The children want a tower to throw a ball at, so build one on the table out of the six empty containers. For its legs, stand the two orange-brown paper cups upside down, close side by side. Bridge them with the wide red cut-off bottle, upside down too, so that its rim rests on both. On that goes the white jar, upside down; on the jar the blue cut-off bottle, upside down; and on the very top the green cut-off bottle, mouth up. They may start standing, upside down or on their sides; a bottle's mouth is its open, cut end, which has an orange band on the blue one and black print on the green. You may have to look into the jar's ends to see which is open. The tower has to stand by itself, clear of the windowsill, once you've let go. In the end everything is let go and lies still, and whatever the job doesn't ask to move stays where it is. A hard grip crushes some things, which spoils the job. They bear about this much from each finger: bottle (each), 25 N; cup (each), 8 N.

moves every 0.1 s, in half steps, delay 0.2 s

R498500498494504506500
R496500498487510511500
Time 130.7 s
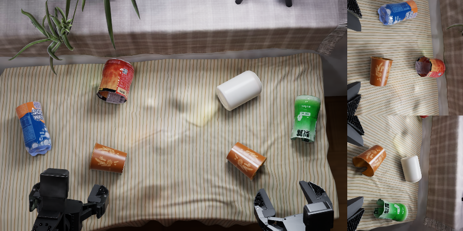C575 R555756281484559579598502519082e574684153 L441752281503581559600503491082e430704170

R492492499475514518500e504532526
R488490499462516523500e496560550
R483484507457500517500
R483484513455490513500
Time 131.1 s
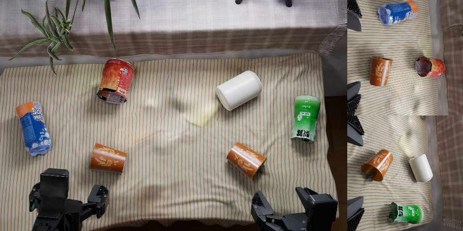C575 R552758278482571569598516509082e572689157 L441752281503581559600503491082e430704170

R488482523458476501500e596600701
R490486525474478498500e617550649
R497498516465464489500e667522685
R496498524462452477500e694490731
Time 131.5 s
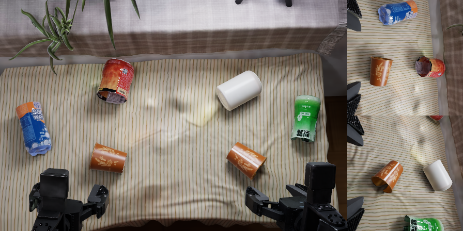C575 R546758279473583549596527508082e573705178 L441752281503581559600503491082e430704170

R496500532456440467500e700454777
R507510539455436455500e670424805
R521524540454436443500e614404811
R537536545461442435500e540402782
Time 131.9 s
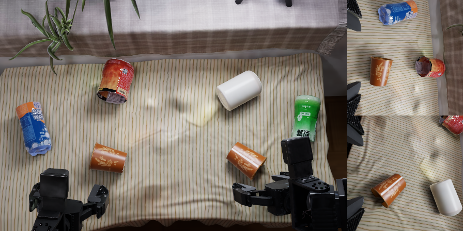C575 R538757282467590530593525528082e593706204 L441752281503581559600503491082e430704170

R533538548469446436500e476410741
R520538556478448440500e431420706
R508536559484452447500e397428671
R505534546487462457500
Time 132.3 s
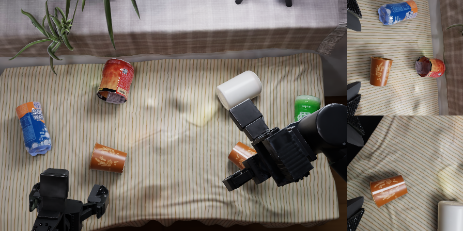C575 R538762288492600501582506557082e599694248 L441752281503581559600503491082e430704170

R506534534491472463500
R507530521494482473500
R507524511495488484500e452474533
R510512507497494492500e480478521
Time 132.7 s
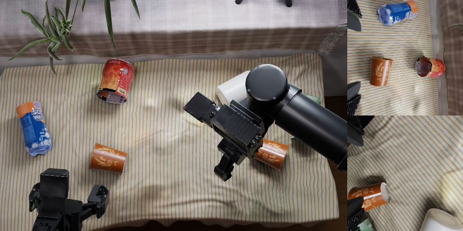C575 R537769296521598494564491576082e580685272 L441752281503581559600503491082e430704170

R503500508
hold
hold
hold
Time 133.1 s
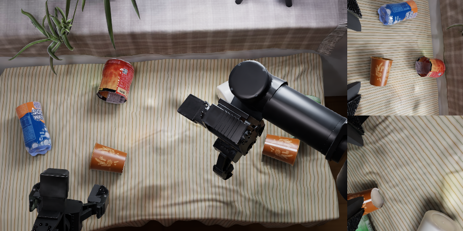C575 R538771297527596493560489579082e574682276 L441752281503581559600503491082e430704170

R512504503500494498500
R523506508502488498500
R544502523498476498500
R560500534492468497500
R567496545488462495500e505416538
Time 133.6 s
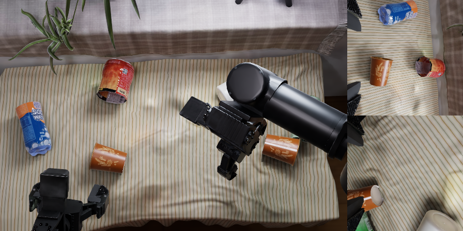C575 R541773298528596494556489582082e575679277 L441752281503581559600503491082e430704170

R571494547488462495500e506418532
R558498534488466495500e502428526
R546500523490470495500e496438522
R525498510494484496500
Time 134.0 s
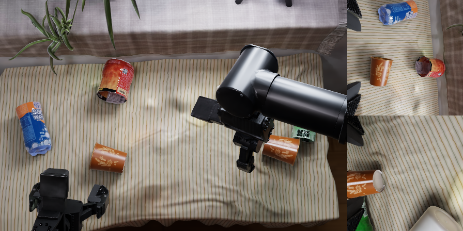C575 R550774304530595494539494592082e576668282 L441752281503581559600503491082e430704170

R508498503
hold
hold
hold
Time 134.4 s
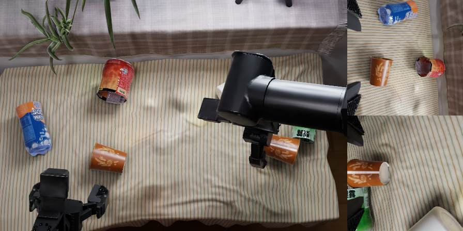C575 R555774306532594493530496595082e576661285 L441752281503581559600503491082e430704170

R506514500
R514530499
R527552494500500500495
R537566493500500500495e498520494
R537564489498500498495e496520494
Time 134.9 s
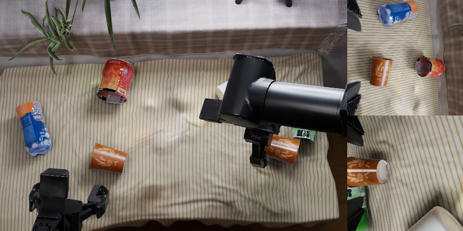C575 R556778307532595495529496595082e576662284 L441752281503581559600503491082e430704170

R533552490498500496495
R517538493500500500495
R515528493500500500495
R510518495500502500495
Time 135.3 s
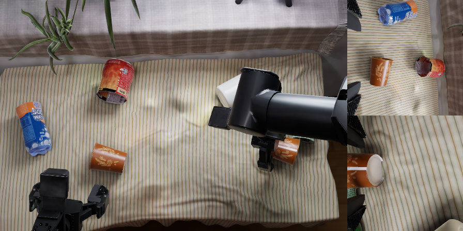C575 R562789306532594495529495596076e575666283 L441752281503581559600503491082e430704170

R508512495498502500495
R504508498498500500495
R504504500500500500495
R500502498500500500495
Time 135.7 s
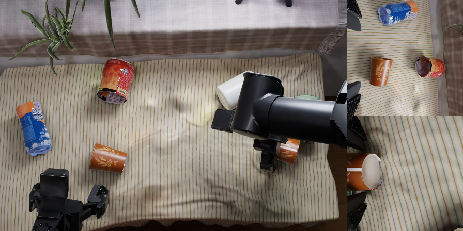C575 R564792305532594494530496595071e575668282 L441752281503581559600503491082e430704170

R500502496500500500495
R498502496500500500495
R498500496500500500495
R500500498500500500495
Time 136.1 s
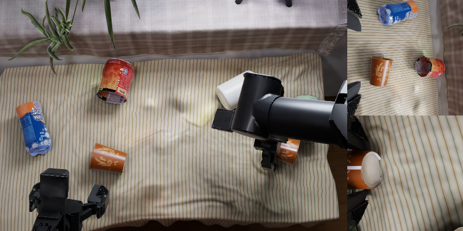C575 R564793305532594495529495595065e575668282 L441752281503581559600503491082e430704170

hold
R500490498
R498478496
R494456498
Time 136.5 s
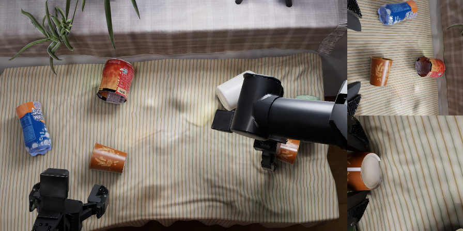C575 R564792305532594494529496595061e576668282 L441752281503581559600503491082e430704170

R492440497
R492446501
R492460501
R496480500
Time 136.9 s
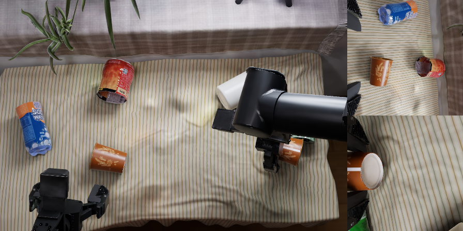C575 R564784303533594494530496595061e579664283 L441752281503581559600503491082e430704170

R498494502e496484506
Re494488506
R503498508
R504498506
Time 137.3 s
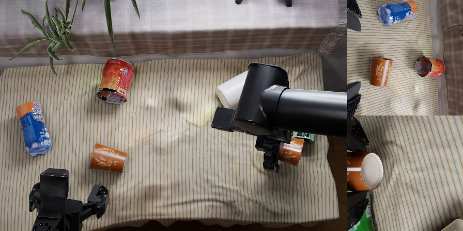C575 R562780302532595494530496595061e580661284 L441752281503581559600503491082e430704170

R502498504
hold
hold
hold
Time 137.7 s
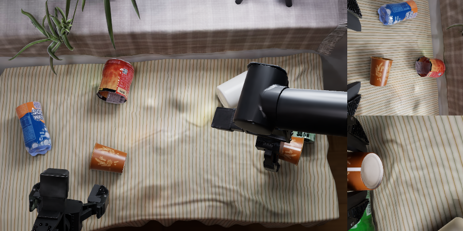C575 R563780303532594494529496595061e581660284 L441752281503581559600503491082e430704170

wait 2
R488498501501500510500
R476494502503500520500
R444490504507502535500
R411486506510502549500
R391486508512502555500
R385486508514504555500
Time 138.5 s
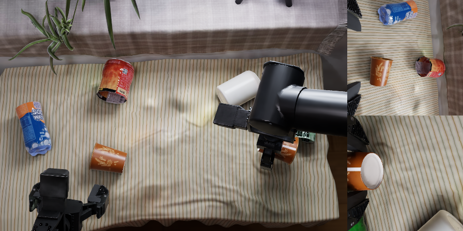C575 R555779304514599498532497595061e589658281 L441752281503581559600503491082e430704170

R381488503514506557500
R387492504514506557500
R389494504516508555500e544554449
R392496502516508555500e532566448
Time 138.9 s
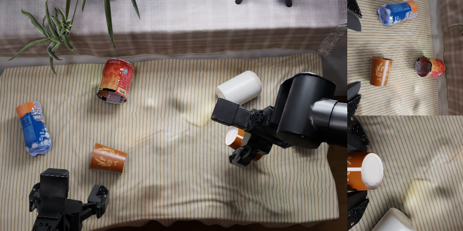C575 R532776308474596510536500593061e601660273 L441752281503581559600503491082e430704170

R392498502518510555500
R399502505520512554500
R411506506522512552500
R415508504522512552500
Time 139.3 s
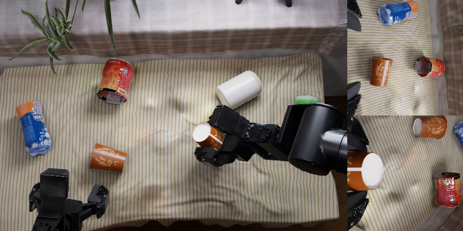C575 R509774311440575525541502591061e606672264 L441752281503581559600503491082e430704170

R429512505523510548500
R441516506523510544500
R466518504519510536500e432590449
R482520503518508527500e430578449
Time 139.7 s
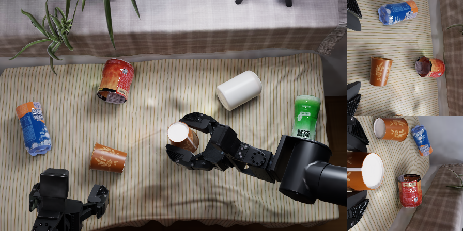C575 R492774313419542541547502589061e599689256 L441752281503581559600503491082e430704170

R496522506513508517500
R502526502507506511500
R504522500504502504500
R504522500
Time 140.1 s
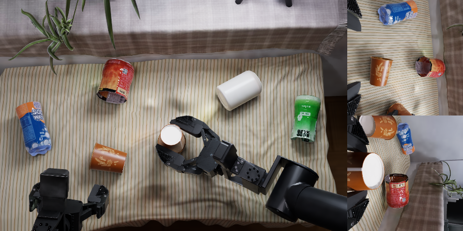C575 R487776314416522549550500586061e586703248 L441752281503581559600503491082e430704170

R500514502
R498510500
R498504498500500500521
R498502500500500500521
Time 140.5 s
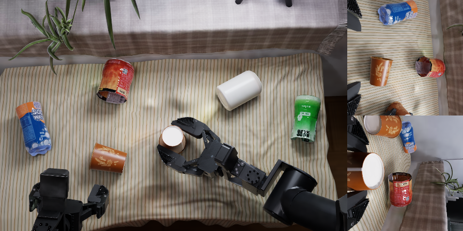C575 R488780314416521550551500586061e581706246 L441752281503581559600503491082e430704170

R496500498500500502517
R498500498500500502508
hold
hold
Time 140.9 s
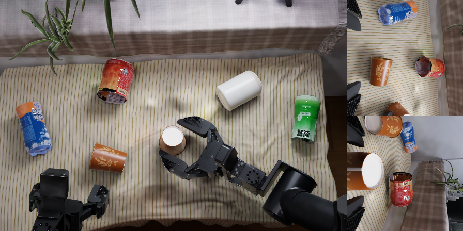C575 R488781314416520550551500586082e580706246 L441752281503581559600503491082e430704170

hold
hold
hold
hold
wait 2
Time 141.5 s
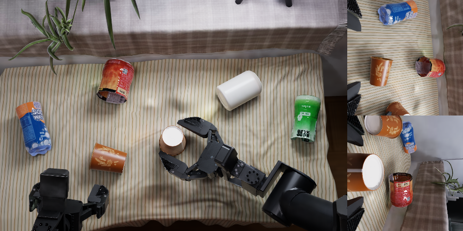C575 R488781314416520550551500586082e580706246 L441752281503581559600503491082e430704170

R511496493
R523494486
R540492477
R546490469
R534484472502498496500
R520480479507496492500
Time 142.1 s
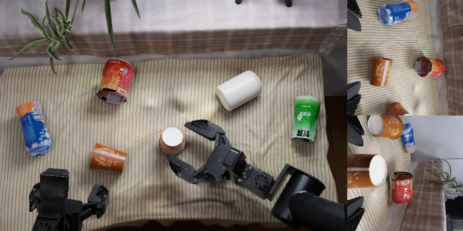C575 R494779311416520550551500586082e586704245 L441752281503581559600503491082e430704170

R487458491513490487500
R464446497520486477500
R430438491522482472500
R413444480523482466500
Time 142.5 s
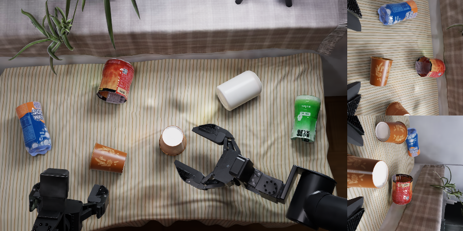C575 R496775308416525548547489588082e595699247 L441752281503581559600503491082e430704170

R403468455511482465500e498478532
R402492439498484466500e476498526
R416514436482488475500
R432524441471492484500
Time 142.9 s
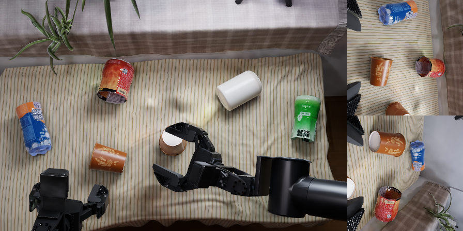C575 R480770302420543542531470590082e598691255 L441752281503581559600503491082e430704170

R466524469475496488500
R481514487480498495500
R494504502492500497500
R500502504
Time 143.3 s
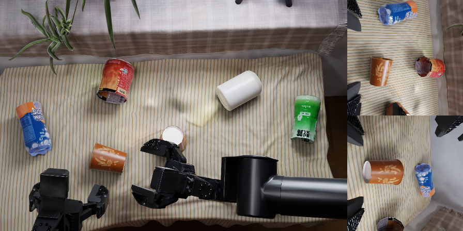C575 R469774292424558528523484596082e591693259 L441752281503581559600503491082e430704170

hold
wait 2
R489512507498500498500
R479524513498500496500
R467538518496502494495
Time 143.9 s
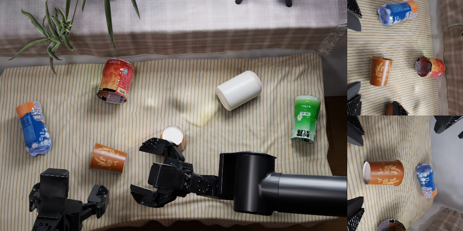C575 R468775292424559527523486596082e588693260 L441752281503581559600503491082e430704170

R460550521495502490495
R460548519496502494495
R464540519500502498495
R479534513500500498495
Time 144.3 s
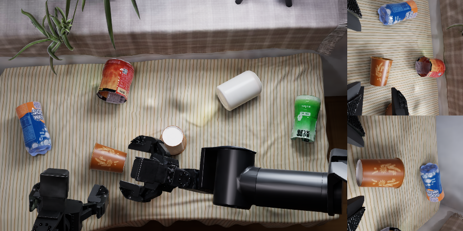C575 R460782295427563526523487597079e579696262 L441752281503581559600503491082e430704170

R483524507500500500495
R491516507500502500495
R494512502500500500495
R496506502500500500495
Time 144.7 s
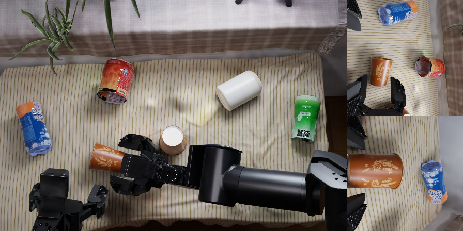C575 R455788298427564526523487596073e571699261 L441752281503581559600503491082e430704170

R500504500500500500495
R500502500500500500495
R500502500500500500495
R500500498500500500495e503506492
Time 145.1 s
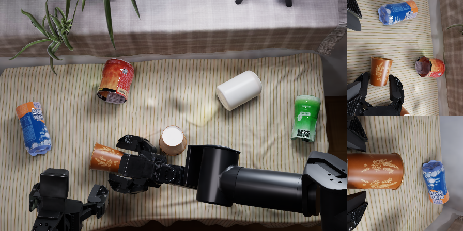C575 R454789298427563526523487596068e569699261 L441752281503581559600503491082e430704170

R500500498500500500495
R500500498498500500495
R502500500498500500495
R504490502
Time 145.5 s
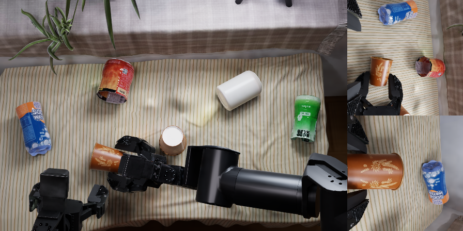C575 R454789298427563526523487596062e569700260 L441752281503581559600503491082e430704170

R508478505
R509454509
R509436513
R505442510
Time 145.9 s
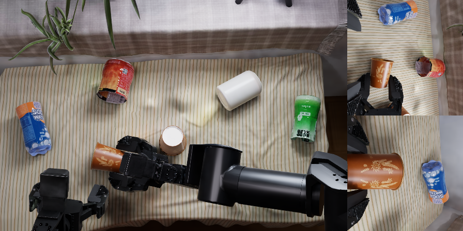C575 R456787298428564525523488597060e571699261 L441752281503581559600503491082e430704170

R502456506
R502478502
R500490502e504504494
Re501508492
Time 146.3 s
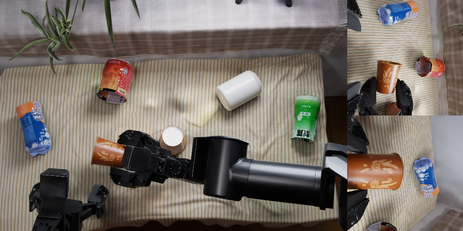C575 R457777300427564526523488596060e576695264 L441752281503581559600503491082e430704170

hold
hold
hold
hold
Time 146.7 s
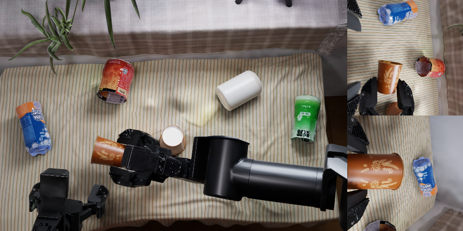C575 R457777300427564526523488596060e577696263 L441752281503581559600503491082e430704170

hold
hold
R502494500504490498500
R504486498508478499500
R516480497518462497500
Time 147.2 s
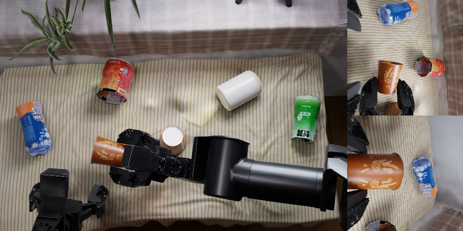C575 R457776300427564525522487597060e577695263 L441752281503581559600503491082e430704170

R527482494524448496500
R535490493531444494500
R538494495536444495500
R543502493543446493500e521474512
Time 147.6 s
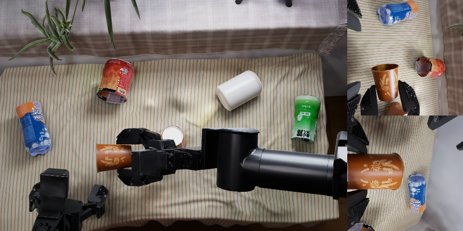C575 R460773298423562510491473596060e581689268 L441752281503581559600503491082e430704170

R544504495547450493500e519476509
R541504493547454491500
R538504497551458490500
R532502496555462488500
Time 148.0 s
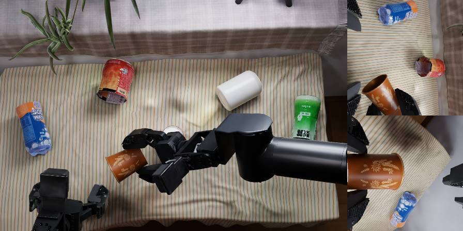C575 R468772296424565501455447572060e585683271 L441752281503581559600503491082e430704170

R531504492557466486500
R527504494559472482500
R525504494558476478500e512496495
R517504493556482474500e498508496
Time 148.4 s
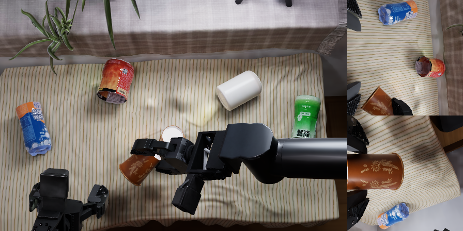C575 R476774297430571510435430530060e588677274 L441752281503581559600503491082e430704170

R512506497556488470500
R505506492553490466500
R504508494549494461500
R502508500547498457500
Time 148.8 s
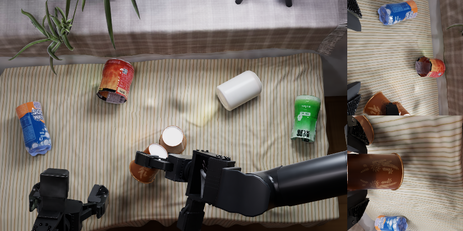C575 R480774298444575535419442492060e585678274 L441752281503581559600503491082e430704170

R500510504546500453500
R499510510537500455500
R497510510531502458500e431532485
R499506510524502470500e464536475
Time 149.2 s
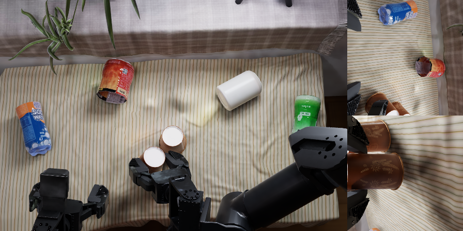C575 R480775299467573560406477477060e568682276 L441752281503581559600503491082e430704170

R498510502513504481500
R498506504505502490500
R496502502e500506496
Re506506496
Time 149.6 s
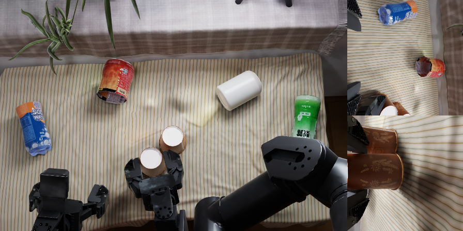C575 R480777300482569571403499477060e558687274 L441752281503581559600503491082e430704170

hold
hold
hold
hold
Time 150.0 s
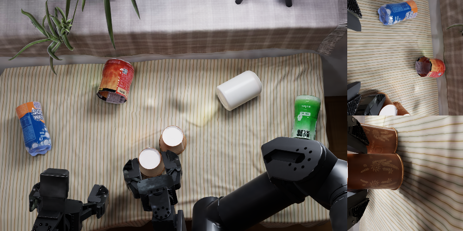C575 R480777300483569571403500477060e558688273 L441752281503581559600503491082e430704170

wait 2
R500506502
R500512502
R500510500e517522483
R498510498e522526480
R502514500
R500510500
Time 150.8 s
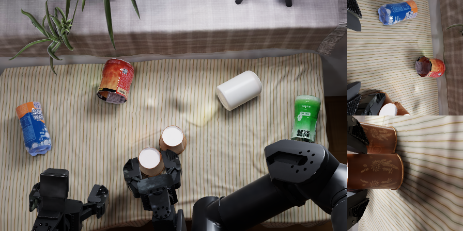C575 R480778300483568571403500476060e560689272 L441752281503581559600503491082e430704170

R500506500
R498504498e515518483
R498504498500500502523e519520481
R502506498498502502523
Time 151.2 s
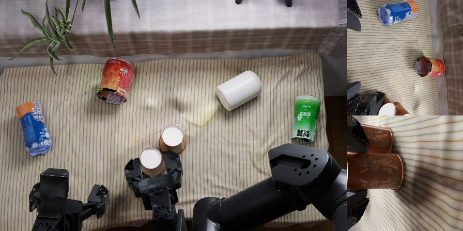C575 R480780301483568571403500476060e561692270 L441752281503581559600503491082e430704170

R500502500500500502518
R500500502500500500509
hold
hold
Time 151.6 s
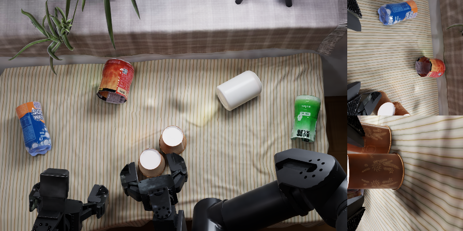C575 R480781300482568571403499476082e563694267 L441752281503581559600503491082e430704170

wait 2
R503490490
R503480480
R504470466 L505506514502498500500
R507462458e529506492 L508514531504498500500
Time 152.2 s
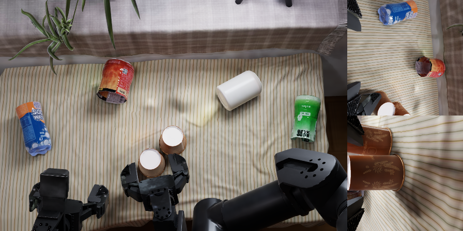C575 R481779300483568571403500477083e564694267 L441752281503581559600503491082e430704171

R513468463500498504500e541508487 L518524561508498501500e481518541
R516476469499498508500 L524532582510496503500e478526559
R541480481501494514500 L529536598508500501500
R563484487503492520500 L534534607506504498500
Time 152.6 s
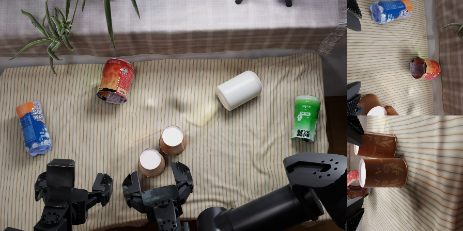C575 R483773293481567571403498476083e570694266 L443756290500578562600505494082e429707176

R593488493504492522500 L528526616504506500500
R599486493504492524500e627472457 L528522616500508500500
R611488496502494522500e626464447 L525518618498510498500
R611488496500494522500 L526518616496510496500e479500629
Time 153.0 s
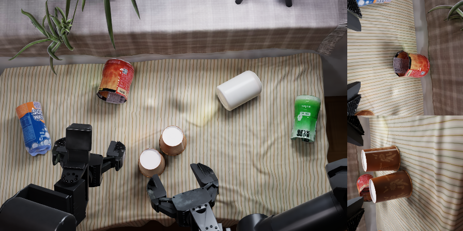C575 R496769292467561572406484470083e588690263 L449763311502577564600505491082e428713195

R599488495501494516500 L519518600494510498500e472488614
R588488498501496512500 L512518585494512498500
R560488496501496512500 L510518559496510498500
R544492495499498508500e537480467 L505516538498506500500
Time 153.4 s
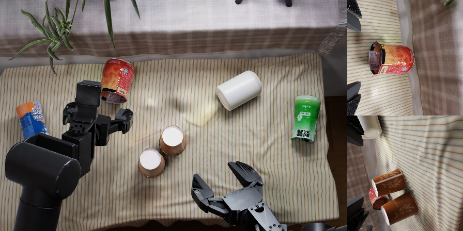C575 R517766292455554571411471465083e609682253 L454768332509579561599501484082e425713218

R520496497 L503512516
R506498498 L500504506
R494496498
R496498496
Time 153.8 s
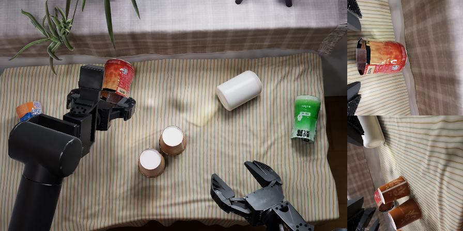C575 R525765292452552571412468464083e616677248 L455771338512580559598500480082e424711227

hold
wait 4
L503514510
L506530523
L510542529
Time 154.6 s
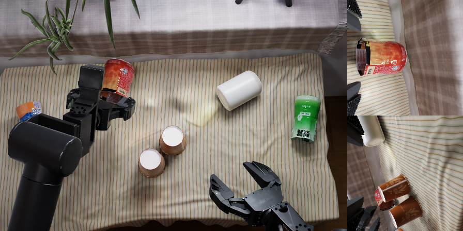C575 R525764292451551571413467464083e616678248 L455771339512580559598500480082e424711227

L513546535
L510536527
L507524519
L505514512e493492516
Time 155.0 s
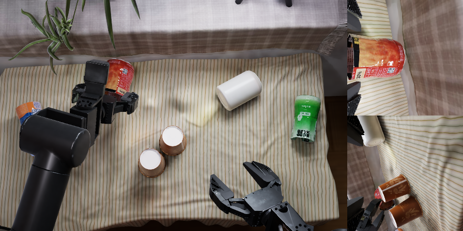C575 R525764292451551571413467464083e616678248 L456780345512580559598500480082e426711232

L505510508e491492513
L502506504500502500494
L500504502500502500494
L500502500500500500491
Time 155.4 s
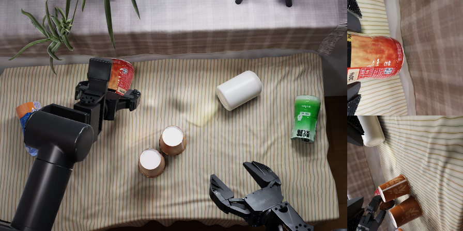C575 R525764292451551571413467464083e616678248 L457783347512580559598501480082e426709235

L500500500500500500493
L500500498500500500494
L502500498500500500494
L502492498500500500504
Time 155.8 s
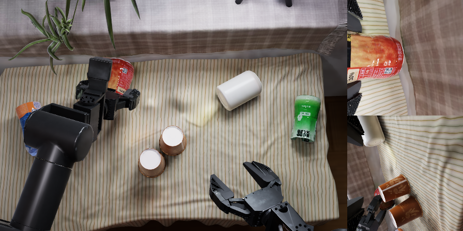C575 R525764292451551571413467464083e616678248 L457783347512580559598501479080e425709235

L502484498
L502480500
L498478500
L498486500
L498494502
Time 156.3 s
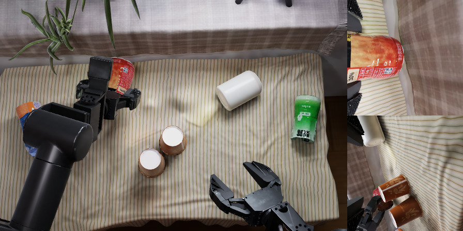C575 R525764292451551571413467464083e616678248 L457780347512580559598501479080e425709235

hold
hold
L501496486502496498500
L504494470504494496500
L506498442506492494500
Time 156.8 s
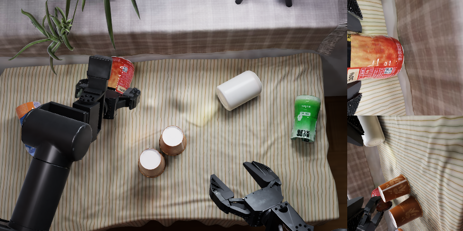C575 R525764292451551571413467464083e616678248 L457779347512579560598501480080e425710233

L505500426508492495500
L499506430504494496500
L494508441502496498500
L492512471
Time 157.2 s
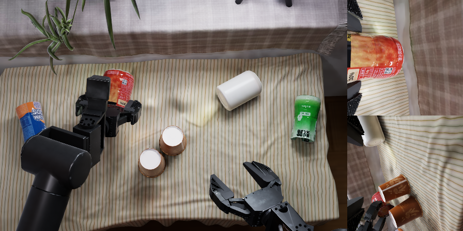C575 R525764292451551571413467464083e616678248 L458778336511576564599499485080e424713221

L493526485
L496524496
L500520496e492496503
L502512498e490496505
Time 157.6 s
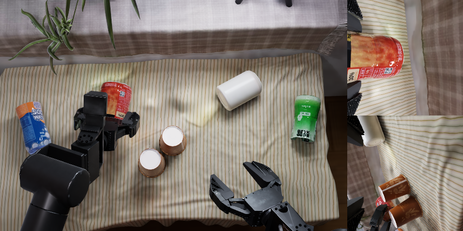C575 R525764292451551571413467464083e616678248 L456781331510575565599498486080e423713214

L500508500
L502504500500500502514
hold
hold
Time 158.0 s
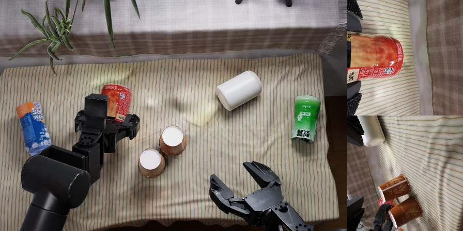C575 R525764292451551571413467464083e616678248 L456783330510575565599499486080e422713214

hold
hold
hold
hold
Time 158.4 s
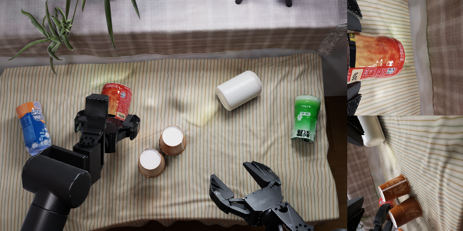C575 R525764292451551571413467464083e616678248 L456783330510575565599499486081e422713214

hold
L499490492
L497482484
L494468473
L491460465
L494462468498496498500
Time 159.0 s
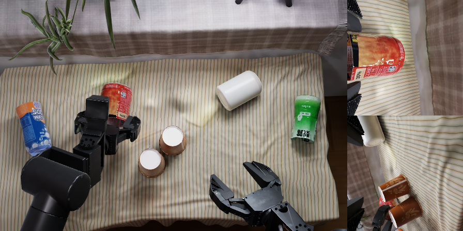C575 R525764292451551571413467464083e616678248 L457781328510576565599499486081e421712213

L496470474496494498500
L507478486484484493500
L514484495475476488500
L517480511463482487500
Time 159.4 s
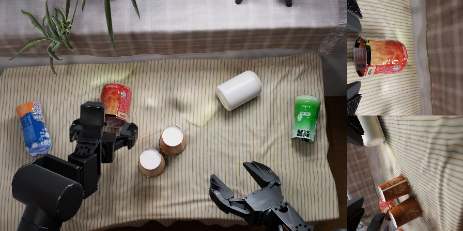C575 R525764292451551571413467464083e616678248 L456775321508578562599498490081e423713210

L507484519453492489500
L496474530453504491500e500460662
L488474529454514493500e418424664
L469484516452522499500e398402657
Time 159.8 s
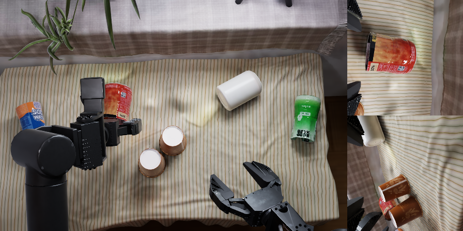C575 R525764292451551571413467464083e616678248 L459773321508592537600491501081e436713228

L461484515452524504500e416380656
L463488517469516508500e456400613
L479496513483512507500
L494504502490508503500
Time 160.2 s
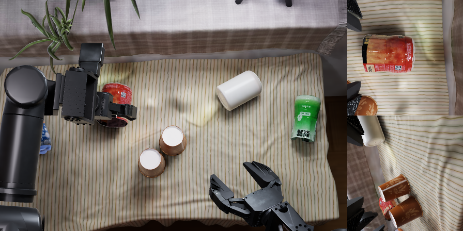C575 R525764292451551571413467464083e616678248 L455771323513599507599488490081e424698255

L496498504
hold
hold
hold
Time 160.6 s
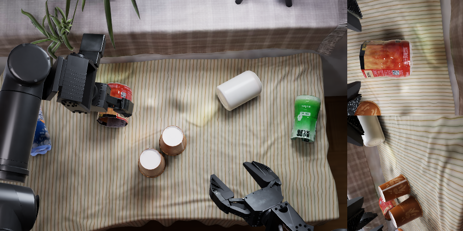C575 R525764292451551571413467464083e616678248 L454771324511599500599490487081e424690263

L508518505500498498500
L511536509500496498500
L509548515
L509552517502498502500
L503540514e503480518
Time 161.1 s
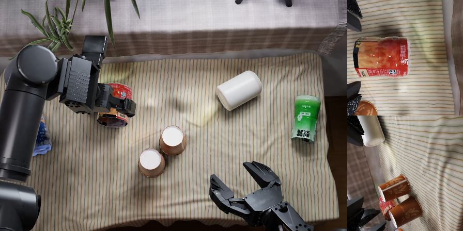C575 R525764292451551571413467464083e616678248 L456776325512599500599488488081e424690263

L501530508e501480518
L491518507
L496514506
L502506504500500500494
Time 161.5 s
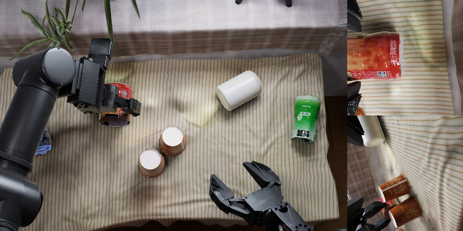C575 R525764292451551571413467464083e616678248 L458783328512599501599488489081e426687266

L500502502500500500494
L498500504500498500492
L498500502500498500504
hold
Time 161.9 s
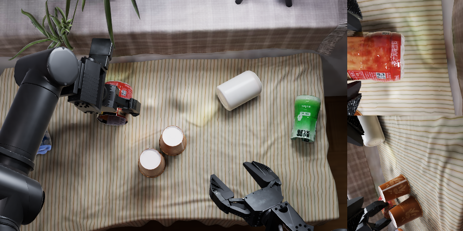C575 R525764292451551571413467464083e616678248 L457785328511599501599489489081e427686267

hold
L498490498
L496478496
L494458494e469494492
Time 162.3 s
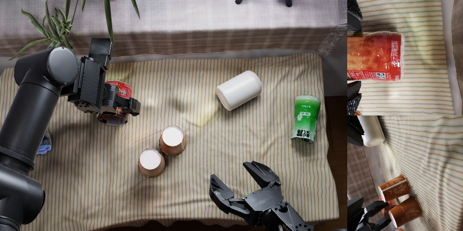C575 R525764292451551571413467464083e616678248 L457784328511599501599489489080e426686267

L495442492e461492491
L490450495
L494462496
L500482496
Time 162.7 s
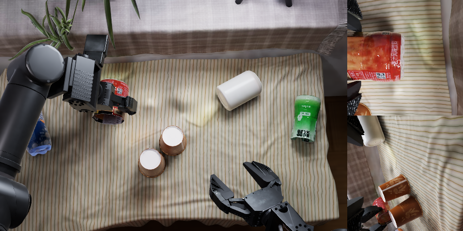C575 R525764292451551571413467464083e616678248 L455776327511599501599489490080e421686265

L500494500
hold
hold
hold
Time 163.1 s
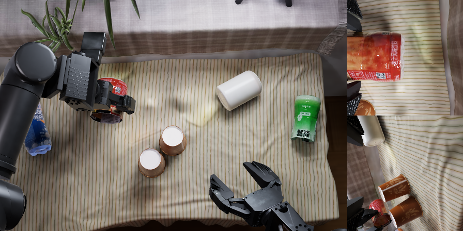C575 R525764292451551571413467464083e616678248 L455772326511599501599489490080e418686264

L506494506510498497500
L511488513521496493500
L528478524537492487500
L543470537551490484500
L556466536559492484500
L562464533561494486500
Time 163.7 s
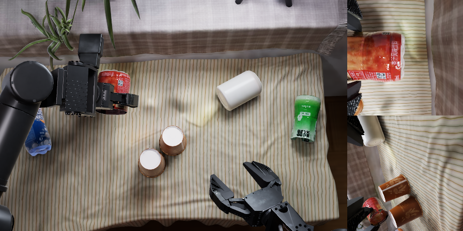C575 R525764292451551571413467464083e616678248 L459768332517596523598485491080e412692254

L567464521561498486500
L565466511561498488500
L565474491561502492500
L568478475559508494500
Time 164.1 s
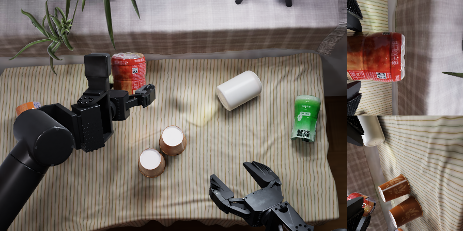C575 R525764292451551571413467464083e616678248 L471759341524573564597480487080e407700235

L562486452557514494500
L555488440557516494500
L544506417550518496500
L537514402546520497500
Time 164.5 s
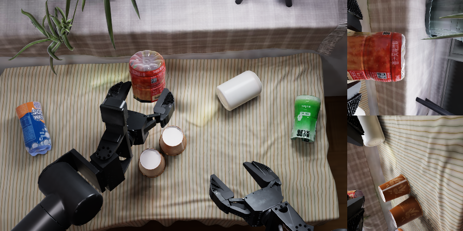C575 R525764292451551571413467464083e616678248 L483751338531535588595484473080e409706219

L524526391540522497500e534518440
L516536389534524496500e543520455
L501544410526518498500
L495544435520514497500
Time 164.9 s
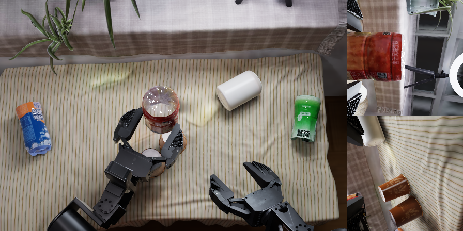C575 R525764292451551571413467464083e616678248 L490752318547502588588494453080e414710208

L499538464512510497500
L501534484508508499500
L500514498504504500500
L498504504
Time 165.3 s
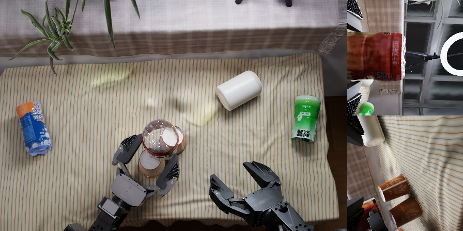C575 R525764292451551571413467464083e616678248 L490759306556489582583499444080e423713207

hold
hold
hold
hold
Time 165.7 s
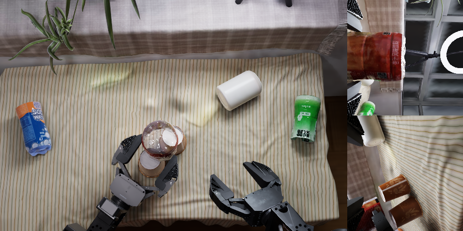C575 R525764292451551571413467464083e616678248 L490761306556489582582500443080e426714209

L502504498
L502508498
L502510498
L500508500
L500508502
L500508502
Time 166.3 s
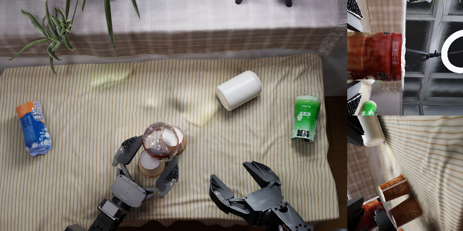C575 R525764292451551571413467464083e616678248 L490762306557489582582500443080e428714210

L502508500
L500508500
L500506500
L500504502e498500504
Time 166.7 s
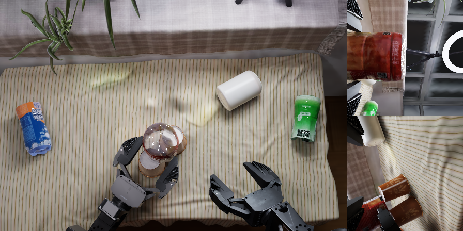C575 R525764292451551571413467464083e616678248 L490764306557489582582500443080e430715211

L500502502498500500514e496498504
hold
hold
hold
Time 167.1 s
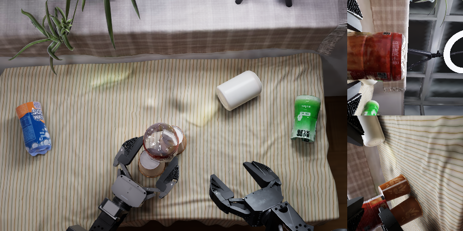C575 R525764292451551571413467464083e616678248 L490765306557489582582500443081e430715212

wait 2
R505506514494510500500 L493504487
R508512529488518499500 L484504475
R504516552480530501500 L471508458
R507520571474542502500 L464508447
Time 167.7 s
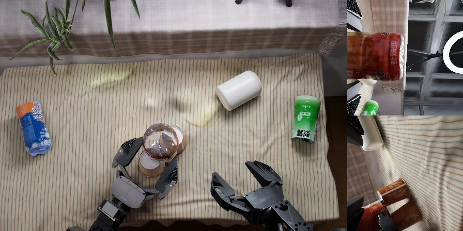C575 R526766293456555571411467470083e616678248 L489765304556489582582499443081e429715211

R504512583472548504500 L456508447500502504500
R506510587470550502500 L447510452497504508500
R503502590472550502500 L428504477497508516500
R503498590474550502500e457512535 L414502496494510524500
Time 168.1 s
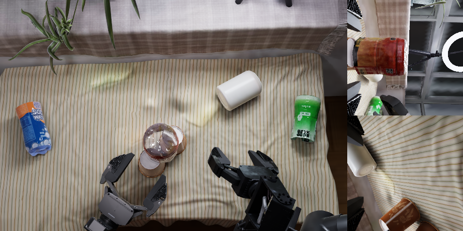C575 R530772306479571568407465508083e610680254 L482766294557491581582501442081e424713206

R508492589474550502500e453512535 L403508509494508526500
R508490587474550502500 L407518509494506526500
R506484587474550502500 L431520505494502522500
R506480585476550502500 L454516501497500516500
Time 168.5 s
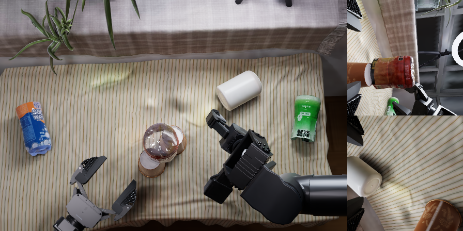C575 R533774322502585553418472549083e600682262 L464768293563504578577511437081e407706203

R507480575478546500500 L484508495499500508500e493494489
R507484563480544501500 L496504498e501500490
R507492543486534501500
R506498527490524501500
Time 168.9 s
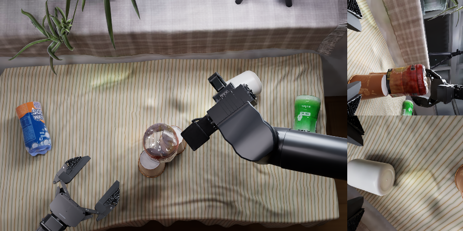C575 R534772335516594531440484578083e588682270 L456771293562511578576517437081e402702203

R505502510494512500500
R501498508
hold
hold
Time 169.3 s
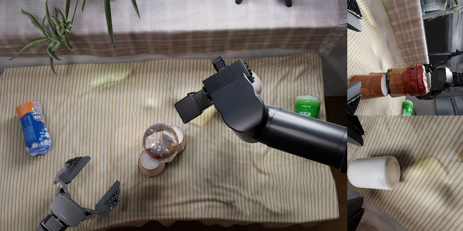C575 R535772339520595523452489587083e581682273 L456771293562511578576517437081e402702203

hold
R504514506
R507528511
R515554511
R517570515
R521566514
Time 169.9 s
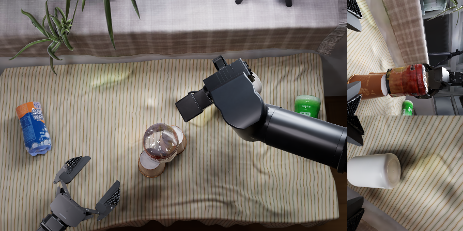C575 R536775341520595524451489587083e580683273 L456771293562511578576517437081e402702203

R519556511
R515540509
R510528503
R506518502500500500495
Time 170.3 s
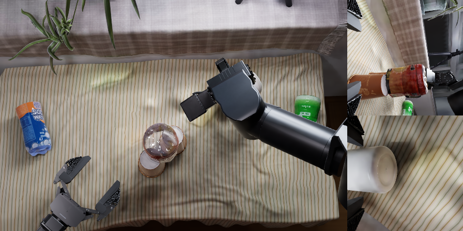C575 R539787345520595523451489587083e574686272 L456771293562511578576517437081e402702203

R504514500500500500495
R502508498500500500495
R500506498500500502495
R498504498500500502495
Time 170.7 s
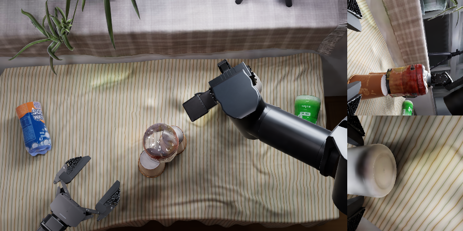C575 R540790345520595523451489587079e572687272 L456771293562511578576517437081e402702203

R500502498498500500495
R502502498498500500495
hold
hold
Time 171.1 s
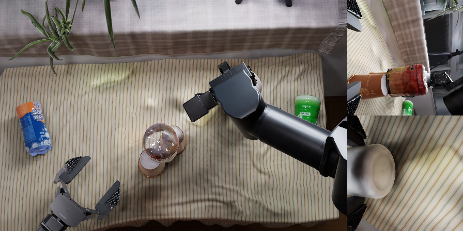C575 R540791345520595523451489587074e572688272 L456771293562511578576517437081e402702203

hold
R500488500
R498478500
R498456502
R496440500
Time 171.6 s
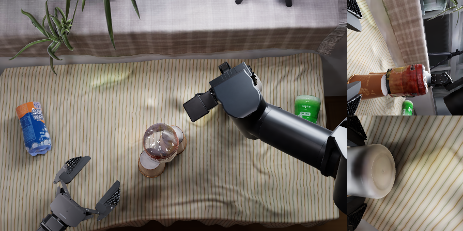C575 R540790345520595522451490587073e573687272 L456771293562511578576517437081e402702203

R496444504
R492458503
R496480500
R498492502
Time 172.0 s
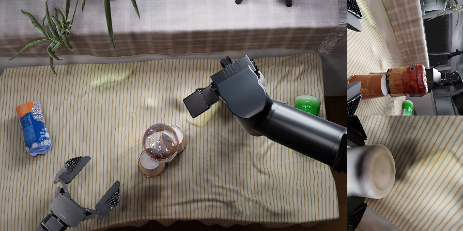C575 R540780344520595522452490587073e578684273 L456771293562511578576517437081e402702203

hold
hold
R496488498497500508500
R490476495495500516500
R473450488490498529500
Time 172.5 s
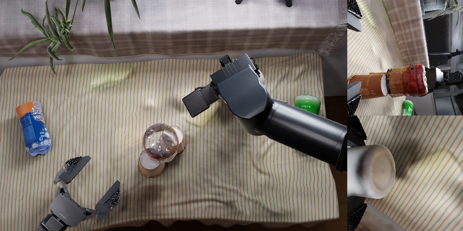C575 R539778344518596522451489587073e580683273 L456771293562511578576517437081e402702203

R451428480485494541500
R440410476485494547500
R432406471483494547500
R427408463481494547500
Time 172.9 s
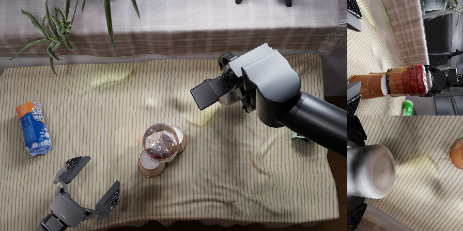C575 R532768340495599512453487587073e589679271 L456771293562511578576517437081e402702203

R427410461479494547500
R431414457479496545500
R429416455479496543500
R426420448477496542500
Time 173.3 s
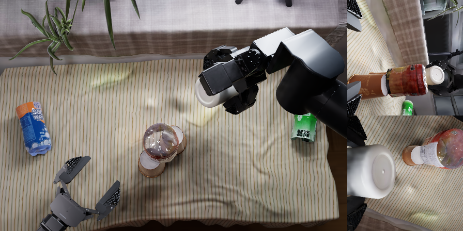C575 R517750331462592496454485588073e596677269 L456771293562511578576517437081e402702203

R424422446475498542500e495530484
R424430440473498542500e489538479
R419436434473498544500
R425454432473500540500
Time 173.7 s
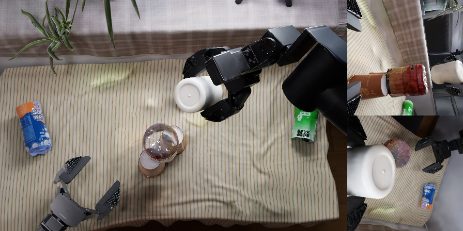C575 R502733320436574480457487589073e597680266 L456771293562511578576517437081e402702203

R425466430471502540500
R442490440476504532500
R457508453480504525500
R472522466483504519500
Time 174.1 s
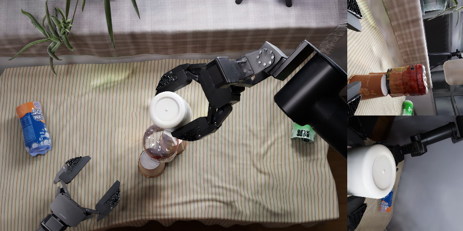C575 R486724307417547468461493592073e594688261 L456771293562511578576517437081e402702203

R480534474485504515500
R491540487489504511500
R494536494491502507500
R498522498496502504500
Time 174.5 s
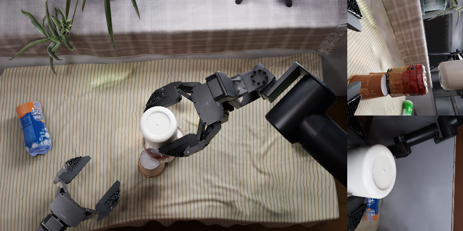C575 R480728300411532466464498593073e591695256 L456771293562511578576517437081e402702203

R498508498
hold
hold
hold
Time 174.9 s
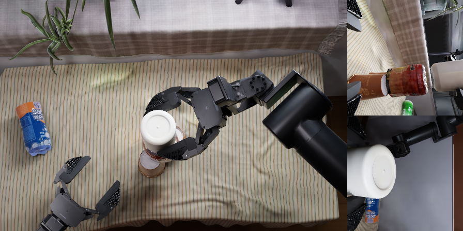C575 R480731300410529466465500594073e589697254 L456771293562511578576517437081e402702203

R500506500
R502512500
R502514500
R500514498
R500516498
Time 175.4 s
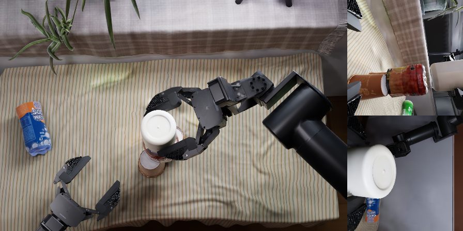C575 R480733300410528467465499594073e589698254 L456771293562511578576517437081e402702203

R500514498
R500510498
R498508498
R500506498500500498509
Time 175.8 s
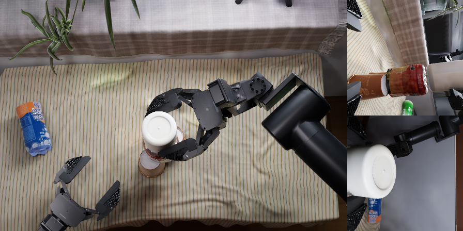C575 R480735300410528467465499594073e588698254 L456771293562511578576517437081e402702203

R500504498500500498509
R500502498500500500508
R500504498500500500505
hold
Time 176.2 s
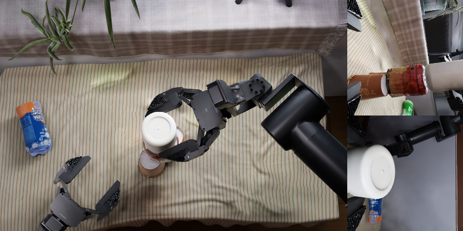C575 R480735300410529467465499594079e588698254 L456771293562511578576517437081e402702203

hold
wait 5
R514494505 L496498506506494506500
R525490510 L493496510511488513500
R545484519 L489490519520476524500
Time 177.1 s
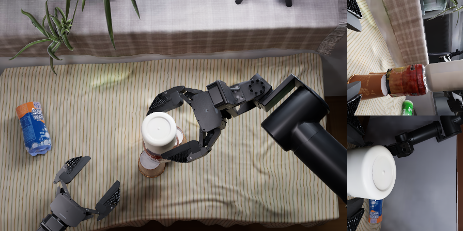C575 R480736300410529467465500594082e589698254 L456771294561511579576518438081e402702202

R554478524 L482488529526466530500
R570484531496506500500 L475484534524454524500
R576490532492512499500 L469484542521444518500
R586504528490516499500 L463486539504442502500
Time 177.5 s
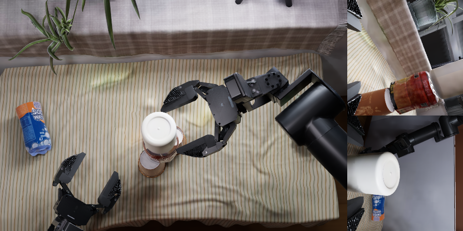C575 R490733303410529467465500594082e593696253 L452770299541508591582540459081e404702198

R589514523488518497500 L453486541491442487500
R571512515492516495500 L445490534478446476500
R549502512496510496500 L446496528470452470500
R520494503e507502488 L442498520464460469500
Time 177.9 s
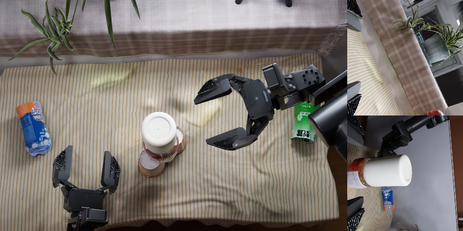C575 R507734308407528475476507597082e600694250 L443768307500509600591540496081e411705191

R506496500e499506492 L441498516460464469500
R498496500 L437498513458468471500e493494491
R498496500 L433500513458472473500e495500508
R498496500 L425502511458474475500
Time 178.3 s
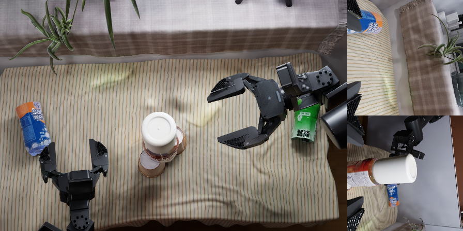C575 R511735309407529477479509597082e603693247 L431770311477540589596521515081e411704187

R498496500 L419504512458476477500
L423502514463482479500
L425502515469484484500
L443506510477488490500
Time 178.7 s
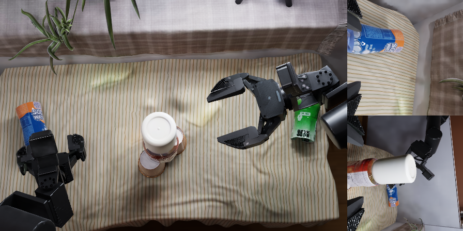C575 R511734309407529477479509597082e603693247 L417774311474571565596511527081e409705192

L463504511484492493500
L485502507492496495500
L494498506
hold
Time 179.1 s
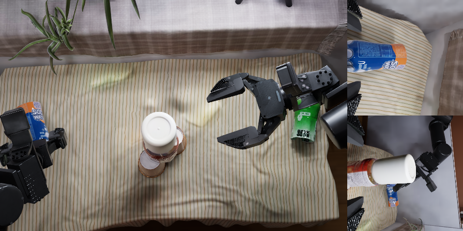C575 R511734309407529477479509597082e603693247 L407775312475582551594509532081e408706202

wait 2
L495512510
L492524522
L487540537
L484552549
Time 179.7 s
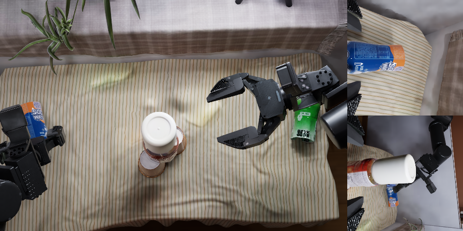C575 R511734309407529477479509597082e603693247 L406777314475583551594508533081e408706204

L485550545
L487540537
L490528527502500500494
L493520520500500500494
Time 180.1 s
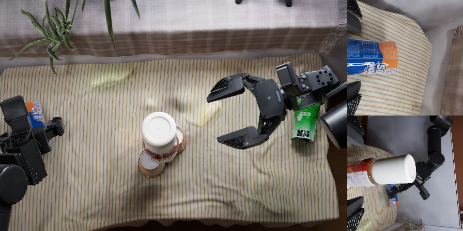C575 R511734309407529477479509597082e603693247 L403787322475583551594508533081e409707212

L497512512500500500490
L497506512500500500492
L500504506500500500487
L500502504500500500487
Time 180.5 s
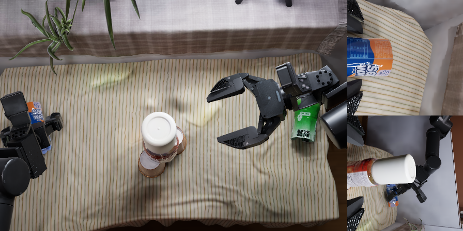C575 R511734309407529477479509597082e603693247 L401790325476583551594508533074e410707216

L502502502500502500490
L500500502502502500494
L500500500500500500494
L500502498500500502494
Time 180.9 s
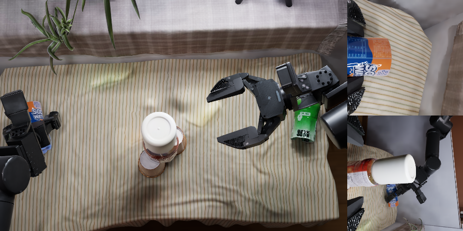C575 R511734309407529477479509597082e603693247 L401791326476583551594507533067e410707217

L502490498500500500504
L502478498
L502456500
L500438502
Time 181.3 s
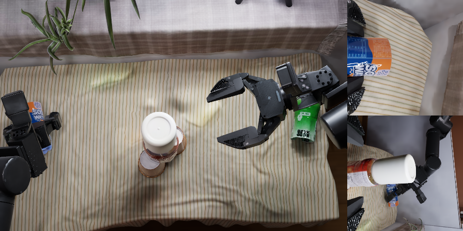C575 R511734309407529477479509597082e603693247 L402790325476583551594508532067e410707217

L502444502
L500458502
L498480500
L498492502
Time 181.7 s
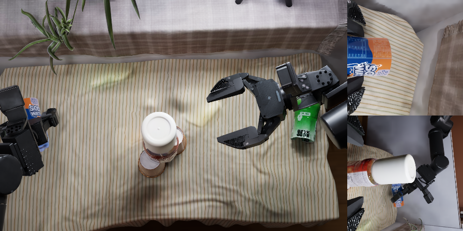C575 R511734309407529477479509597082e603693247 L403780325476583551594508533067e408706215

hold
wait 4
L508486497503496492500
L519474493505492482500
L543450487506486468500
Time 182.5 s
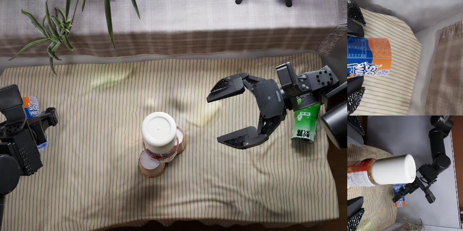C575 R511734309407529477479509597082e603693247 L403778325476583551594506533067e408706214

L560430478507482458500
L572412479509480453500
L572410477508478450500
L578408480506480448500
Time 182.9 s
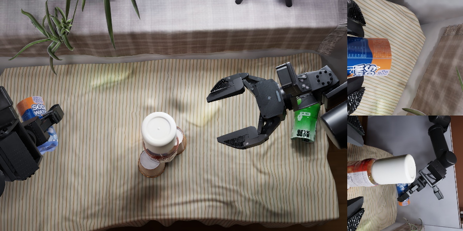C575 R511734309407529477479509597082e603693247 L413767322492584553589482542067e413709210

L576408479506482448500
L578408482504484446500
L578410482502484446500
L579410484500486446500e506500472
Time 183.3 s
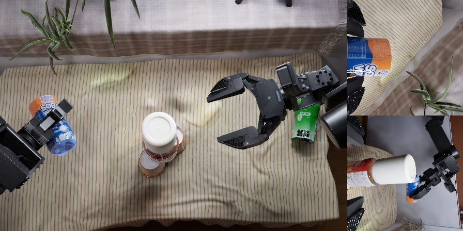C575 R511734309407529477479509597082e603693247 L430748317516581556569451552067e422713205

L582410482496486446500e498496470
L584416476492490447500
L590414480492492445500
L587412484488492447500e525506492
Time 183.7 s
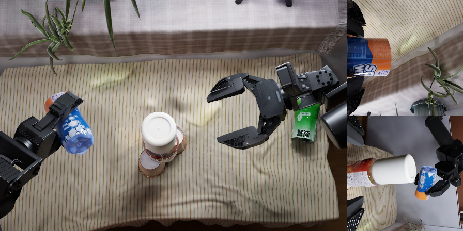C575 R511734309407529477479509597082e603693247 L446729313540571558539430560067e426714201

L589410486486492447500e516502495
L592416483480494448500
L594420483474494448500
L595422489470492450500e536508529
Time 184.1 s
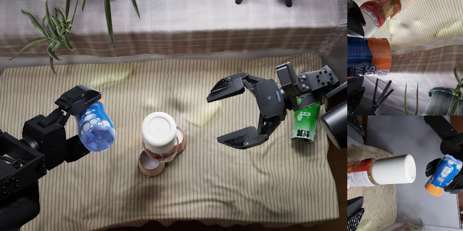C575 R511734309407529477479509597082e603693247 L463711310561557555506428569067e432715201

L595428491463490453500e500502534
L585456488456490465500
L577476490454490473500
L561502494455488481500e459492565
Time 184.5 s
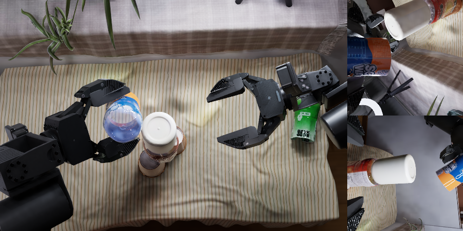C575 R511734309407529477479509597082e603693247 L481698307575547547477452585067e438716207

L546520495459488491500e455488565
L530546496462488499500
L524558498466488502500
L514556499474490502500
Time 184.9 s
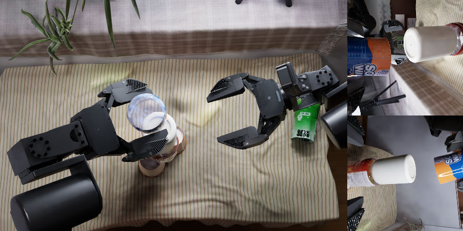C575 R511734309407529477479509597082e603693247 L491700306577551539463485592067e432715218

L508542499484494503500e473492512
L502524500492498501500e471492508
L500508500
L500500502
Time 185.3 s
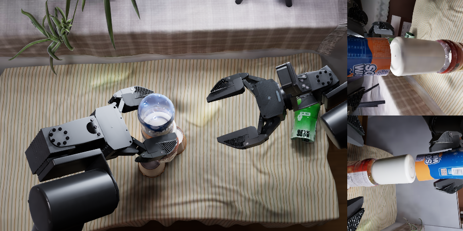C575 R511734309407529477479509597082e603693247 L494710306574558535458500591067e430714222

hold
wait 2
L500504502502500500509
L500508500
L502512498500500498500
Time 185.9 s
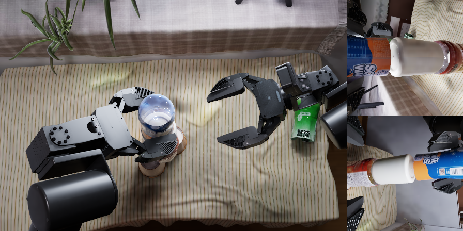C575 R511734309407529477479509597082e603693247 L494710306574558534458500591067e429714223

L504510498e483498487
L502508498500500498500e473494492
L500508498
L500508498
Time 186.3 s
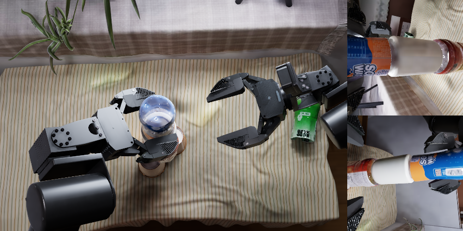C575 R511734309407529477479509597082e603693247 L494712306574557535458500591067e428714220

L500510498
L500510500e478494494
L500508500e474492496
L498506498
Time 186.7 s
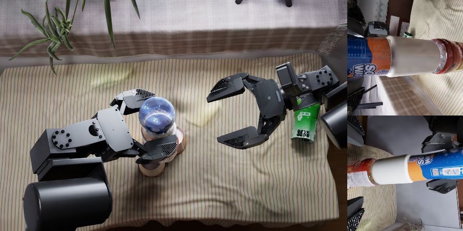C575 R511734309407529477479509597082e603693247 L494714306574557535458499591067e426713219

L500504498
L500504498
L500504500
L500506500
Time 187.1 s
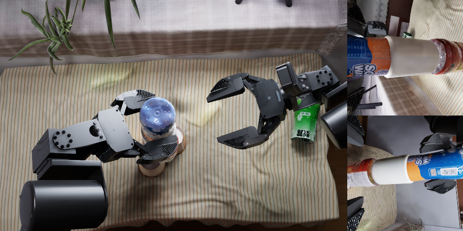C575 R511734309407529477479509597082e603693247 L494714306575557535458499591067e423713219

L500506500500500498514
L498506500
Le492498499
L500500498500500500496e492496505
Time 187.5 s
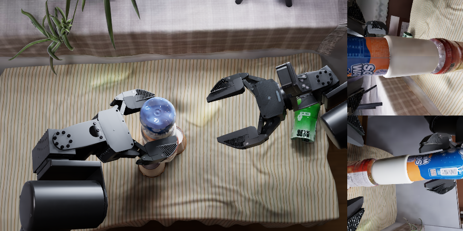C575 R511734309407529477479509597082e603693247 L494715306575556535459499591072e423713218

L500498498500500500504
hold
hold
hold
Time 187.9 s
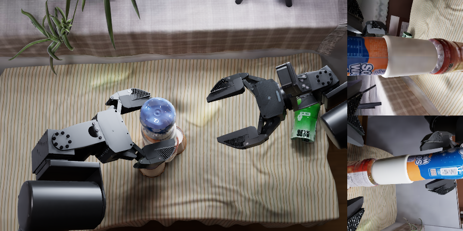C575 R511734309407529477479509597082e603693247 L494715306575557535458499591078e423713218

hold
hold
hold
R512506501506498494500 L488492495
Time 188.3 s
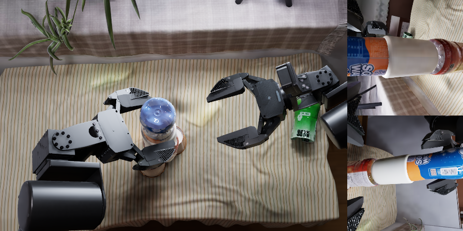C575 R511734309407529477479509597082e603693247 L494715306575556535458499591082e423713218

R524514504515494489500 L479484490
R546524507526486480500 L463472485
R562534509534482472500 L455466481
R577540514539480465500 L461474489512500505500
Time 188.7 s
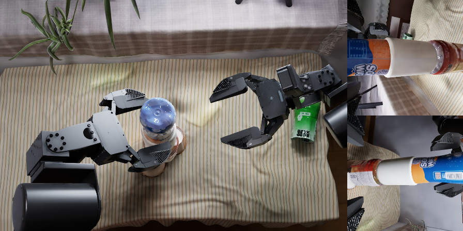C575 R514736309410536476475502597082e604692248 L492713304575556534459500591082e421712217

R581542512539478463500 L470484494522502508500
R581538514537474463500 L474498494539508511500
R581540512535472462500 L474506496553510516500
R583540514535474462500 L473518486557512518500
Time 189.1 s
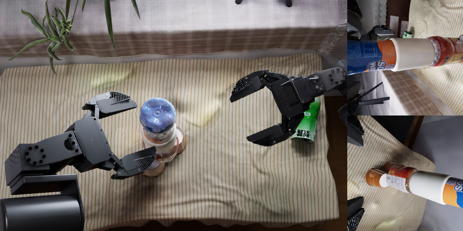C575 R530745311426564477459485590082e609686249 L485707302574554540461486591082e417710210

R587542514533472462500 L471522484559514520500e503468374
R585540514533468462500 L466524477561514520500e498460392
R587540516531468464500 L462522473561514520500
R591540515529468464500 L453520456561518522500
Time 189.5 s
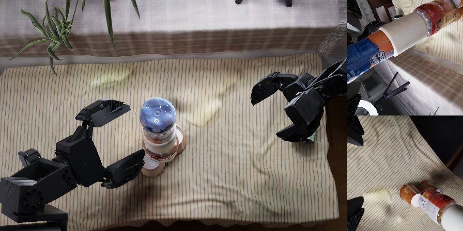C575 R547754314452586483435479573082e612681251 L481707301573542555474443578082e415706186

R591540517527466464500e506494498 L448514446559520522500
R589540517527464466500e504496500 L446506440547518519500
R583540520524462470500 L445498436537516517500
R575536516520466473500 L457496451525512510500
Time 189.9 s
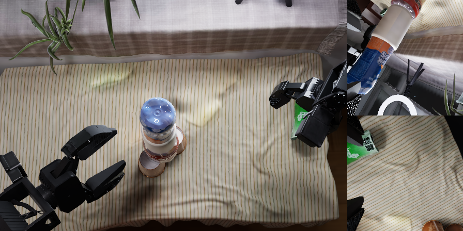C575 R566763318480598495414485550082e613679251 L473708292576525560493411546082e410697173

R563528515518470477500 L468498466516508507500
R540520507513476483500 L485500485508504505500
R516514503509482489500 L492504497
R504506500504490494500 L496502500
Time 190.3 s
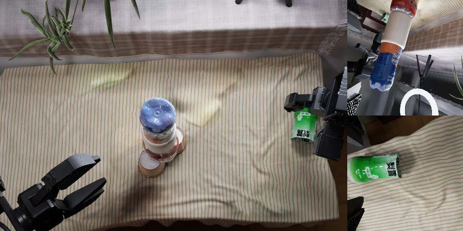C575 R580770322499600508404497526082e614677251 L466706283580519557502405530082e408692169

R502502496
R504500498
R504502498
R504502498
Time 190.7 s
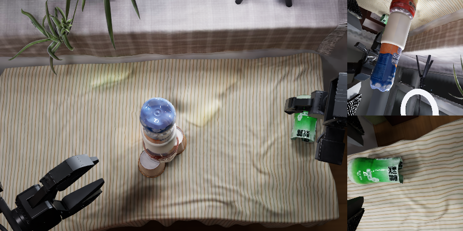C575 R581771322502599511402499520082e615677251 L466706283580520557503404530082e408691168

R504500498
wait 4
R500518502
R500534504
R500556504
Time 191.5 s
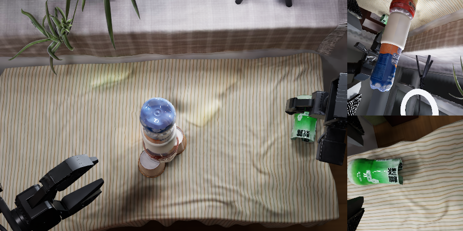C575 R581772322502599511402500520082e614678251 L466706283579520557503405530082e408691168

R502572506
R502568504
R502558504
R501538508500502500494
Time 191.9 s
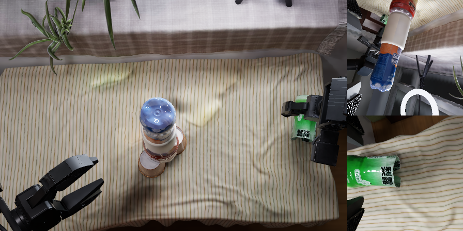C575 R581782323502599512402499519082e611681253 L466706283579520557503405530082e408691168

R502526506500502500494
R502516506500500500494
R500512504500500500491
R500504504500500500487
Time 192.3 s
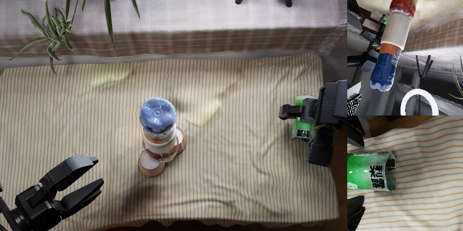C575 R582791324502599511402500520078e606684255 L466706283579520557503405530082e408691168

R500502504500500500487
R498500504500500500488
R498500502500500500493
hold
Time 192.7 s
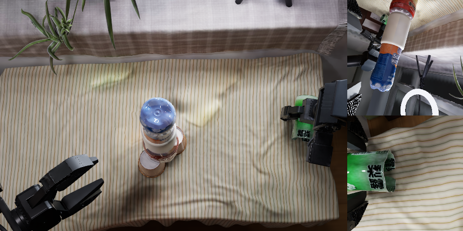C575 R582792324502599511402500520065e605684256 L466706283579520557503405530082e408691168

hold
R498488502
R498478502502500500506
R498454504
R498440504
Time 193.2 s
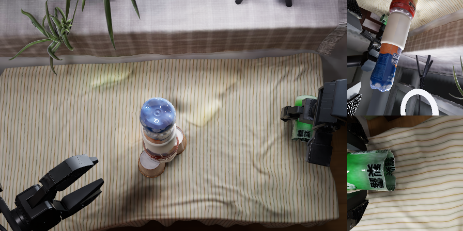C575 R581791324502599510402500520064e606684256 L466706283579520557503405530082e408691168

R496448506
R496460506
R498480502
R500492504
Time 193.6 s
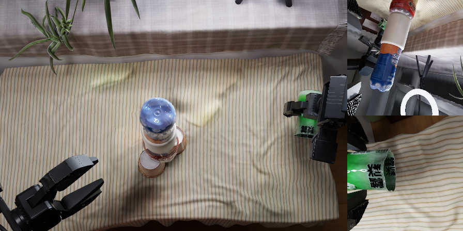C575 R581782324502599511402500520064e609681254 L466706283579520557503405530082e408691168

hold
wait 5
R496482500496504506500
R488468499493508514500
R476438502490512521500
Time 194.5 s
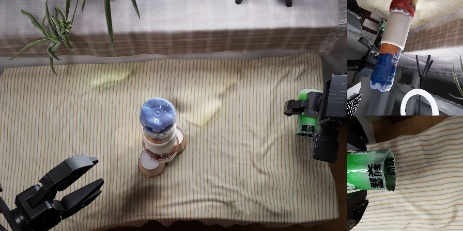C575 R580780324501599510402499520064e610680254 L466706283579520557503405530082e408691168

R464418495488514527500
R452402499488514529500
R446396494486514529500
R438394493484514531500
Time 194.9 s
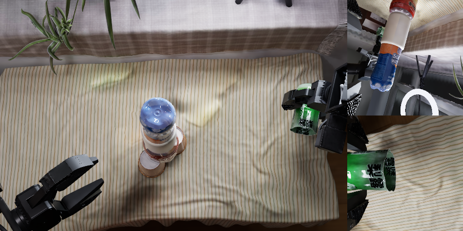C575 R573766323484599503406484529064e612677254 L466706283579520557503405530082e408691168

R438396493484512531500
R436398491484510529500
R435398489484510529500
R433398487482510529500
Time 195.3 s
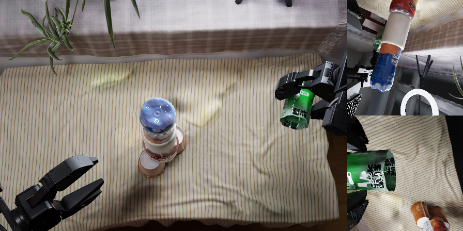C575 R560744321461592493415467541064e614673255 L466706283579520557503405530082e408691168

R433398487482508529500
R429398485482506527500
R429400483480506527500
R425400482480506527500
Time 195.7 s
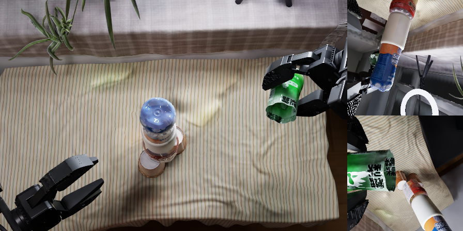C575 R545722318442580484427457552064e615671255 L466706283579520557503405530082e408691168

R425402482478504526500
R421400478478502526500
R419404478478502524500
R418404476476500522500
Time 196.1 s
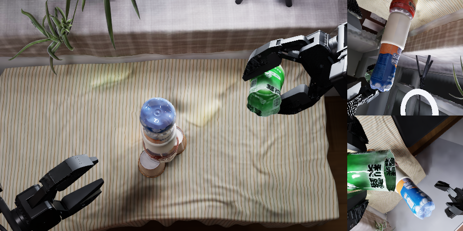C575 R530701314426563475438452563064e615669257 L466706283579520557503405530082e408691168

R416406476472500522500
R414408474470500522500
R414412472470498520500e464514529
R410418469467496516500e455518533
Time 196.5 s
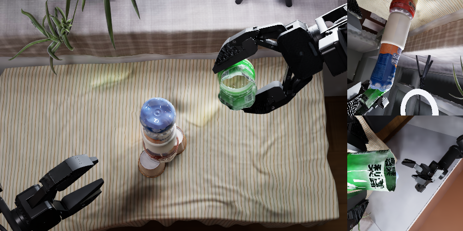C575 R513681310417544466447456573064e611670261 L466706283579520557503405530082e408691168

R406420469463496515500
R414444472461496509500
R422464472462496505500
R439490478466498502500
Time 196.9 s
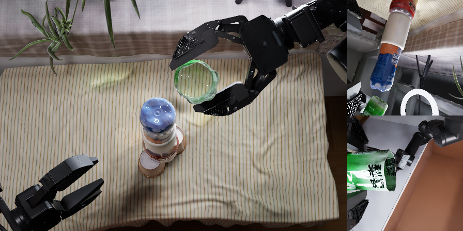C575 R494664304413523456451470582064e603672267 L466706283579520557503405530082e408691168

R455508481470498498500
R471528488472498494500
R477540490474498494500
R488542497480500495500
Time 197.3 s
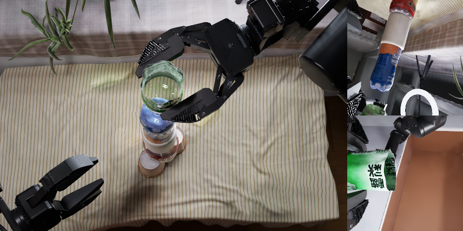C575 R483662300414512451450489586064e596674271 L466706283579520557503405530082e408691168

R494540498486500495500
R498524500492500497500e490516495
R498510500e490512497
hold
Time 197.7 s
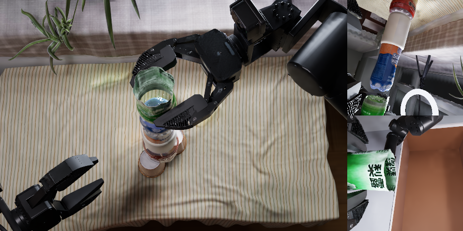C575 R481669299414509449449501586064e594677270 L466706283579520557503405530082e408691168

hold
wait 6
R500506498
R500512498502500498500
R500512498
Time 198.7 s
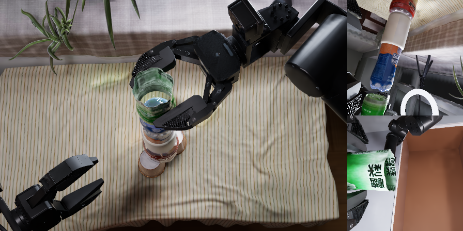C575 R481670299414509449449502586064e594678270 L466706283579520557503405530082e408691168

R500510498
R500514498502500498500
R500512500
R502508500
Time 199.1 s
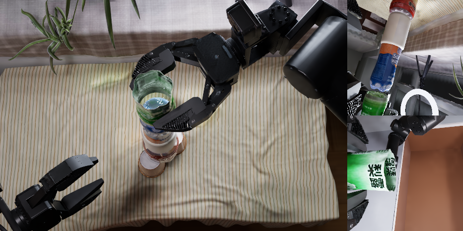C575 R481672299414510449449502586064e594679270 L466706283579520557503405530082e408691168

R502506500
R502506500500500500519
R502504500500500500518
R502504500500500500515
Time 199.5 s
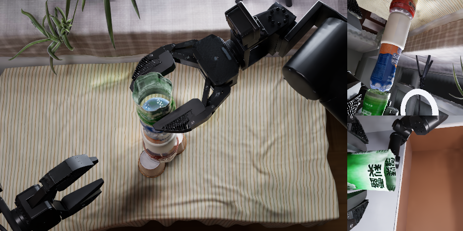C575 R481674299415511449449501586065e594679270 L466706283579520557503405530082e408691168

R500502500500500500508
hold
hold
hold
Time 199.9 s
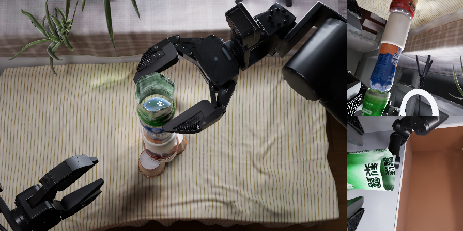C575 R481674299415511449449501586083e594679269 L466706283579520557503405530082e408691168

hold
R512498507
R521498514
R534494523
R542492527
R554492534502504498500
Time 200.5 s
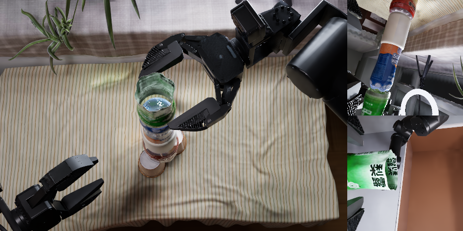C575 R484674300415511449449502586083e595678269 L466706283579520557503405530082e408691168

R562492535502504496500
R568492533502506496500
R568496531500510494500
R554498524500508494500
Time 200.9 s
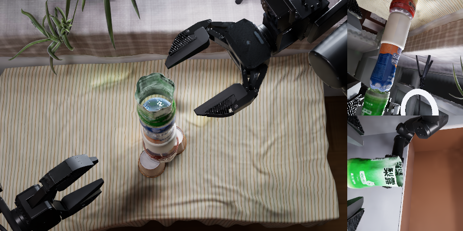C575 R495673306414513451450502587083e599675268 L466706283579520557503405530082e408691168

R537496519500506498500
R515496509
R506496504
hold
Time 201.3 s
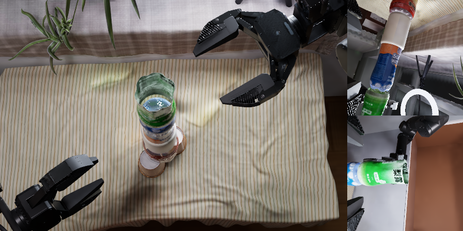C575 R505673311412516455455503589083e604673266 L466706283579520557503405530082e408691168

hold
hold
hold
hold
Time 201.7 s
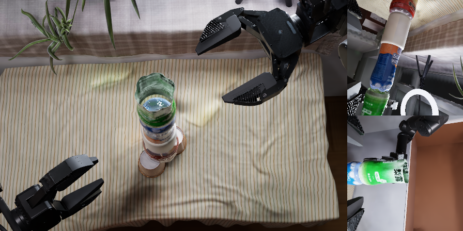C575 R505673311412516455455503589083e604673266 L466706283579520557503405530082e408691168

hold
hold
hold
hold
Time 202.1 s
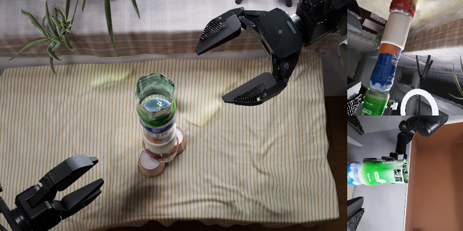C575 R505673311412515455455503589083e604673266 L466706283579520557503405530082e408691168

hold
hold
hold
hold
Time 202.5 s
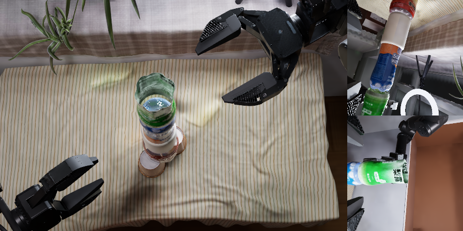C575 R505673311412515455455503589083e604673266 L466706283579520557503405530082e408691168

done
